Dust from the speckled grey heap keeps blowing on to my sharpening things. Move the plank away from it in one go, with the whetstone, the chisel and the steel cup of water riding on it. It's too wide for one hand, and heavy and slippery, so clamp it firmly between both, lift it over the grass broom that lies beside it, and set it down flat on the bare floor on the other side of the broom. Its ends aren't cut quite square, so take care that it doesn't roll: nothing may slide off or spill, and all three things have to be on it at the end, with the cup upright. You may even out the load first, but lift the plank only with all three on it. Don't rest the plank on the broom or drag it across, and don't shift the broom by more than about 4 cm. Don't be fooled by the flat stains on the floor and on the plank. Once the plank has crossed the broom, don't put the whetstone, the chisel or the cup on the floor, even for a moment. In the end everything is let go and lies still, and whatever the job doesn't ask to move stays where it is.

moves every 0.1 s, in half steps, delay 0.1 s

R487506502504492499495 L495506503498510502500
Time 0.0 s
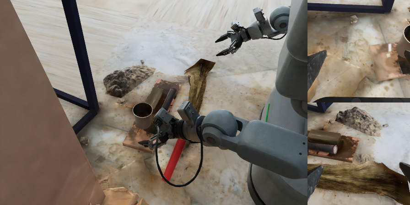C547 R567697514419558511513500599102e703604489 L490699399431559541551500586101e616642317

R475512505508484500495 L491512506493518505500
R453524510513472498488 L478524508488532510487
R441534511517462497490 L477532516486542510487
R428544517521456498482 L470546511480548510480
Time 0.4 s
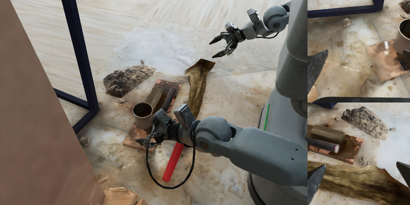C547 R561700514419558502498493600093e697607497 L488702401436559550565506576095e607640311

R421554520523452496487 L468552516479554512487
R419562521525452497481 L465560514479556514481
R416564523525452499487 L463566511479554514487
R417574521523452496481 L463574511479554512481
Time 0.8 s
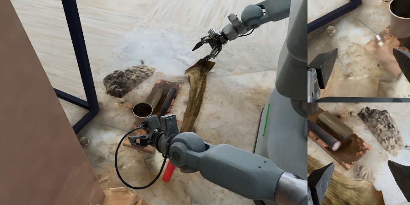C547 R546711516422561484463477590073e679616512 L482712405453561564587523543073e585637304

R416576527523452496487 L464578509479554512487
R414582524523452498481 L462582509479552514481
R414586526523454498486 L462588509477552514487
R420586526521458496482 L464586509480548510483
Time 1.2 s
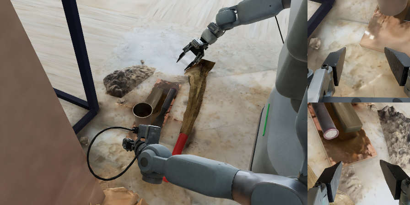C547 R530728519433567467433464565051e653629517 L477727409474566570593536501051e565637310

R426580525519462495489 L464580509482544509489
R445564522515472497489 L471564503486532508489
R460550519511480498494 L477550502491522506493
R483528515507492497500 L489530496493512503500
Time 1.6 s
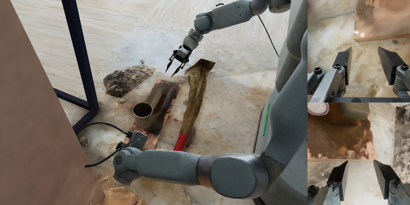C547 R517742522443572460419459541035e625636515 L472741412489572568586541471035e549639324

R495510507 L493510497
R502502502 L496500497
hold
hold
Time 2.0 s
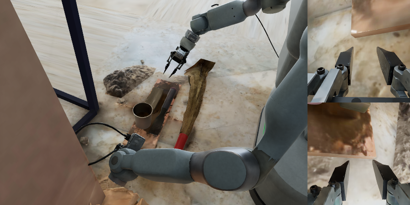C547 R515744523445573460417459539033e617636514 L470743411491573567585541467033e546639328

R490506512504496501500 L495504513498502502500
R477512524508494501500 L493510527497502506500
R469516514510494502489 L492514533499504506490
R473520501510496500489 L493522525497506506490
R487516493506498499492 L490516510497504504493
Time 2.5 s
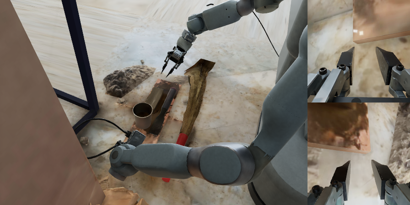C547 R512747526446575462416456533028e610635513 L469746416490574566583543464027e545639332

R487512493504498501487 L494512509500504502487
R487514495506498501488 L492514509497502504488
R485512491506498501492 L494514511497502504492
R489510494 L496510511
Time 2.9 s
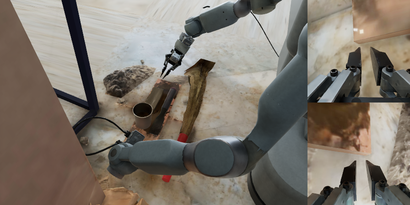C547 R509750526446577465416455530013e607635512 L468749418490575565581544461013e543640336

R493510497502498500493e478494498 L497510506500502500494
R495512495500498500493 L500512502500500500494
R501516496 L500514502
R498514498 L502514502
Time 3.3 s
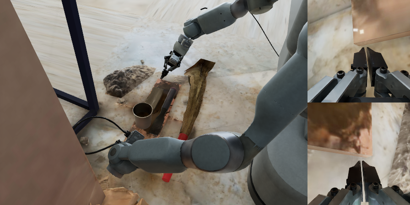C547 R508752525446577465416454528002e603634511 L468751419490575565580545461003e541640339

R498506500 L500508502
hold
R500502498500500500505
R500502498500500500505
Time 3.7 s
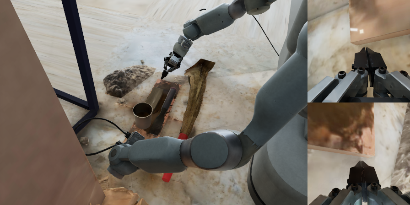C547 R508753525446577465416454528001e600634510 L468752419490575565581545461002e541640341

hold
R500504498 L500502502
R500506498 L500504502
R500506498 L502504500
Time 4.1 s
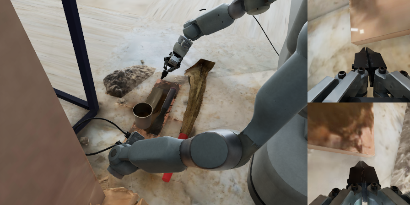C547 R508753525446576465416454529001e600634509 L467752419490575565580545461002e541640341

R502506498 L502504498
R504506499 L502504498
R505506497 L502504498
R505506497 L502504498
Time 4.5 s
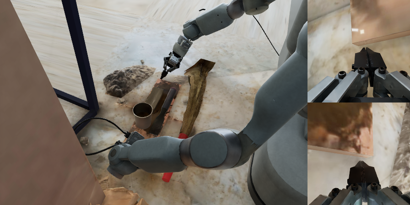C547 R507753525446576465416454529001e599634509 L467752420490575565580545461002e541640342

R507506497 L503504496
R506506499 L503504496
R506504499 L503504496
R506506499 L503504496
R503494493 L506494503
R503484486 L509484508
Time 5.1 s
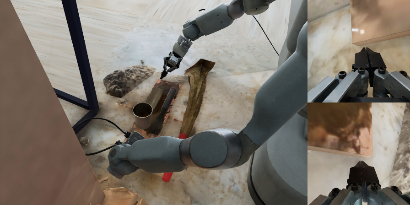C547 R507753525446577465416454529001e600634509 L467752420490575565580545461002e541640341

R491480474498498502505 L509480518504502501505
R477480469497496506505 L504480523506504501505
R475484469497496507505 L505482529508504501500
R475484471495498507505 L505482527508504501500
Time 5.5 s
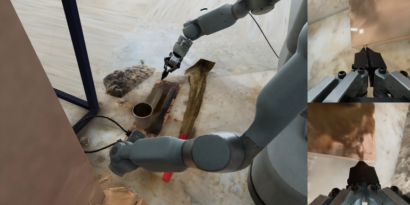C547 R508752523447578466415455528001e605635511 L469751420490576565580545460002e542640339

R472482464495496507506 L506480532508504500505
R469480458495496507506 L507480536508504500505
R466480455492494509505 L507478540510504500505
R463478450492494509505e488498498 L508476544510504500500
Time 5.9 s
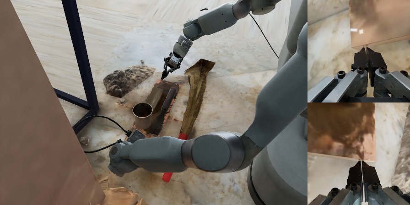C547 R508752523447578466415455528002e606635511 L469751420491575565580545460003e542640339

R461476446492494509500e492498499 L507474548510504500500
R460476442492492509500 L508474552512504502500
R461474440492492511500 L510472555512504502500
R460474442492492511500 L510472553512506500500e493498505
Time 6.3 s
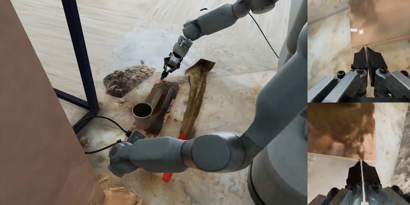C547 R508752523447578466415455529003e606634512 L468751420490575565580545460004e542640339

R460474442492492511500 L512472553512506500500e493496507
R462474442490492510500 L512474555512506502500
R462476442490492510500 L512474555512506500500
R460476442492492509500 L512472555510506500500
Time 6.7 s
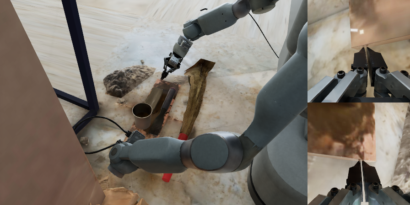C547 R508752522447577466416455529003e606635512 L468751420490575565580545460004e541639339

R460476444492494509500 L512472555510506500500
R460476444492494511500 L512474555512506500500
R462476444490492510500 L512474555512506500500
R464476444490492508500 L512474557512504500500
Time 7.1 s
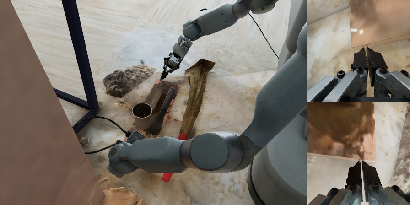C547 R507752522447577466416454529003e606635512 L468751419491575565580545460004e541639339

R458472433492492511500 L513468559514506503500
R450468417490492512500 L514464568514506503500
R445464404489490514505 L517458572516508501505
R442460399487488516505 L518454579518508501505
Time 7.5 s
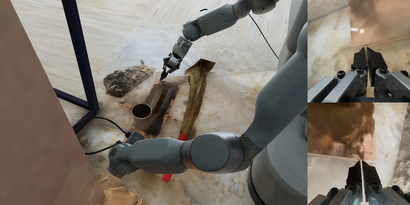C547 R506752520446577466416454528004e607635512 L467751417489576564580545460004e541639338

R455466416489492516509 L530442610526512503509e505506507
R462466424489494516508 L536442609528512505508
R462464409488490518512 L533444596529510506513
R461462403486488520508 L530444587529510506510
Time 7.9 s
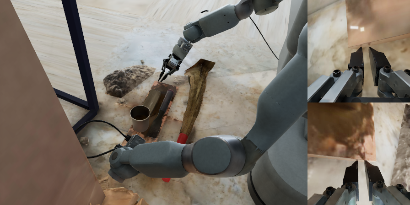C547 R506751518443575466418451529011e610636512 L467751414487575565580547461011e542639335

R462462399486488520511 L528444587528510505513
R462460397486488520508 L527446584526510505510
R462460397484488517511e505504497 L527446584528510505513
R462462397484488517508e501504496 L529446585528510505509
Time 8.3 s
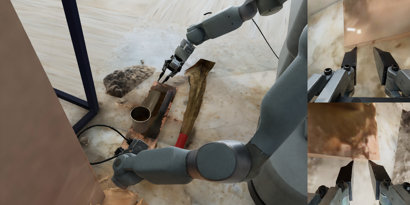C547 R506750516439572466421447531023e614637512 L468750412485572568578551464024e544639332

R462464401487486516506 L530448589524510504506
R463466405483488515506 L529452593524510501507
R466468408481490515505 L531454595527508499506e495504517
R466470410479492514507 L531456595529506497509e494504519
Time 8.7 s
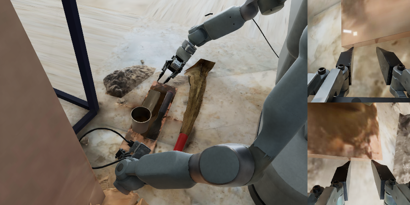C547 R506750515437569465423445532030e615636513 L468750411483569570578553467032e545639330

R466472408477492514505 L533460594527508499506
R465470408479492514500 L531460593523508498500
R460468411483492513500 L533460594521508498500
R457466413483494513500 L537460596523508498500
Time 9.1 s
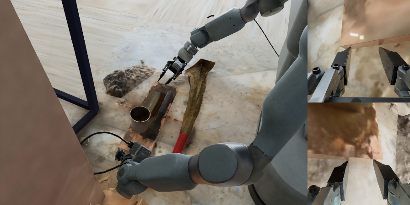C547 R507750514434566463425445536035e614637512 L468749411481565573579554472039e545639330

R458466411483494513500 L537460596523508498500
R457466413483492513500e489504492 L537460596521510498500
R457464413486490512500e487502493 L537460596519512497500
R457464413488488512500 L539460597518512499500
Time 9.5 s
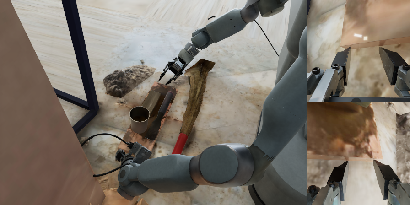C547 R507750514433565464426446540036e615637512 L468749411480564574580554475039e545639330

R457462415488488512500 L538460599518512499500
R457462415488488512500 L538460599518512499500
R457462415488488512500 L539460597518514499500
R457462415487490514500 L539460597518514499500
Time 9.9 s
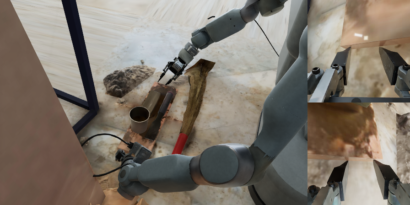C547 R507750514433565463426446539036e614637512 L468749411479564574580554475039e545639330

R457462415487490514500 L539460597518514499500
R457462415488488512500 L539460597518514499500
R457462415488488512500 L539460597518514499500
R457462415488488512500 L539460597518514499500
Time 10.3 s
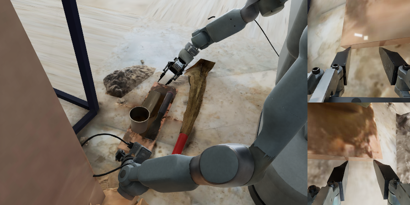C547 R507750514433565464426446540036e615637512 L468749411479564574580554475039e545639330

R457462415488488512500 L539460597518514499500
R457462415488488512500 L539460597518514499500
R457462417486490510500 L536456600523510498500
R454460418484490507500 L536452602525506499500
R452460418484490507500 L534450602527504497500
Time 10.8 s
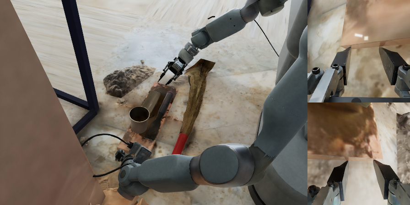C547 R508750514434565463425447540036e614637512 L468749411479564574581554477039e546639330

R450458421484492509500 L530444601529502497500
R450456421484492511500 L530440601528506501500
R450456421486492512500 L530438601526510503500
R448456419486490512500 L530436599526514505500
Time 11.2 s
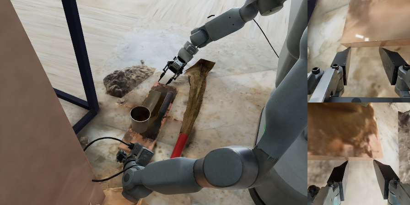C547 R508750514436567462424450542036e614637512 L468749411476561575582554483039e548640329

R450456421488490512500 L535424617529516506500e496502509
R456460431490492512500 L538430623528516503500
R460466431490494510500 L547422649530516502500e497504516
R471476450493496507500 L564422679534522502500e497508526
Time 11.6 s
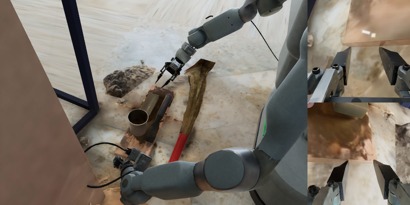C547 R504747508435564459424450542036e613637512 L465749405472562573582555484039e548639328

R474476446493494507500 L563430664530522502500
R457466394486486512500e488504490 L534438622524514501500
R441460361483484515500e485508485 L532430630526514503500e496506522
R452464375488482512500 L533438618524514502500
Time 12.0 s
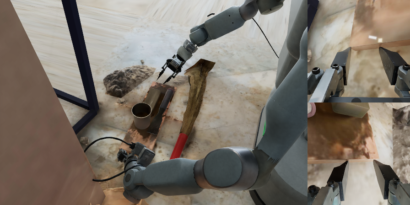C547 R507749518435568465425451544036e613636513 L469747413476559577581556483039e547640329

R435454335483476517500e483510483 L528450597520512502500
R436456345483480515500 L510480543506502499500
R480484457499492504500 L496496501500498500500
R498498502506494499500 L500490508
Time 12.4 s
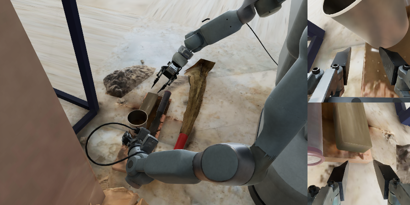C547 R500745497435561454424449540036e611637511 L474740428480551584580558484039e547641331

R497498495504492499500 L504490511504502499500
R493496493503496505500 L504492513506500499500
R494498489504500513500 L500494512506496499500
R499500486503502515500 L500492512504496499500
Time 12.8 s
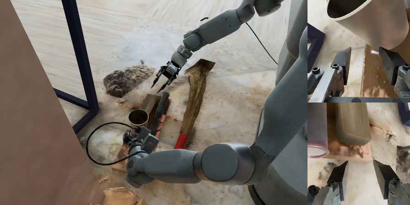C547 R499745497436561454424446535036e611637511 L475739430480549585580558485039e547641332

R501502484502502513500 L502494509504496499500
R496498489499506508500 L502494511
R494496489495508503500 L502496511
R490492488491510504500 L502496511e492496500
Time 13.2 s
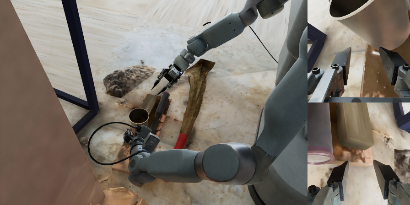C547 R499746494430557457428441537036e614638510 L475739432479548585581558487039e548641332

R488490488491510504500 L502496513e492494500
R494494491495506503500 L502496509
R493494493 L500492510
R493494495 L500492512
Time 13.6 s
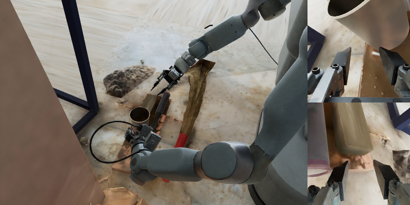C547 R498745492427554458431441543036e615640509 L476739433479548585581557488039e547641332

R492494490 L500494512
R492494490 L500494510
R493494493e497494507 L499494506
R496496497e497494507 L497494504
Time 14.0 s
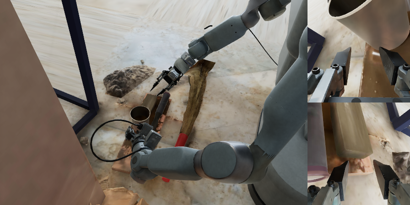C547 R497745491427554458432441543036e615640509 L476739434479548585581557488039e547641333

L497494504
R498496502 L497494504
R498496502 L498496502
R498498502 L498496502
R499498504
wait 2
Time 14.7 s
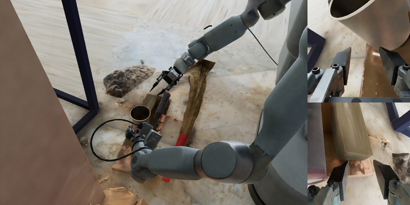C547 R497745491427554458432441543036e615639509 L476739435479547586581558488039e547641333

hold
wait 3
R505500507499500494500 L497502483496500497500
R511498516500498488500 L496502469491500494500
R518496534501498482500 L492504444484498489500
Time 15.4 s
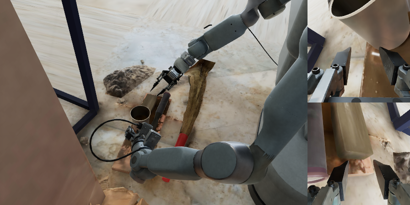C547 R498745491429556458430443543036e615638510 L476739433480549585582556487039e547640331

R520494545500498478500 L496502434480498486500
R517492538501496476507 L498504426478498486500
R513490529501496476506 L499504429478500486500
R507490518501498482505 L500502445481500490500
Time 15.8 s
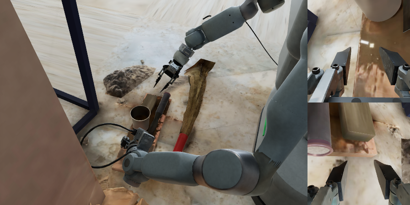C547 R503744498441567456420456541039e614634515 L474740419484563576587545481039e546636323

R506494509502498480505 L494500444481500490500
R508498500501496476500 L497502438480500486500
R501494496499496482500 L493502442483498491500
R501494496499498482500 L495504442481498490500
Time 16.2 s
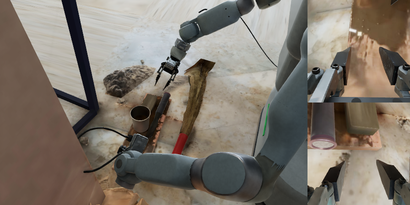C547 R505743500453576455413469539045e611632517 L473740407489574567591535477039e544631317

R509500498501498476500 L500506437480500486500
R503498496500496480500 L493502442484500489500
R499496496501498484506 L492504448485498491505
R504500501501498486506 L498508455485498491505
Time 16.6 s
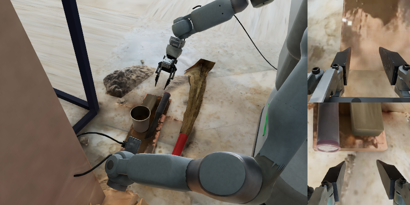C547 R507743499465582454409482537046e605630516 L472741395494582557593525474040e542627315

R504500499500498488500 L497506463489500494500
R502500498500500490500 L497504471491500496500
R502500498500500492500 L499504473491500496500
R502502498501498494500 L502504478493500497500
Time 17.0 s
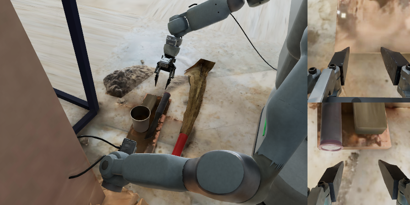C547 R508742499472584454407489536050e601629516 L471741389497586551594519473044e540626315

R502502498501498494500 L501504482494500497500
L502506480494500497500
R502502500499500494500 L500504480494500497500
R504502501499500494500 L500504478494500497500
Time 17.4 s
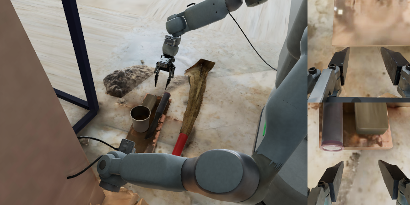C547 R508742499476585454407493535050e599629515 L471741386499587548595516472044e539625315

L501504484
L502506490
L503506494
L503504494
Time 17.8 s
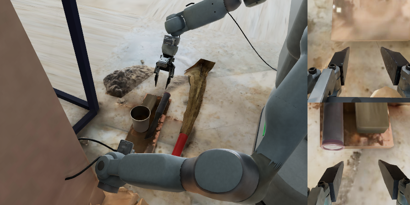C547 R508742499477586454407494535050e598628515 L471742384500588547595515472044e539625314

L503504496
L503504496
hold
hold
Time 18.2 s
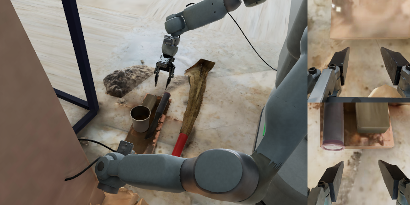C547 R508742499477586454407494535050e597629514 L471742383500588547595515472044e539625315

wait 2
R501504492501502496500 L501510504498502498500
R503508484501502492500 L502520509
R501510476501500492505 L504530513498500498500
R499512475501500492505 L504536509496500497500
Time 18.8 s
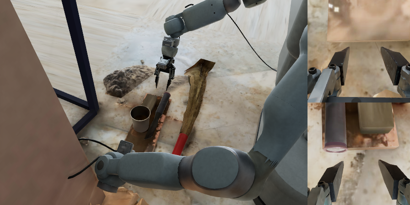C547 R509744497480587454407498536051e596629513 L472745385502589546595513471044e538626317

R499512482501500492507 L502532509
R499510486501500492505 L500528508496498499500
R496506491501500496506 L502514511498498500500
R494502491500500500505 L504502521502500498500
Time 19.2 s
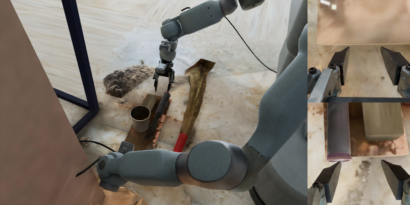C547 R509746493485588455407503537058e593630511 L473751387503590544595511471044e537629323

R498500491 L504498521
R500498492 L505496525
R501498492 L510496534504504501500
R503500493500502500500 L514496545504506501500
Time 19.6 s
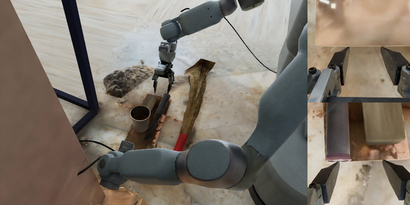C547 R509746491485588455407503537062e593630510 L473751387503590543595511471044e537629324

R506500491 L518496556504506499500
R506498489500504502500 L520494565506506499500
R502496488 L521492563506506499500
R503496486 L521494559504506499500
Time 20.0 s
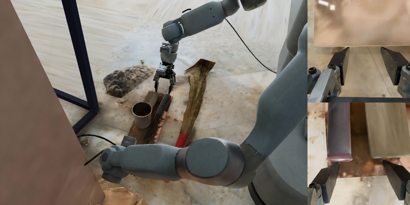C547 R510747490484588456408503539062e596631511 L475751393504590543594511469044e537630325

R499494482498502502500 L521494559504506499500
R499494486 L523492563506506499500
R498496489 L520492555506506499500
R496496489 L517492548506504499500
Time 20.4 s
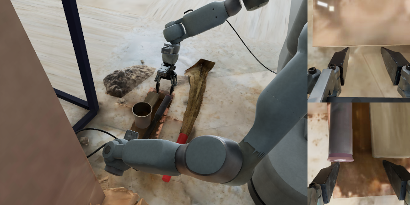C547 R512747488484588456408503540062e598631512 L476751399504590543594511467044e536631327

R496494491498502502500 L516494546504504499500
R496494491 L516494546506504499500
R495496493 L516494544506504499500
R496496491 L517494542504504499500
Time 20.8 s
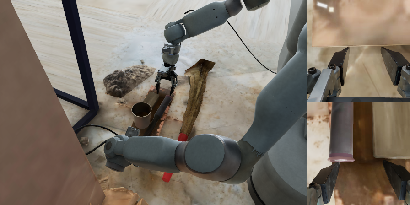C547 R512746488484588456409503541062e599631512 L477751402505590543594511467044e536631328

R496496491 L518494544504504499500
R495494493 L518492542506506499500
R495494495 L514492535506504499500
R495496495 L511494529504502499500
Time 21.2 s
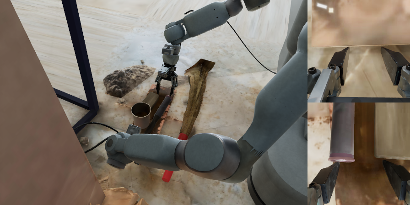C547 R512746487484588456409503541062e599631512 L478751404505590543593511466044e536632329

R495496495 L511494527
R494496497 L511494527506504499500
R494496497 L511494527506504499500
R496498497 L511494527
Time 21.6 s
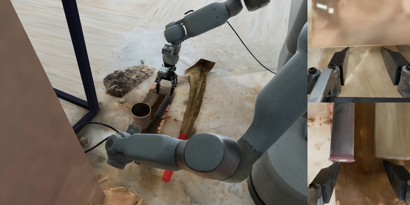C547 R512746487483588456409503541062e599631512 L478751404505590543593511465044e536632329

R496498497 L509494526
L509494526
L509494526
L510494524
R499500508500502500500 L506498511502500500500
R497500516 L501502496500500500500
R488498544506502509500 L491500494501500504500
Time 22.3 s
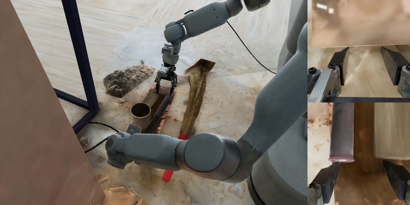C547 R511746487482588455409503541062e600631513 L478751404505590543593511465044e536632329

R483496570511502516500 L481498492502500509500
R497500560508502510500 L485498491501500506500
R503506558506496513493 L487502495507502507500
R499506569508492524493 L479502504516504513500
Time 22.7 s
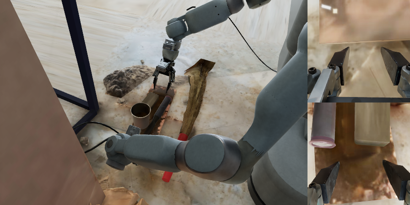C547 R507744495473587458409492541061e601630515 L475750404501589545592517465044e536631328

R509510569509498516495 L484506497510502510500
R512510565508498514484 L485508495508502510489
R501506561506492520485 L479502502514504513489
R508508567509496516490 L486506499510502510492
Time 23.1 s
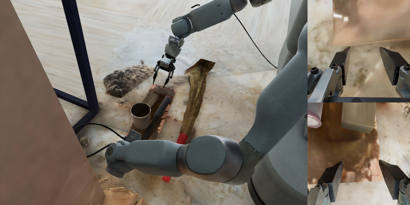C547 R505744505462583459410475535048e604630517 L471750406495584554589528464038e537632328

R502518555511496516483 L484508497510502510487
R495522536513494519485 L481504505512504510489
R501526529512496512489 L482504499508504510493
R505526517508496510483 L480500500508504510488
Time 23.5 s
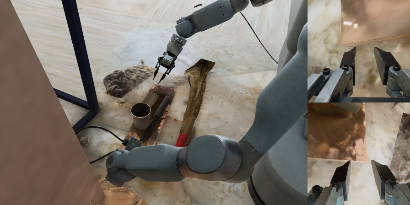C547 R502746514451579464413460530029e605630517 L468751407491579561585538464024e537633330

R502526511505496507485 L483500503508504510489
R506526509503496505490 L486502501507502507492
R504520513503498505500 L488502500507502507500
R505516515504498503500 L490502500505502505500
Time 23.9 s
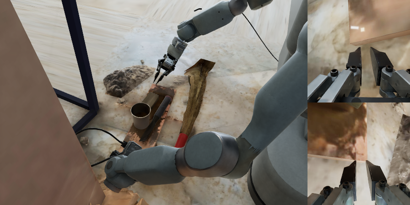C547 R500749514446576463416453526014e602631514 L465750408488574566581546464013e537634333

R508518510504500501492 L496506499502500502493
R507518507502500498492 L498504502500498500493
R509520504 L501504504
R509514508
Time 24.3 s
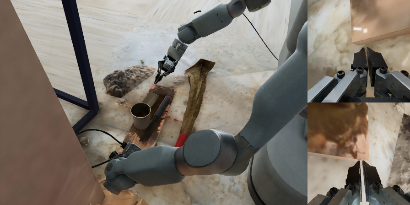C547 R500751514445575463416452526004e600632512 L464751408487573567580547464003e537634335

R508508510
R508506510
R508506510
R507506507
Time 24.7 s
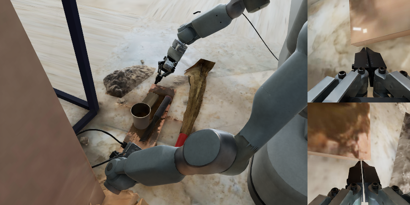C547 R500752514445575463416452526003e599632511 L464751408487573567580547464002e537635335

R507506507
R505504507
R503502505
hold
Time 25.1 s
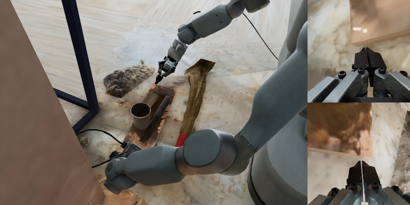C547 R500752515446576464416452525003e599632511 L464751408487573567581547464002e537635335

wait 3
R499500496 L501500506
R496500487 L504500513
R491494474498498502500 L509492526504504501500
R488490469495496503500 L514488533506506499500
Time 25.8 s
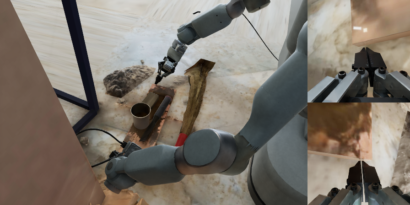C547 R500752514446576464416452525003e599632511 L464751409486573567581547464002e537635335

R484488464495496505500 L514488535506504499500
R484488464495496505500 L514488535506504499505
R482486458493496505505 L515484541508506500506
R478484453493494505505 L518482546508506500505
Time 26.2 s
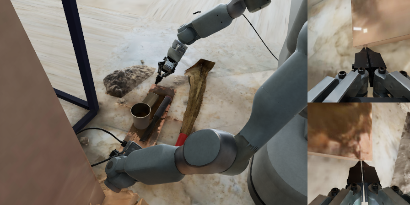C547 R500752514446576465416452525002e600632512 L464751410487573567580547464002e537635335

R477482449491494506505 L519482550508506500500
R474480444491494506500 L520480555510508500500
R473478440490492508500 L523478559512508500500
R469476435490492508500 L524476566513508498500
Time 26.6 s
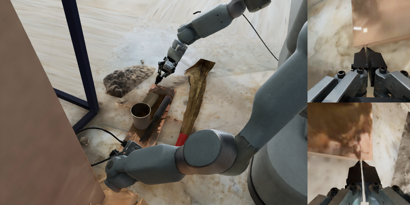C547 R500752514446576464416452525003e600632512 L464751410486573567580547464003e537635335

R469476435490492508500 L524476566513508498500
R469478435490492508500 L522476565513508498500
R469478435490492508500 L522476565512508500500
R469476435490492508500 L522476565512508500500
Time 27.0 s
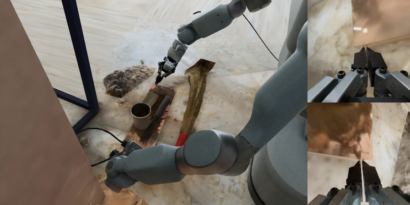C547 R500752514446577465416452525003e600632512 L464751410487573567581547464003e537635334

R469476435490492508500 L522476565512508500500
R469478435488492508500 L522476565512508500500
R468478435488492508500 L522476565512508500500
R467478437490492508500 L522476565513508498500
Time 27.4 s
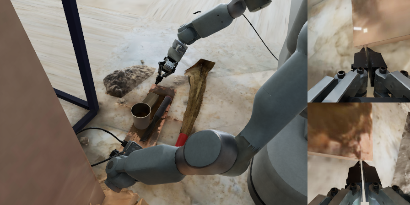C547 R500752514446576464416452525003e601632512 L464751410486573567580547464003e537635334

R468478435490492508500 L522476565513508498500
R468478435490492508500 L522476565512508500500
R465474426488492510500 L527472574514510499505
R462472411488490510500 L534468588514512499505
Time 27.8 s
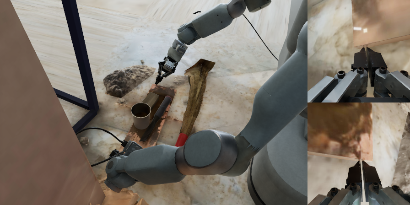C547 R500752514446576464416452525003e601632512 L464751410486573567581547464003e537635334

R466470408488490510505 L537468593514512499505
R473470405486492510505 L541468595516514499505
R478468402486492512500 L545466596518514499505
R476468400486490512500 L547466598518516499500
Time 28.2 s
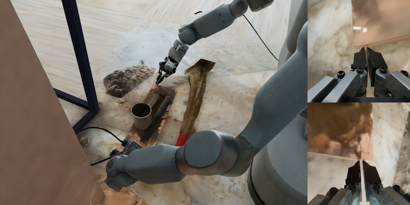C547 R502752513446577466416452526005e603632513 L464751410487574566580547464004e537635334

R477466398484490511500 L549466599516516499500
R475466396484490511500 L549466599517516497500
R466462398483490513500 L544460602520514500500
R455456402485490513500 L539454605522514500500
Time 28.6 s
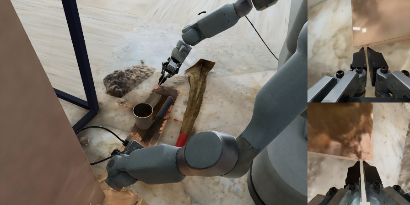C547 R505752513445577466416452527005e608632515 L465751410487574566580547463005e537634333

R455454402484488517506 L542454604522514502506
R457454402482488519506 L544452602524514504506
R462454401482486519509 L546452600524514504509
R462454401484486519507 L546452600524514502507
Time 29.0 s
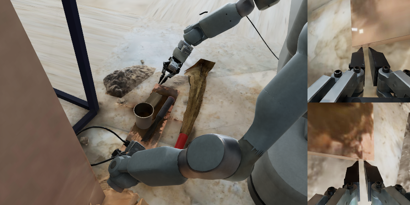C547 R505751513443575466418450527009e611632516 L466750410486572568578550463009e538634331

R464454402484486521509 L546454600524514502508
R464454400484486521507 L546454600526514505506
R466456400482486519509 L549454599526514505509
R466454400482486519506 L551454597524514502507e502502500
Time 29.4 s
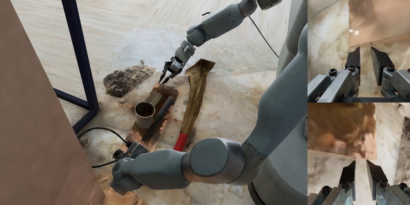C547 R506750513439572466420446527017e613633517 L467749409483570570576554465017e540634329

R466458400480490519508 L551458597525510499509e501504506
R466464400476492518507 L553462598525508497506
R466466400473492515509e481510482 L550464599527508495508
R464468400473492515507e475512481 L553468598528508493506
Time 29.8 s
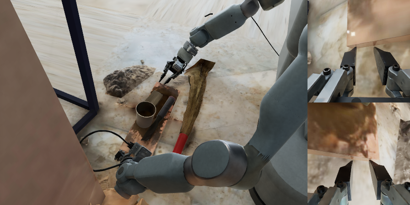C547 R507749512435567464424443531024e615633517 L467748409480566572576557469025e541634327

R464468402479490512500 L551468597523508494500
R463468404484488511500 L549466599521512496500
R461466403486488512500 L547466598519512497500
R461466403486488512500 L547466598519514497500
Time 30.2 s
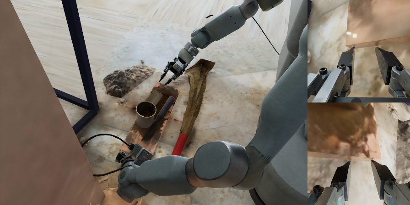C547 R508749512434565462425443534029e614633516 L468748409479564574578557473029e542635327

R461466403486488512500 L547466598519514497500
R461466403486488512500 L547466598519514497500
R461466403486488512500 L547466598519514497500
R461466403486486512500 L547466598519514497500
R461466403486486512500 L547466598519514497500
R461466403484488511500 L547464598519514497500
R461466403484488511500 L547464598517514497500
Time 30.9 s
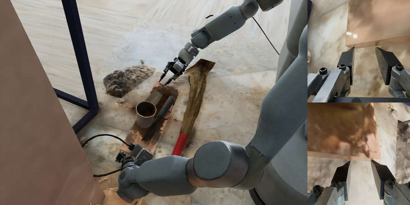C547 R508749512434565462425443534029e614633516 L468748409479564574578557473029e542635327

R461466403486488512500 L547466598517514497500
R461466403486488512500 L547464598519514497500
R462464401486488512500 L547464598519514497500
R462464401486486510500 L547464598519514497500
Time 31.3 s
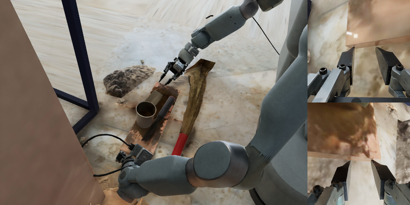C547 R507749512433565463425443534029e614633516 L468748409479564574578557473029e542635327

R462464401484486511500 L547464598519514497500
R461464403484486511500 L545464598519514497500
R461464403486488512500 L545464598519514497500
R461464403486488512500 L547464598519514497500
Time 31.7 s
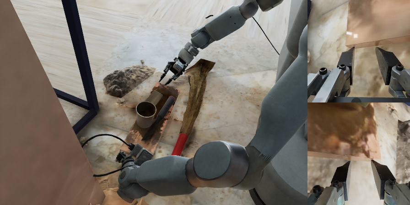C547 R508749512434565462425443534029e613633516 L468748409479564574578557473029e542635327

R461464403486488512500 L547464598519514497500
R463464404486488512500 L546464600519514497500
R463464404486488512500 L546464600519514497500
R463464404484486511500 L547464598519514497500
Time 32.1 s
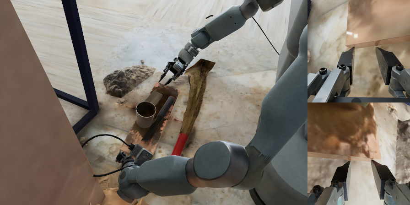C547 R507749512434565463425443534029e614633516 L468748409479564574578557473029e542635327

R463464404484486511500 L547464598519514497500
R461466403486488512500 L547464598519514497500
R461466403486488512500 L545464598519514497500
R461466403486488510500 L545464598519514497500
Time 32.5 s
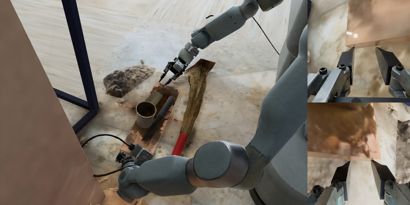C547 R508749512434565462425443534029e614633516 L468748409479564574578557473029e542635327

R461466403486486510500 L547464598519514497500
R463464404486486512500 L544464600519514497500
R463464404486488512500 L544464600519514497500
R463464404484488511500 L546464600519514497500
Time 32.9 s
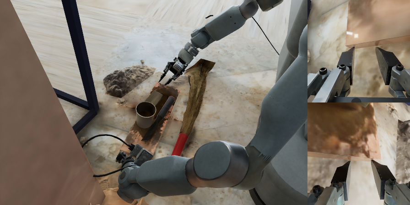C547 R507749512434565463425443534030e614633516 L468748409479564574578557473029e542635327

R463464404484488511500 L546462600519514497500
R463464404486486512500 L544462600519514497500
R464466402484488511500 L546464600519510497500
R464466400481490513500 L547466598521508496500
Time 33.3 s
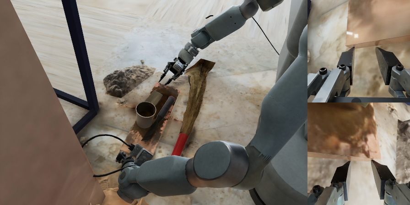C547 R507749512434565463425443534030e614633516 L468749409479564574578557473029e542635327

R462466397481492513500 L547466598523508496500
R463468395481492513500 L545466596523508496500
R461466395479492512500 L545464598523506496500
R458462396479494512500 L542462602523506496500
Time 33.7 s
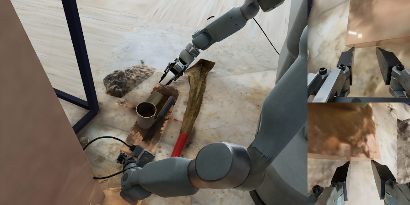C547 R508750511432564463426443537030e615634515 L469749409477563575579557477030e543636327

R456460398481494515500 L542460604523506496500
R456460400481494515500 L541458605523506496500
R455460402481490513500 L543458606523510496500
R460462419486492512500 L558450643527514497500e501512525
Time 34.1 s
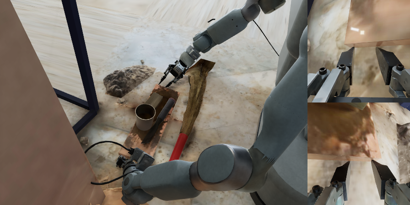C547 R507750507431561462428444541030e615635514 L467750405474563573580557481030e544636326

R464464434488494510500 L564454644525516497500
R455458404485490513500e485504491 L554458622521516498500
R442450363481484517500e483508484 L537462593516512499500
R447454360481482515500 L531466575514510499500
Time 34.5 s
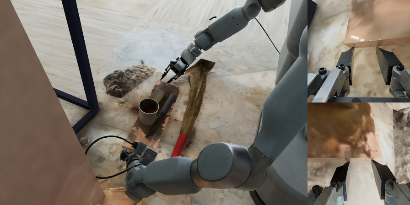C547 R508750515430563467429443542030e616634515 L470749412475560576580557482030e544637327

R452458377481484513500 L538462591519512497500
R456460386481484513500 L542460600519514497500
R456460386483484513500 L542460600519514497500
R458460388483486513500 L544460602519514497500
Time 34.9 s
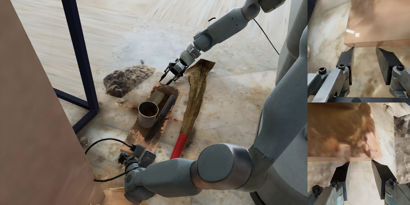C547 R507750512430562465429443542031e615634515 L469749410474561575581556482030e544636326

R458460388483486513500 L542460602519514497500
R458460388483486513500 L542460602521514498500
R500500500500500500500 L542460602521514498500
R500500500 L544460602519514497500
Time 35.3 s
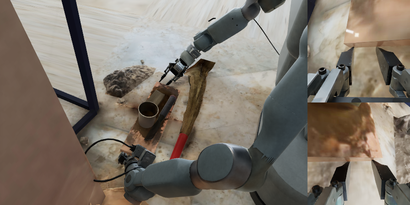C547 R508750512430562465429443542031e615634515 L469749410474561575581556482030e544636327

R496496487 L540460599518514499500
R485492459493494505500 L527464574514510501500
R483490448493492505500 L521470561512508500500
R485490450493492503500 L521470559512508500500
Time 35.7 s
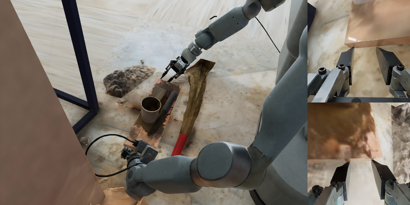C547 R509751518429563469430443542030e616634516 L472748415477558578581556482030e544637328

R487490451493494503500 L521470559512508500500
R487488453493494505500 L521470561512508500500
R487488453493492505500 L521470561512508500500
R488490455493492505500 L521470559512508500500
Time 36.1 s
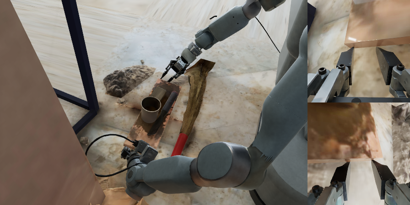C547 R509751518429564469430443542030e616634516 L472748415477558578581556482030e544637328

R488490457493494505500 L521470559512508500500
R485490459493494505500 L519470559512508500500
R485490461493494503500 L519470559512506500500
R485490461493494503500 L519470559512506500500
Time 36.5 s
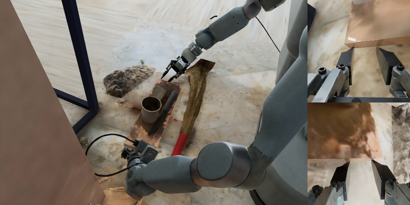C547 R510751518430563468430443542030e616634516 L472748416477558578580556481030e544637328

R485490461493494505500 L520470557512506500500
R485490461493494505500 L518468556512508500500
R483490458493494505500 L516470554512508500500
R484490456493494503500 L516470554512506500500
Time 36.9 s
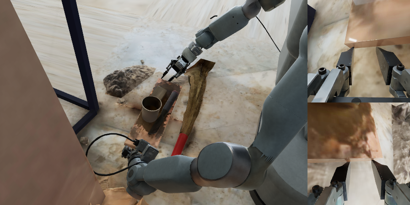C547 R510751519430563468430443542030e616634516 L473748416477558578580557481030e544637328

R484490456493494503500 L516472554510506500500
R482490456495494505500 L516472554510506500500
R482490456495494505500 L517472552512506500500
R484490456493494505500 L517470552512506500500
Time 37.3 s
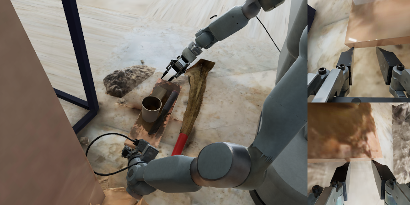C547 R510751519430563468429443542030e615634516 L473748416477558578580556481030e544637328

R484490456493494503500 L517470552512506500500
R484490456493494503500 L517472552512506500500
R484490456493494505500 L517472552512506500500
R484490456493494505500 L517470552512506500500
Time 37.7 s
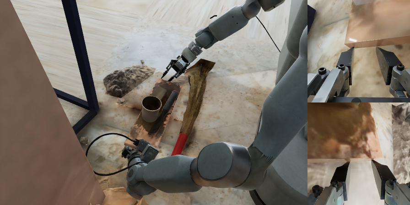C547 R510751519430564468429443542030e615634516 L473748416477558578580557481030e544637328

R484490456495494505500 L517472552512506500500
R484490454495494503500 L517472552512506500500
R484490454493496503500 L517472552512506500500
R484490454493494505500 L517472552510506500500
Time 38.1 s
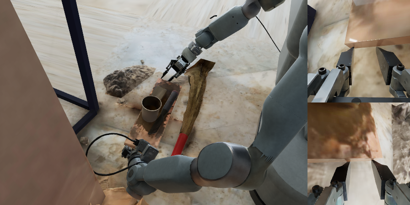C547 R510751519430564468429443542030e615634516 L472747416477558578580557482030e544637328

R484490454493494505500 L517472552511506498500
R484490454493494505500 L517472552513508498500
R484490454493494505500 L517470552512508500500
R484490454493494503500 L515472552510506500500
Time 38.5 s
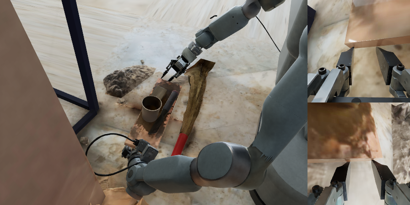C547 R510751519430564468429443542030e616634516 L473747416478558579581556481030e544637328

R484490454493494503500 L515474552510506500500
R484490454493494505500 L515472552512506500500
R484490454493494505500 L515472552512506500500
R484490454493494505500 L515472552510506500500
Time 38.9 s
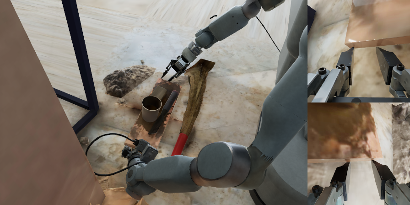C547 R510751519430564468429443542030e616634516 L473747416478558578581556481030e544637328

R484490454493494505500 L515472552510506502500
R484490454493494505500 L515472552510506502500
R484490454493494505500 L517472552512506500500
R484490454493494505500 L517472552512506500500
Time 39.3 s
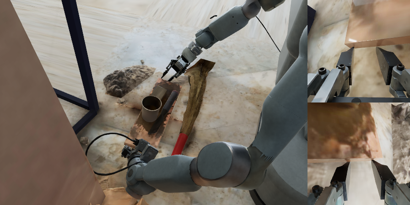C547 R510751519430564468429443542030e616634516 L473747417478558578580556481030e544637328

R484490454493494503500 L517472552512506500500
R484490454493494503500 L517472552512506500500
R484490454493494505500 L517474550510506500500
R484490454493494505500 L517474550510506500500
R484490454493494505500 L517474552510506500500
R484490454493494505500 L517472550512506500500
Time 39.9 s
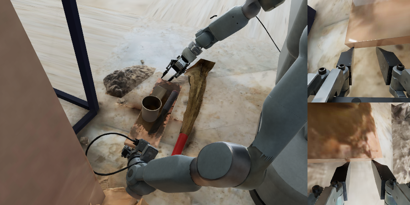C547 R510751519430563468430443542030e615634516 L472747417477558578580557481030e544637328

R484490454493494505500 L517472550512506500500
R484490454493494503500 L517474550512506500500
R484490454493494503500 L517474550510506500500
R482490454493494505500 L517474550510506500500
R484490454493494505500 L517474550510506500500
R484490454493494505500 L517474550510506500500
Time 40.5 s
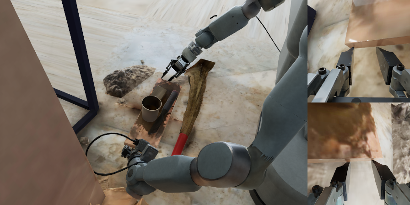C547 R510751519430564468429443542030e615634516 L472747417477558578580557481030e544637328

R484490454493494505500 L517474550510506500500
R481488450493494505500 L519472552511500494500
R478486443491494506500 L522470557512494490500
R475484438489494506500 L527466562514492488500
R472482434488492508500 L530464567515492487500
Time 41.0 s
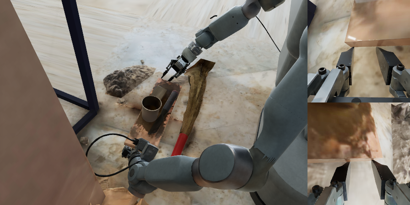C547 R510751519430563468430443543030e615634516 L472748416475559577584553487030e545637326

R472482432488492508500 L530466569506500481500
R472482432488492508500 L531466571501508476500
R472480432488492508500 L522458575501512476495
R471480429488492510500 L516454578501512476495
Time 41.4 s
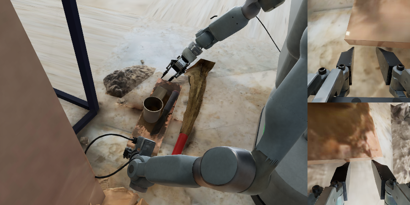C547 R510751519429563468430443543030e615634516 L475749415481568571592538488030e544636325

R471480429488492510500 L514456578499516475494
R472480432488492508500 L512460578497522475500
R472480432489490506500 L510464577497524475500
R472480432488490508500 L508468577499522475500
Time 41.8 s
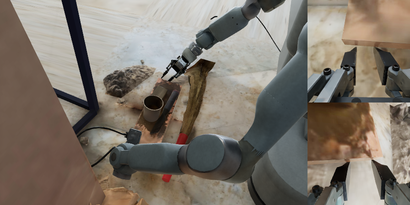C547 R510751519429562468430443544030e615634515 L476748415501578563596517477023e537633332

R472482432490492508500 L506470574505524487500
R474482432491492506500 L505470572509528496500
R474482432489490506500 L508474567509530498500
R478484435489490506500 L504476564511530498500
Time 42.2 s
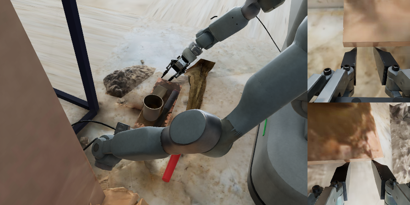C547 R510751519429562468431443544030e615634515 L476748416518581557593506463023e529631346

R476484434491490506500 L504476566510518500500
R475484430491490506500 L502476564510506502500e496496532
R475484430491490506500 L508476565512506502500
R475484430491490506500 L510476563514506501500
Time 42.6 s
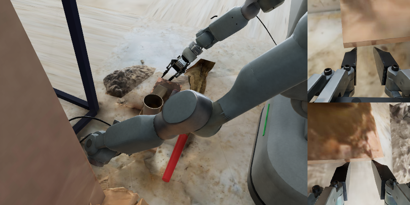C547 R510751520429562467430443544030e614634515 L475748417523581554589505455023e525629358

R475484430491490506500 L510476563512506500500
R474484432491490506500 L508476565512504500500
R476484432491490506500 L506476566512504500500
R476484432491490506500 L506474566514506503500
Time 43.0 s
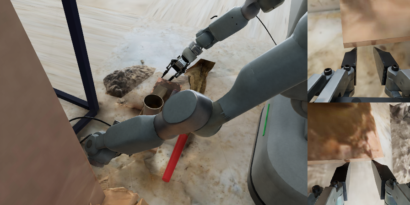C547 R510751520429562467430443544030e614634515 L476748416523581554589504455023e525629358

R476484432491492506500 L506474566514506503500
R476484432491492506500 L506474566514506503500
R476484432491490506500 L508474565512504500500
R476484432491490506500 L508474565512504500500
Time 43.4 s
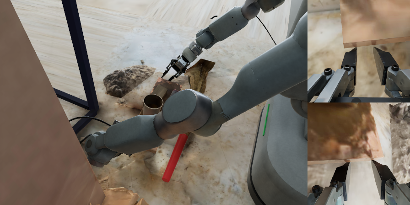C547 R510751520429562468431443544030e615634515 L475748416523581554589504455023e525629358

R476484432491490506500 L508474565514506501500
R476484432491490506500 L510476565514506501500
R476484432491490506500 L508476565512504500500
R476484432491490506500 L506474566512504502500
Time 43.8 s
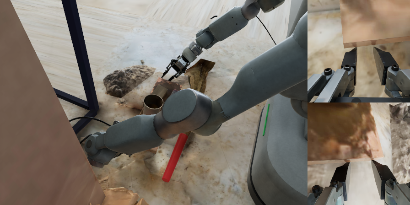C547 R510751520429562467430443544030e615634515 L476748416524581554589504455023e525629358

R476484432491490506500 L508474567514506503500
R476484432491490506500 L510474565514506501500
R476484432491490506500 L510476563514506501500
R476484432491490506500 L508476565512504500500
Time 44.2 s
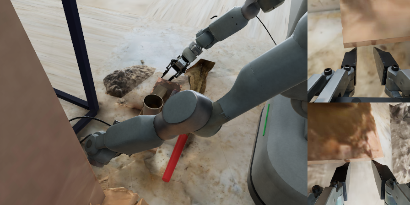C547 R510751520429562467430443544030e615634515 L476748416523581554589505455023e525629358

R476484432491490506500 L506474566512504500500
R476484432491490506500 L506474566514504501500
R476484432491492506500 L506474566514506503500
R476484432491492506500 L506474566514506503500
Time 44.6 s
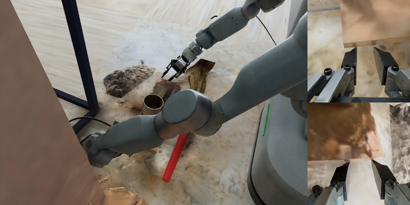C547 R510751520429562467430443544030e615634515 L476748416523581554589504455023e525629358

R476484432491490506500 L508474567512504500500
R476484432491490506500 L508474567512504500500
R476484432491490506500 L508474567514506501500
R476484432489490506500 L508474567514506503500
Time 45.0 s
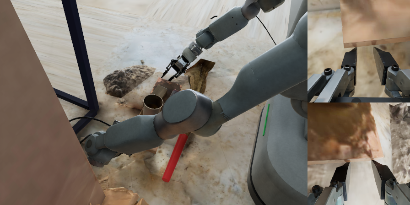C547 R510751520429562468431443544030e615634515 L475748416523581554589504455023e525629358

R476484432489490506500 L508474567512504502500e500502508
R476484432491490506500 L510474567514506501500
R476484432491490506500 L510476565514506501500e500500520
R476484432491492506500 L508476565512504500500
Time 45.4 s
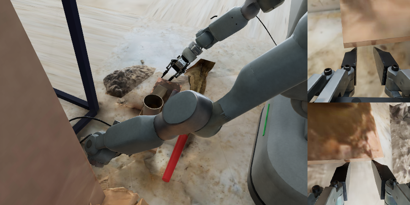C547 R510751520429562467430443544030e614634515 L475748416523581554589505455023e526629358

R476484432491492506500 L508474567512504500500
R476484432491490506500 L508474567514506501500
R476484432491490506500 L508474567514506501500
R476484432491490506500 L508474567512506502500e500500510
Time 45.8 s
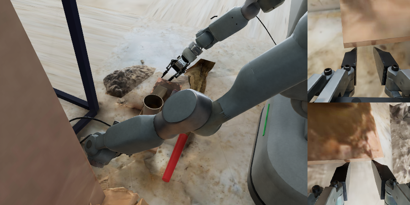C547 R510751520429562467430443544030e614634515 L475748416523581554589504455023e525629358

R476484434491490506500 L508474567514506503500e501502504
R476484432491490506500 L510474567514506501500
R476484432491490506500 L510476565514504501500
R476484432491490506500 L508476567512504500500
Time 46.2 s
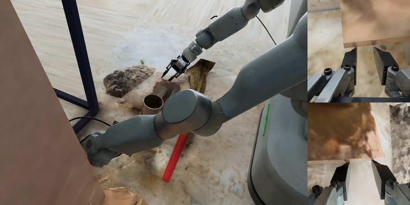C547 R510751520429562467430443544030e614634515 L476748416523581554589504455023e525629358

R476484432491492506500 L508474567514504501500
R476484432491492506500 L508474567514506501500
R476484432491490506500 L508474567514506503500
R478484435491490506500 L505474568512504502500e500500508
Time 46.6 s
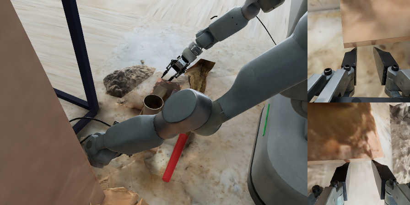C547 R510751519429562467430443544030e615634515 L476748416523581554589504455022e525629359

R478484435491490506500 L507474569514506501500
R476484432491490506500 L510476565514506501500
R476484434491490506500 L508474567512504500500e500502508
R478484435491490506500 L508474567512504502500
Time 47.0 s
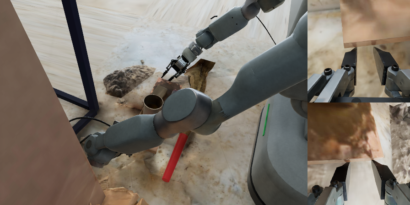C547 R510751520429562467430443544030e615634515 L475748416523581554589504455022e525629359

R476484432491492506500 L510474567514506501500
R476484432491492506500 L512476565514506501500e501502516
R476484434491490506500 L508476567512504500500e501500514
R478484435491490506500 L507474569514506503500
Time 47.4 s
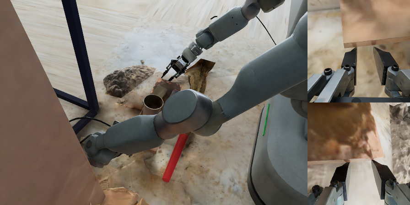C547 R510751519429562467431443544030e615634515 L476748416524581554589504455022e525629358

R478484435491490506500 L507474569514506503500
R478484435491490506500 L508474567514506501500
R478484435491490506500 L510476567514506501500
R478484435491490506500 L507474569512504500500e500500510
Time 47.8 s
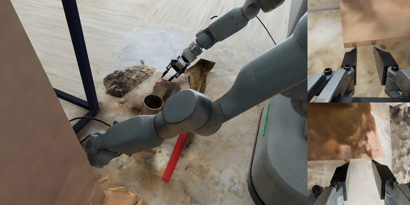C547 R510751519429562467431443544030e615634515 L476748416524581554589504455022e525629358

R478484435491492506500 L507474569514504503500
R478486435491492506500 L507472569514506503500
R476484434491490506500 L510474567514506501500
R476484434491490506500 L510474567512506500500
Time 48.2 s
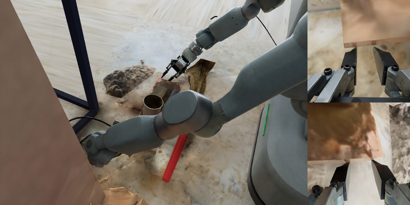C547 R510751519428562467431443544030e615634515 L475748416523581554589505455022e525629358

R478484435491490506500 L508474567512504500500
R478484435491490506500 L507474569514506501500
R478484435491492506500 L510474567514506501500
R478486435491492506500 L508474567514504501500e500502508
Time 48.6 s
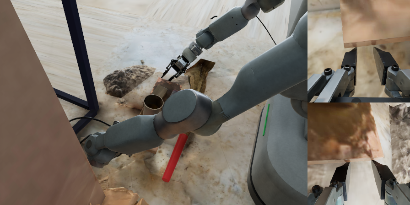C547 R510750519428562467431443544030e614634515 L475748416523581554589504455022e525629358

R478484435491490506500 L507474569514504503500
R478484435491490506500 L508474567514506503500
R478484435491490504500 L510474567514506501500
R476486434491490504500 L510474565512506500500
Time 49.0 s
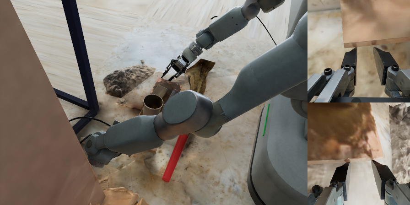C547 R510750519428562467431443544030e615634515 L475748416523581554589505455022e525629358

R476484434491490506500 L508474567512506500500
R478484435491492506500 L507474569514506501500
R478484435491492506500 L507474569514506501500
R478484435491490506500 L507474569514504503500e501502506
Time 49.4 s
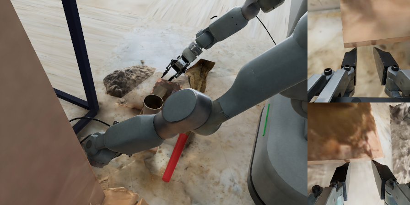C547 R510751519429562467430443544030e614634515 L476748416524581554589504455022e525629359

R478484435491490506500 L507474569514504503500e502502502
R478484435491490506500 L510474567514506501500
R476484434491490506500 L512476565512506500500
R476484434491492506500 L510474567512506500500
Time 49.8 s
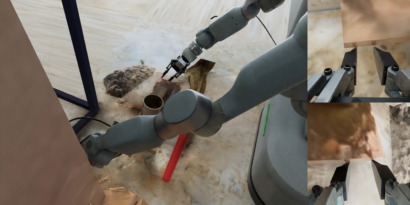C547 R510750519429562467431443544030e614634515 L475748416523581554589505455022e525629358

R478486435491492506500 L510474567514506501500
R476484434491490506500 L510474567514506501500
R478484435491490506500 L507474569512506502500
R478484435491490506500 L507474569512506502500
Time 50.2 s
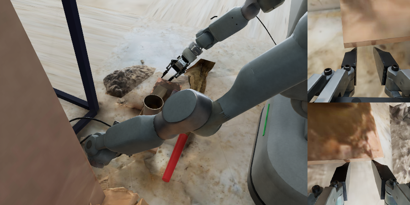C547 R510751519429562467431443544030e614634515 L475748416523581554589504455022e525629358

R478484435491492506500 L507474569514506501500
R476484434491492506500 L510476567514506501500
R478484435491490506500 L508474567514504501500e502502509
R478484435491490506500 L507472569514504501500
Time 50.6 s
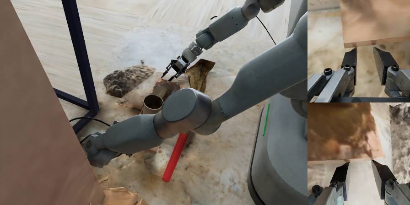C547 R510751519428562467431443544030e614634515 L475748416524581554589504454022e525629359

R478484435491490506500 L507474569514504501500
R476484434491490506500 L510476567512506502500
R476484434491490506500 L510476567512506502500
R476484434491492506500 L512476565514506501500
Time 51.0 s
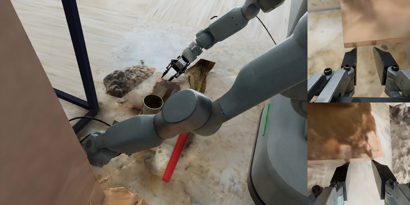C547 R510751520428562467431443544030e614634515 L475748416523581554589504455022e525629358

R476484434491492506500 L512476565514506501500
R476484434491490506500 L512476565512506500500
R478484435491490506500 L510476567514504501500
R478484435491490506500 L510474567514506501500
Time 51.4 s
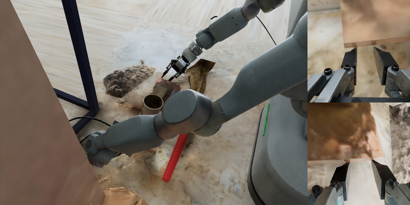C547 R510751519428562467431443544030e614634515 L475748416523581554589504455022e525629358

R476484434491492506500 L510474567514506501500
R478484435491492504500 L510476567512504500500
R478484435491490504500 L507474569514504501500
R478484435491490506500 L507474569514506501500
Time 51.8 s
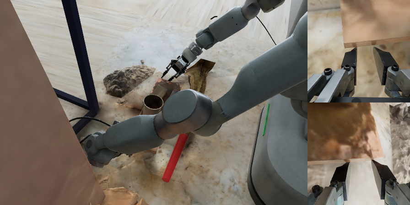C547 R510751519429562467431443544030e615634515 L475748416523581554589504455022e525629358

R478484435491490506500 L507474569514506501500
R478484435491492506500 L507472569514504503500e501502506
R478484435491492506500 L507474569514504503500e502502500
R476484434491490506500 L510474567514506501500e500500512
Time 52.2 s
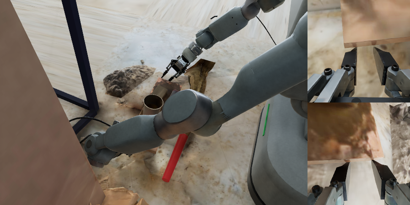C547 R510751519429562467430443544031e615634515 L475748416523581554589504455022e525629358

R478484435491490506500 L510474567512506500500
R478484435491490506500 L507474569512506500500
R478484435491490506500 L507474569514506503500
R478484435491492506500 L507474569514506503500e502502511
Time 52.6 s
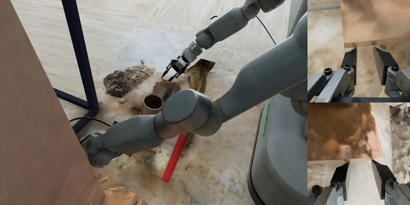C547 R510751519429562467430443544031e615634515 L475748416523581554589504455022e525629358

R478484435491492506500 L510474567514506501500
R476484434491490506500 L512474567514506501500
R478484435491490506500 L510474567512506500500
R477484437491490506500 L509474569514506501500
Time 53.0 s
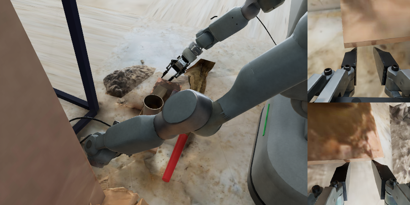C547 R510751519429562467431443544031e615634515 L475748416523581554589504455022e525629358

R478486435491490506500 L510476567514504501500
R478486435491492506500 L507474569512504500500
R478486435491492506500 L507474569514504503500
R478484435491490506500 L507474569514506503500
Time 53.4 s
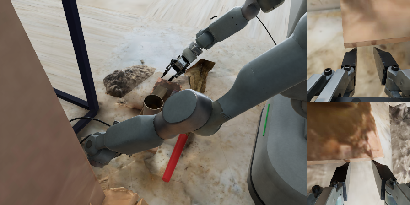C547 R510751519428562467431443544031e614634515 L475748416523581554589504455022e525629358

R478484435491490506500 L510474567514506501500e499500516
R478484435491490504500 L510474567512506500500
R478486435491490504500 L510474567512506500500
R478484435491490506500 L509474569514506501500
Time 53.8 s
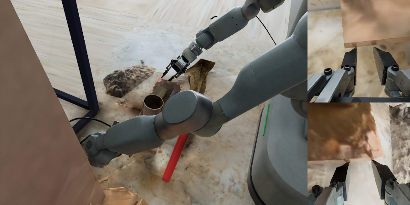C547 R510751519429562467430443544031e614634515 L475748416523581554589504455022e526629358

R477484437491492506500 L507474569514506503500
R477484437491492506500 L507474569514506503500
R478484435491492506500 L509474569514506501500
R476484434491490506500 L512476565512506500500
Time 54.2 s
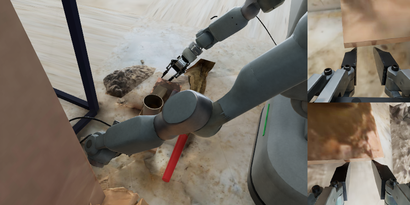C547 R510751519429562467431443544031e614634515 L475748416523581554589505455022e525629358

R478484435491490506500 L510474567512506500500
R477484437491490506500 L507472569514506501500
R476484434491490506500 L510474567514506501500
R477484437491492506500 L507474569514504503500
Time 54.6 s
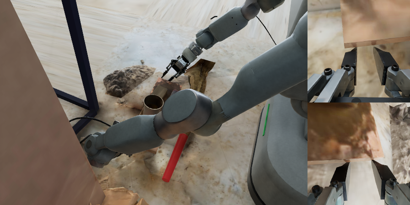C547 R510751519429562467431443544031e614634515 L475748416523581554589504455022e525629358

R477484437491492506500 L507474569514504503500
R476484434491490506500 L510474567514506501500e501500516
R476484434491490506500 L510476567512506500500e500500522
R478484435491490506500 L510474567512506500500
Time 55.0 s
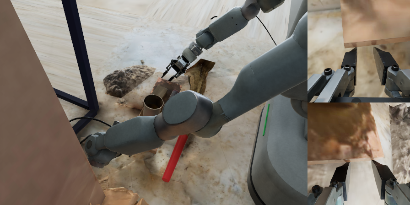C547 R510751519428562467431443544031e614634515 L475748416523581554589505455022e526629357

R477484437491492506500 L507474569514506501500
R477484437491492506500 L507474569514506501500
R477484437491492506500 L507474569512504502500e500500510
R477484437491492506500 L507472569512506502500e501502504
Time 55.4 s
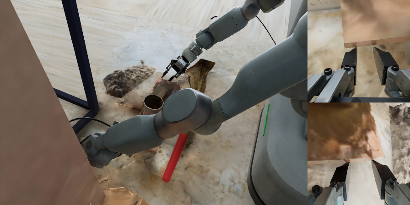C547 R510751519428561467431443544031e614634515 L475748416523581554589504455022e525629359

R476484434491490506500 L510472567514506501500e501500514
R478484435491490506500 L510474567514506501500
R477484437493490505500 L510476567514506501500
R477484437493490505500 L509476569514506501500
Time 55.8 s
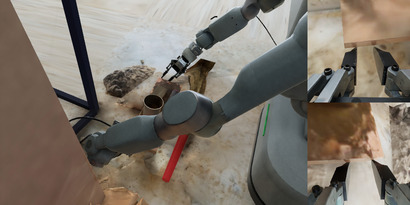C547 R510751519428562467431443544031e614634515 L475748416523581554589504455022e526629357

R478484435491492506500 L507474569514504501500
R477484437491492506500 L507472571514504503500
R477484437491492506500 L507472571514506503500
R477484437491490506500 L509474569514506501500e499500518
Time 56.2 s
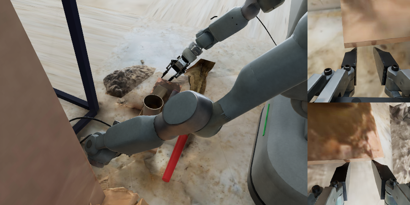C547 R510751519429562467431443544031e614634515 L475748416523581554589505455022e526629357

R478484435491490506500 L510474567514506501500
R477484437491490506500 L510474567512506500500
R477484437491492506500 L509474569512506500500
R477486437491492506500 L507474569514506501500
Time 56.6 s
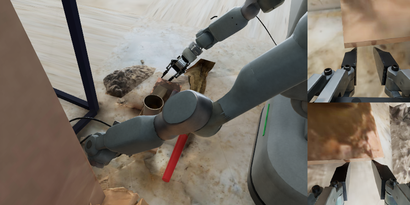C547 R510750519428562467431443544031e614634515 L475748416523581554589504455022e526629358

R477484437491492506500 L507474569514506501500
R477484437491490506500 L507474569512504502500e501502506
R477484437491490506500 L507474569512504502500e502502502
R478486435491492504500 L512474567514506501500e500502512
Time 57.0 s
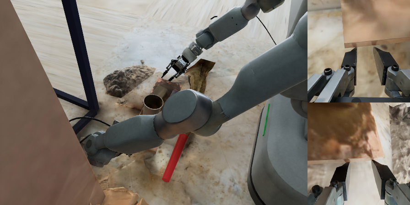C547 R510750519428561467431443544031e614634515 L475748416523581554589504456022e525629358

R476486434491492504500 L512476565514506501500
R478484435491490506500 L510476567514506501500
R477484437491490506500 L509474569514506501500
R477484437491490506500 L509474569512506500500
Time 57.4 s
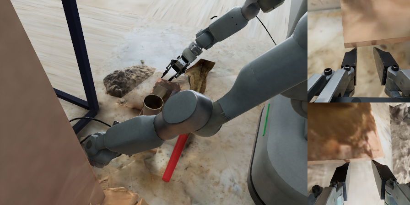C547 R510751519429562467430443544031e614634515 L475748416523581554589504455022e526629358

R477484437491492506500 L509474569512506500500
R477484437491492506500 L509474569514506503500
R477484437491492506500 L507474569514506503500
R477484437493490507500 L510474567514506501500
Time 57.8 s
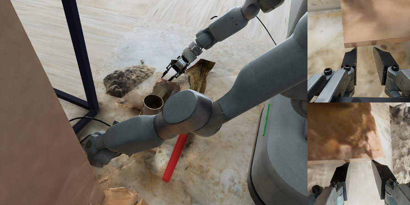C547 R510751519429562467431443544031e614634515 L475748416523581554589505455022e525629358

R478484435493490507500 L512476567512506500500
R477484437491492506500 L509474569512506500500
R477484437491492506500 L507474569514506501500
R477484437491492506500 L507474569514506503500
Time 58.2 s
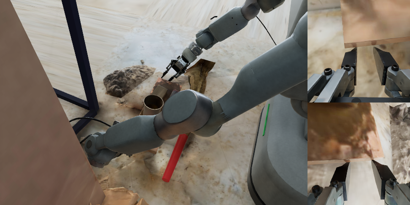C547 R510751519428562467431443544031e614634515 L475748416523581554589504455022e525629358

R477484437491490506500 L507474569514504503500e501502506
R477484437491490506500 L509474569514506501500
R478484435491490504500 L512476567512506500500
R478486435491492504500 L510476567512506500500e500500512
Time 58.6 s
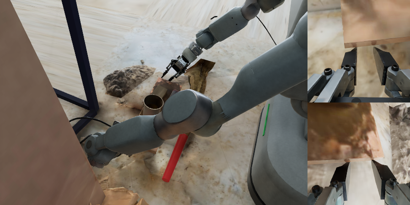C547 R510750519428561467431443544031e614634515 L475748416523581554589504455022e525629358

R477484437491492506500 L509474569514506501500
R477484437491490506500 L509474569514506501500
R477484437491490506500 L507474569514506503500e501502506
R477484437491492506500 L507474569514506503500e501502506
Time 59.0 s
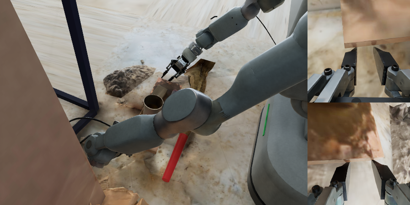C547 R510751519429562467431443544031e614634515 L475748416523581554589504455022e525629359

R478484435491492506500 L510474567514506501500
R478484435491492506500 L510474567512504500500
R477484437491490506500 L510474567512504500500e500502508
R477484437491490506500 L509474569514506501500
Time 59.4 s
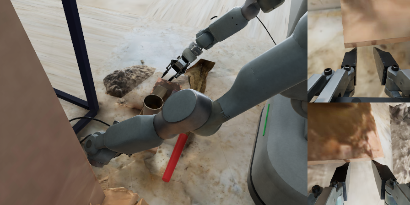C547 R510751519428562467431443544031e614634515 L475748416523581554589504455022e525629358

R477484437491490506500 L510476567514506501500
R477486437491492504500 L510476567514506501500e502502511
R477486437491492504500 L509474569514506503500
R477484437493490507500 L507474569512506502500e501500504
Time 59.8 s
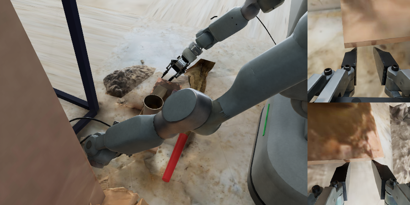C547 R510751519429562467430443544031e614634515 L475748416523581554589504455022e525629359

R477484437493490507500 L509474569514506501500
R477484437491492506500 L510474567514506501500
R477484437491492506500 L507474569514504501500e500500510
R477484437491492506500 L507472569514504501500
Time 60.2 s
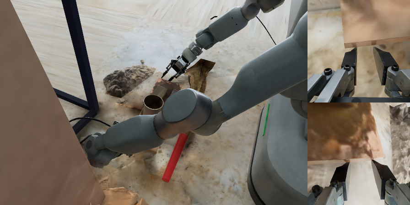C547 R510751519429562467431443544031e614634515 L475748416523581554589504455022e525629359

R477484437491490506500 L507472569514506503500
R477484437491490506500 L507474569514506503500
R478484435491490506500 L510476567512506500500
R478486435491492504500 L512476565512506500500
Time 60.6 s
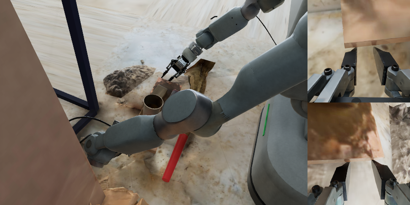C547 R510750519428561467431443544031e614634515 L475748416523581554589505455022e525629358

R478486435491492504500 L510474567512506500500
R478484435491490506500 L510474567514506501500
R478484435491490506500 L510476567514506501500
R477484437491490506500 L510476567514504501500
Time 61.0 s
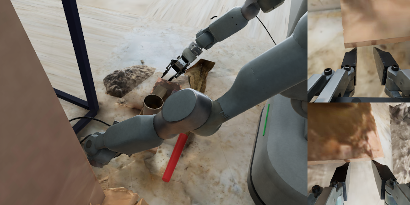C547 R510751519429562467431443544031e614634515 L475748416523581554589504455022e525629357

R477486437493490507500 L516474566514502503500e509508463
R478486435493490505500 L525472564515502505500
R478486433493490505500 L537472562517502507514
R478484435493488505500 L543474563517500507514
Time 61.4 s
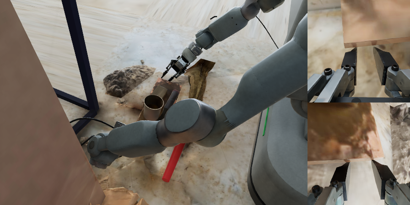C547 R510751519429562467430443543031e614634515 L476748415520581555590507457024e527630349

R479484437491490506500 L549476566517502507531
R479484437491490506500 L550476569517504505524
R479486437491490506500 L553478573519502506536
R478486435491492504500 L553480575519502506525
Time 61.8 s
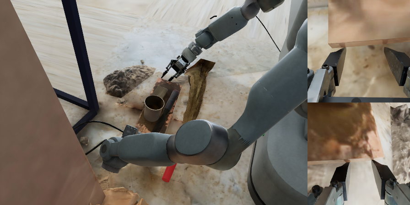C547 R510750519429562467430443543031e614634515 L481750414513581557592513462058e532631336

R478486435491492504500 L547478576518502503537
R478484433491490506500 L534470578516502499525
R473480436487492506500 L524466578516500493514
R467476437483494505500 L516466576512496488500
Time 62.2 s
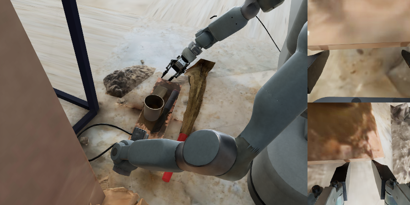C547 R510751519429563467430443543031e614634515 L485751415509580559593514466097e536632332

R466472434481494503500 L513470570510500488500
R466464434481492503500 L509468569514502490500
R461460436483492505500 L503464570516502493500
R461456440483492505500 L503460572516502491500
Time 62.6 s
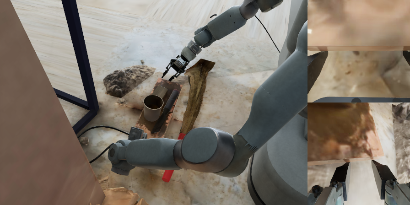C547 R510750519432564464428450547031e613634515 L486752414514581558595506469099e535633334

R462456440483492505500 L500456573516502491500
R460454442485492505500 L496458573516502493500
R462460440486492508500 L497460571515502497500
R464468440490492510500 L498464573516502499500
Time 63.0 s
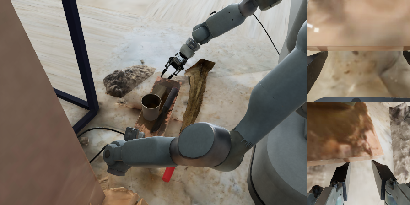C547 R510747519434564461426454550031e612633516 L486751414519579558595500469099e534633337

R467472439490492510500 L503464572516502501500
R469474439490492510500 L503464572514502501500
R469474437490490508500 L503464572514504501500
R469474437490490508500 L503466570516504501500
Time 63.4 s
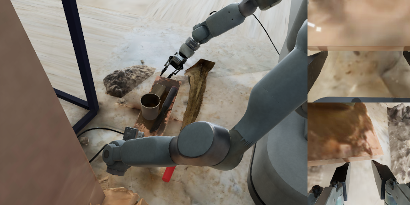C547 R509747519434564461426454550030e612633516 L486751414519579558595499470099e533633338

R467474439490492510500 L501466569516504501500
R467474439490492510500 L503466570514502501500
R469474439490492510500 L503466570514502501500
R469474439490492508500 L505464570514504501500
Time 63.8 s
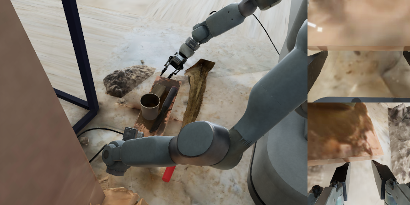C547 R509747519434564461426454550030e612633516 L486751414519579558595499470099e533633338

R467474437490492510500 L503464570516504501500
R467474437490492510500 L503466570516504503500
R467472437490492510500 L503466570514504503500
R469474437490492508500 L505466568514504501500
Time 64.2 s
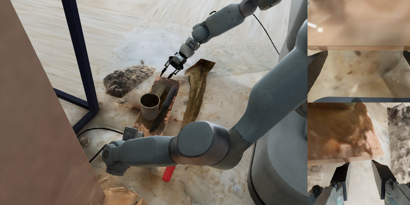C547 R509747519434564461426454550030e612633516 L485751415519579558595500470099e533633338

R469474437490492508500 L505466568514504501500
R469474437490490510500 L505466568514504501500
R467472437490490510500 L505466570514504501500
R467474439490492508500 L505466570514504501500
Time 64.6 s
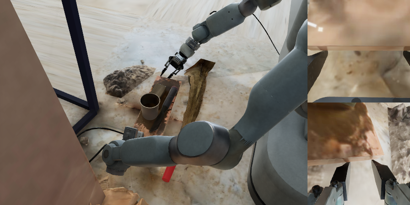C547 R509747519434564461426455550030e612633516 L486751414519579558595499470099e533633338

R467474439492492509500 L505466570514504501500
R467474439492492511500 L505466570516504501500
R467474437490492510500 L505466568516504501500
R469474437490492510500 L507468569514504501500
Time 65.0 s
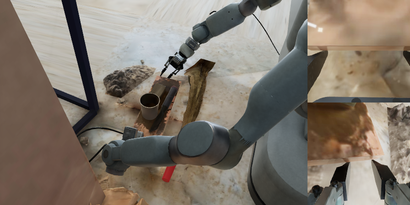C547 R509747519434564461426454550030e612633516 L485750415519579558595500470099e533633338

R469474437490492508500 L507468569514504501500
R469474437490492508500 L507468569514504501500
R469474437490490510500 L507468569514504501500
R469474437490490510500 L507468569514504501500
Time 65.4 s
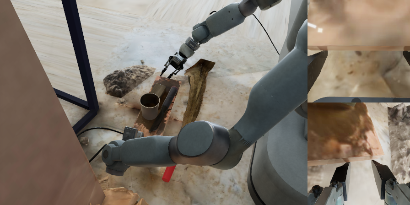C547 R509747519434564461426454550030e612633516 L485750415519579559595500470099e533633338

R467474439490492508500 L507468569514504501500
R467474439490492508500 L507468569514504501500
R467474439490492510500 L507468569514504501500
R467474439490492510500 L507468569514504501500
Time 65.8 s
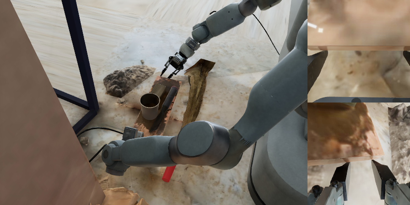C547 R509747519434564461426455550030e612633516 L485750415519579558595500470099e533633338

R467474439490492510500 L507468569514504501500
R467474439492492511500 L507468569514504501500
R467474439492492511500 L507468569514504501500
R467474437490492508500 L507468569514504501500
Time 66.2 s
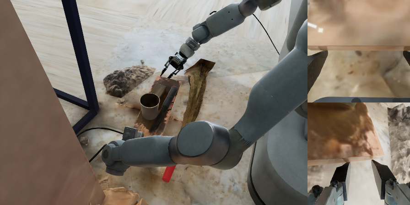C547 R509747519434564461427454550030e612633516 L485750415519579559595500470099e533633338

R469474437490492508500 L507468569514504501500
R467472437490492508500 L507468569514504501500
R467472439490490510500 L507468569514504501500
R467472439490490510500 L507468569514504501500
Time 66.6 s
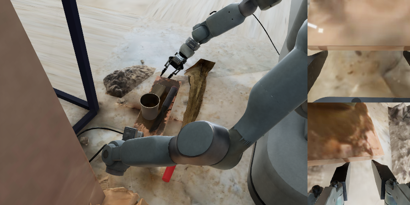C547 R509747519434564461426455550030e612633516 L485750415519579559595500470099e533633338

R467474439490492510500 L507468569514504501500
R467474439490492508500 L507468569514504501500
R467474439490492508500 L507468569514504501500
R469464437490492508500 L510456567514504501500
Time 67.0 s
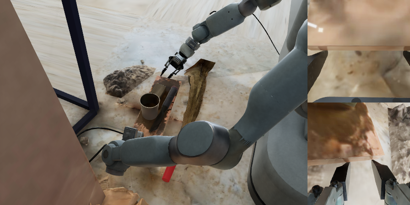C547 R509747519434564460426455550030e613632517 L485750415519579558595500470099e533633337

R471454436492492511500 L512446567514504501500
R480434431490492510500 L519430563514504501500
R489422429490492510500 L525418560514504499500
R505410418490492510500 L541406551516506499500
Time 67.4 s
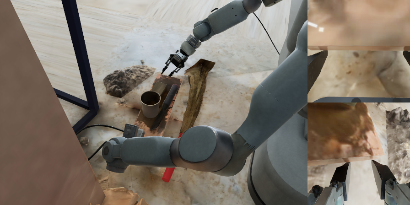C547 R511742518434565461426455550030e619629521 L487745414519579558595499470099e534631331

R521406408488494510500 L555400543514506501500
R535420401488492508500 L569416535514506501500
R537436401488492508500 L575432536514506499500
R535446403488492508500 L575442536514506499500
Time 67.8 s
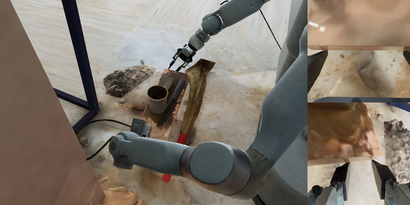C547 R520731514434565462427455551030e635621528 L495735410519579558595499469099e538625316

R537454401486492508500 L575450535514506499500
R541460402486492510500e549488499 L579456533514506499500
R543466402486492508500e547490497 L579462533515506497500
R543468402486494508500 L579464533515506497500
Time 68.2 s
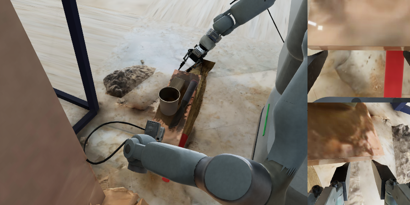C547 R532729508434565462427455551030e646615530 L506732404519580557595499469099e543621306

R543468404488494508500 L580464531515506497500
R545470403486492508500 L582466532515506497500
R547472403486492508500 L584468530515506497500e531494473
R551472402487494506500 L586468529515506497500e531494473
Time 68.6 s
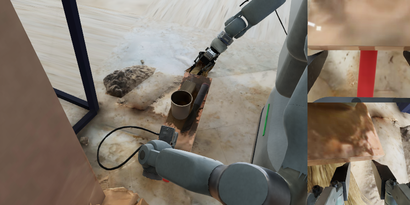C547 R544728502433564463428455552030e654610531 L517732399520579557595499468099e548617299

R547470403487494506500 L582466530515506497500
R547470403486494508500 L582468530515506497500
R549472403484494507500 L582468528515506497500
R551476404485494505500 L582470528515506497500
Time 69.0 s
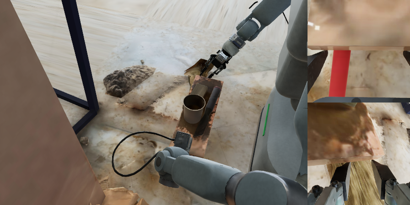C547 R557728497432564464428454553030e659605532 L529732393521579557595499467099e553613293

R548484405485494505500 L582480528515506497500
R548494407485494505500 L582488530515506497500
R544496409485494505500e524514482 L580492531515504495500
R533512413485496505500e519532475 L569506535515504495500
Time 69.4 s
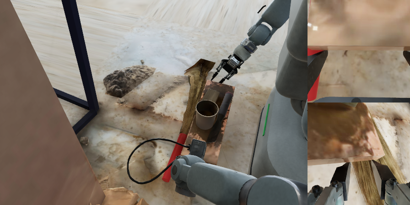C547 R569731491433565463428455553030e662603531 L540735388522579557594499466099e556611290

R519522420484498507500 L555516543515504497500
R508514426484498507500 L544512547515504497500
R500510433487496506500 L537506554515504495500
R492508435487496506500 L528506556515502497500
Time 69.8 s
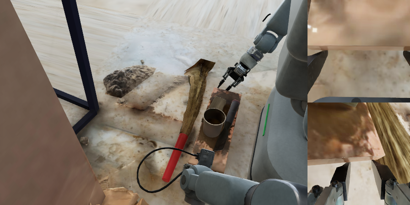C547 R576740487433565464428456553030e665608528 L546743385522579556594498465099e558613291

R487506439484496507500 L526504558515502497500
R485494438484496507500 L524494557517502497500
R483492440486496508500 L519490559517502497500
R481490439486496508500 L519490559515502497500
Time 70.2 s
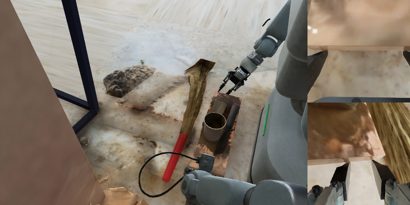C547 R577745487433565464428456554030e664613525 L547748384522579557594498465099e559617293

R481490439486496508500 L519490561515504497500
R481490439486496508500 L517488560515504497500
R479486439486496508500 L517484560515502497500
R479486439486496508500 L519482563515502497500
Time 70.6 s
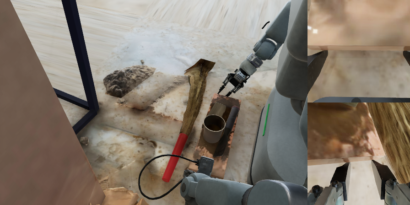C547 R578748487433565464428456554030e664615524 L547751384523579557594498465099e559619294

R479486439486496508500 L518484565515502497500
R481482439486496508500 L517480562515504497500
R481476437486494508500 L517474562515504497500
R479474437486494508500 L517472562514502499500e509514508
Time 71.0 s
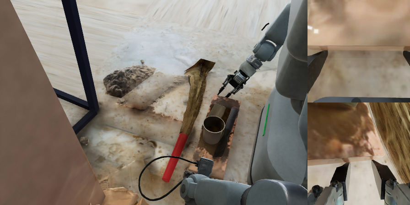C547 R578750487433565464428456554030e663617523 L547753384523579557594497465099e559621295

R479474437486496508500 L519472563514502499500e511514506
R481474437486496508500 L521470563515502497500
R481474439487496506500 L521470563515502497500
R481474439487496506500 L521470563515502497500
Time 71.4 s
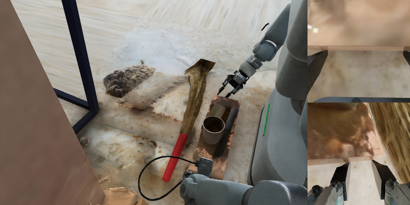C547 R577750486433565464428456554030e663617523 L547753384523579556594498465099e560621295

R481474439486496508500 L520470565515502497500
R481474439486496508500 L518470565517502497500
R481474439486494508500 L518470565517502497500
R481474439486494508500 L520470565515502497500
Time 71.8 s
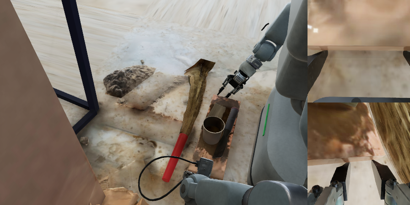C547 R577750486433565464428456554030e663617523 L547753384523579557594498465099e560621295

R481474439486496508500 L521470563515502497500
R481474439486496508500 L521470563515502497500
R481474439486496508500 L520470565515502497500
R482480446489496506500 L517474558515502497500
R483484452489496506500 L516478554513502498500
R483488458491498506500 L515482548513502498500
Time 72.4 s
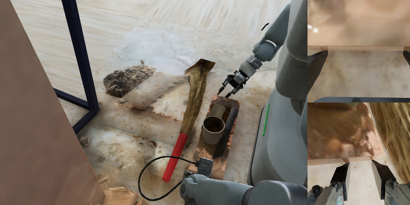C547 R577750487433565464428456554030e663617523 L547753384523579557594498465099e560621295

R483488462491498506500 L512486543511502498500
R484486464491498504500 L513486539509502498500
R484484466491498504500 L511484537509502498500
R484482468493498505500 L510484534508502500500
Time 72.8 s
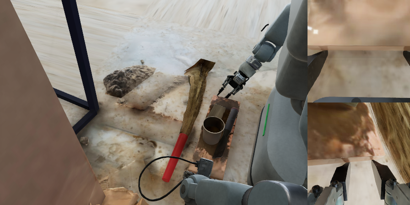C547 R577751487433565464428456554030e663618522 L547754384523579557594498465099e560622296

R485484471493498505500 L510484532508502500500
R484484475493498505500 L511484530508502500500
R486484477493498505500 L511486527509502498500
R486484479493500505500 L510486524507502497500
R485486481495500505500 L508488522506502499500
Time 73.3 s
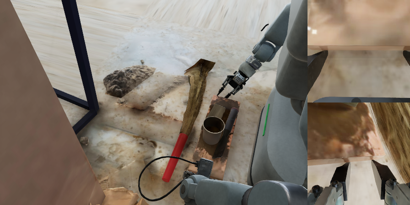C547 R577751487433565464428456554030e663618522 L547754384523579557594498465099e560622296

R488488486497500504500 L506490520504502501500
R492492486498500502500 L506492513500502500500
R494494489500502500500 L506494509498500500500
R498496491500502498500 L505498505498500500500
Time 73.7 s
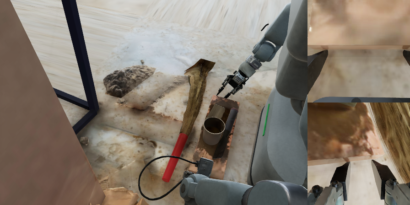C547 R577751488433565465429456554030e663618523 L547754384523580556594498465099e560621296

R504498503502502498500 L503500494498502502500
R508502514505502497500 L499504484493502503500
R509494516 L498494477
R510484522 L495486473
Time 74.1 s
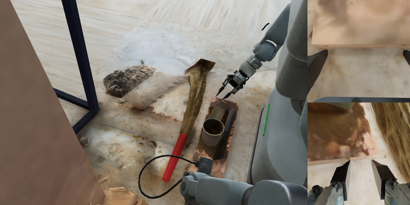C547 R578751489434567467428456554030e664616524 L547754383522582553593498465099e560620295

R510460524 L495460473
R506438522 L498440479
R505424519 L497426483
R502418513 L502420490
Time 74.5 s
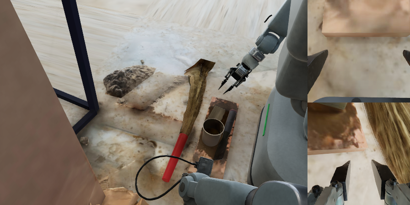C547 R581743494434568468428456554030e665607528 L544746377521583552594498465099e559612290

R499430504 L505430495
R498442500 L507442497
R498468498 L508468500
R496488497 L506490499
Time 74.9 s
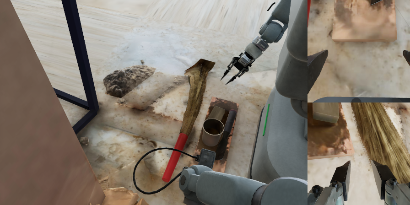C547 R581730496434568468428456554030e666596533 L544733376521582553594498465099e558602285

R496498499 L508500501
L506500499
L506500499
L506500499
L504500501
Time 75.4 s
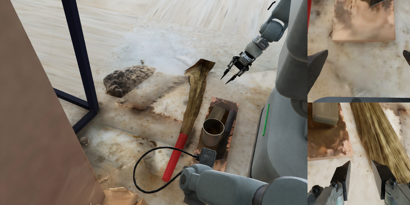C547 R581730495434568468428456554030e666595533 L544732376522582552593498464099e558601285

hold
hold
hold
hold
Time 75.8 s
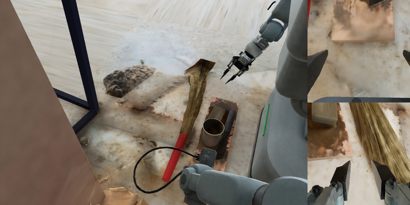C547 R581729496434568468428456554030e666595533 L544732376522582552593498464099e558601285

hold
hold
hold
hold
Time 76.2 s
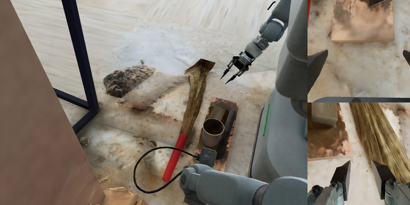C547 R581729496434568468428456554030e666595533 L544732376522582552593498464099e558601285

hold
hold
hold
hold
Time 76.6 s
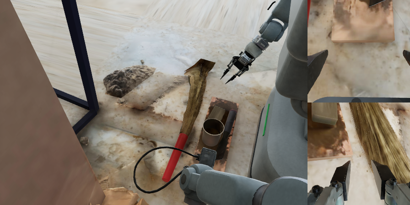C547 R581729496434568468428456554030e666595533 L545732376522582552593498464099e558601285

done
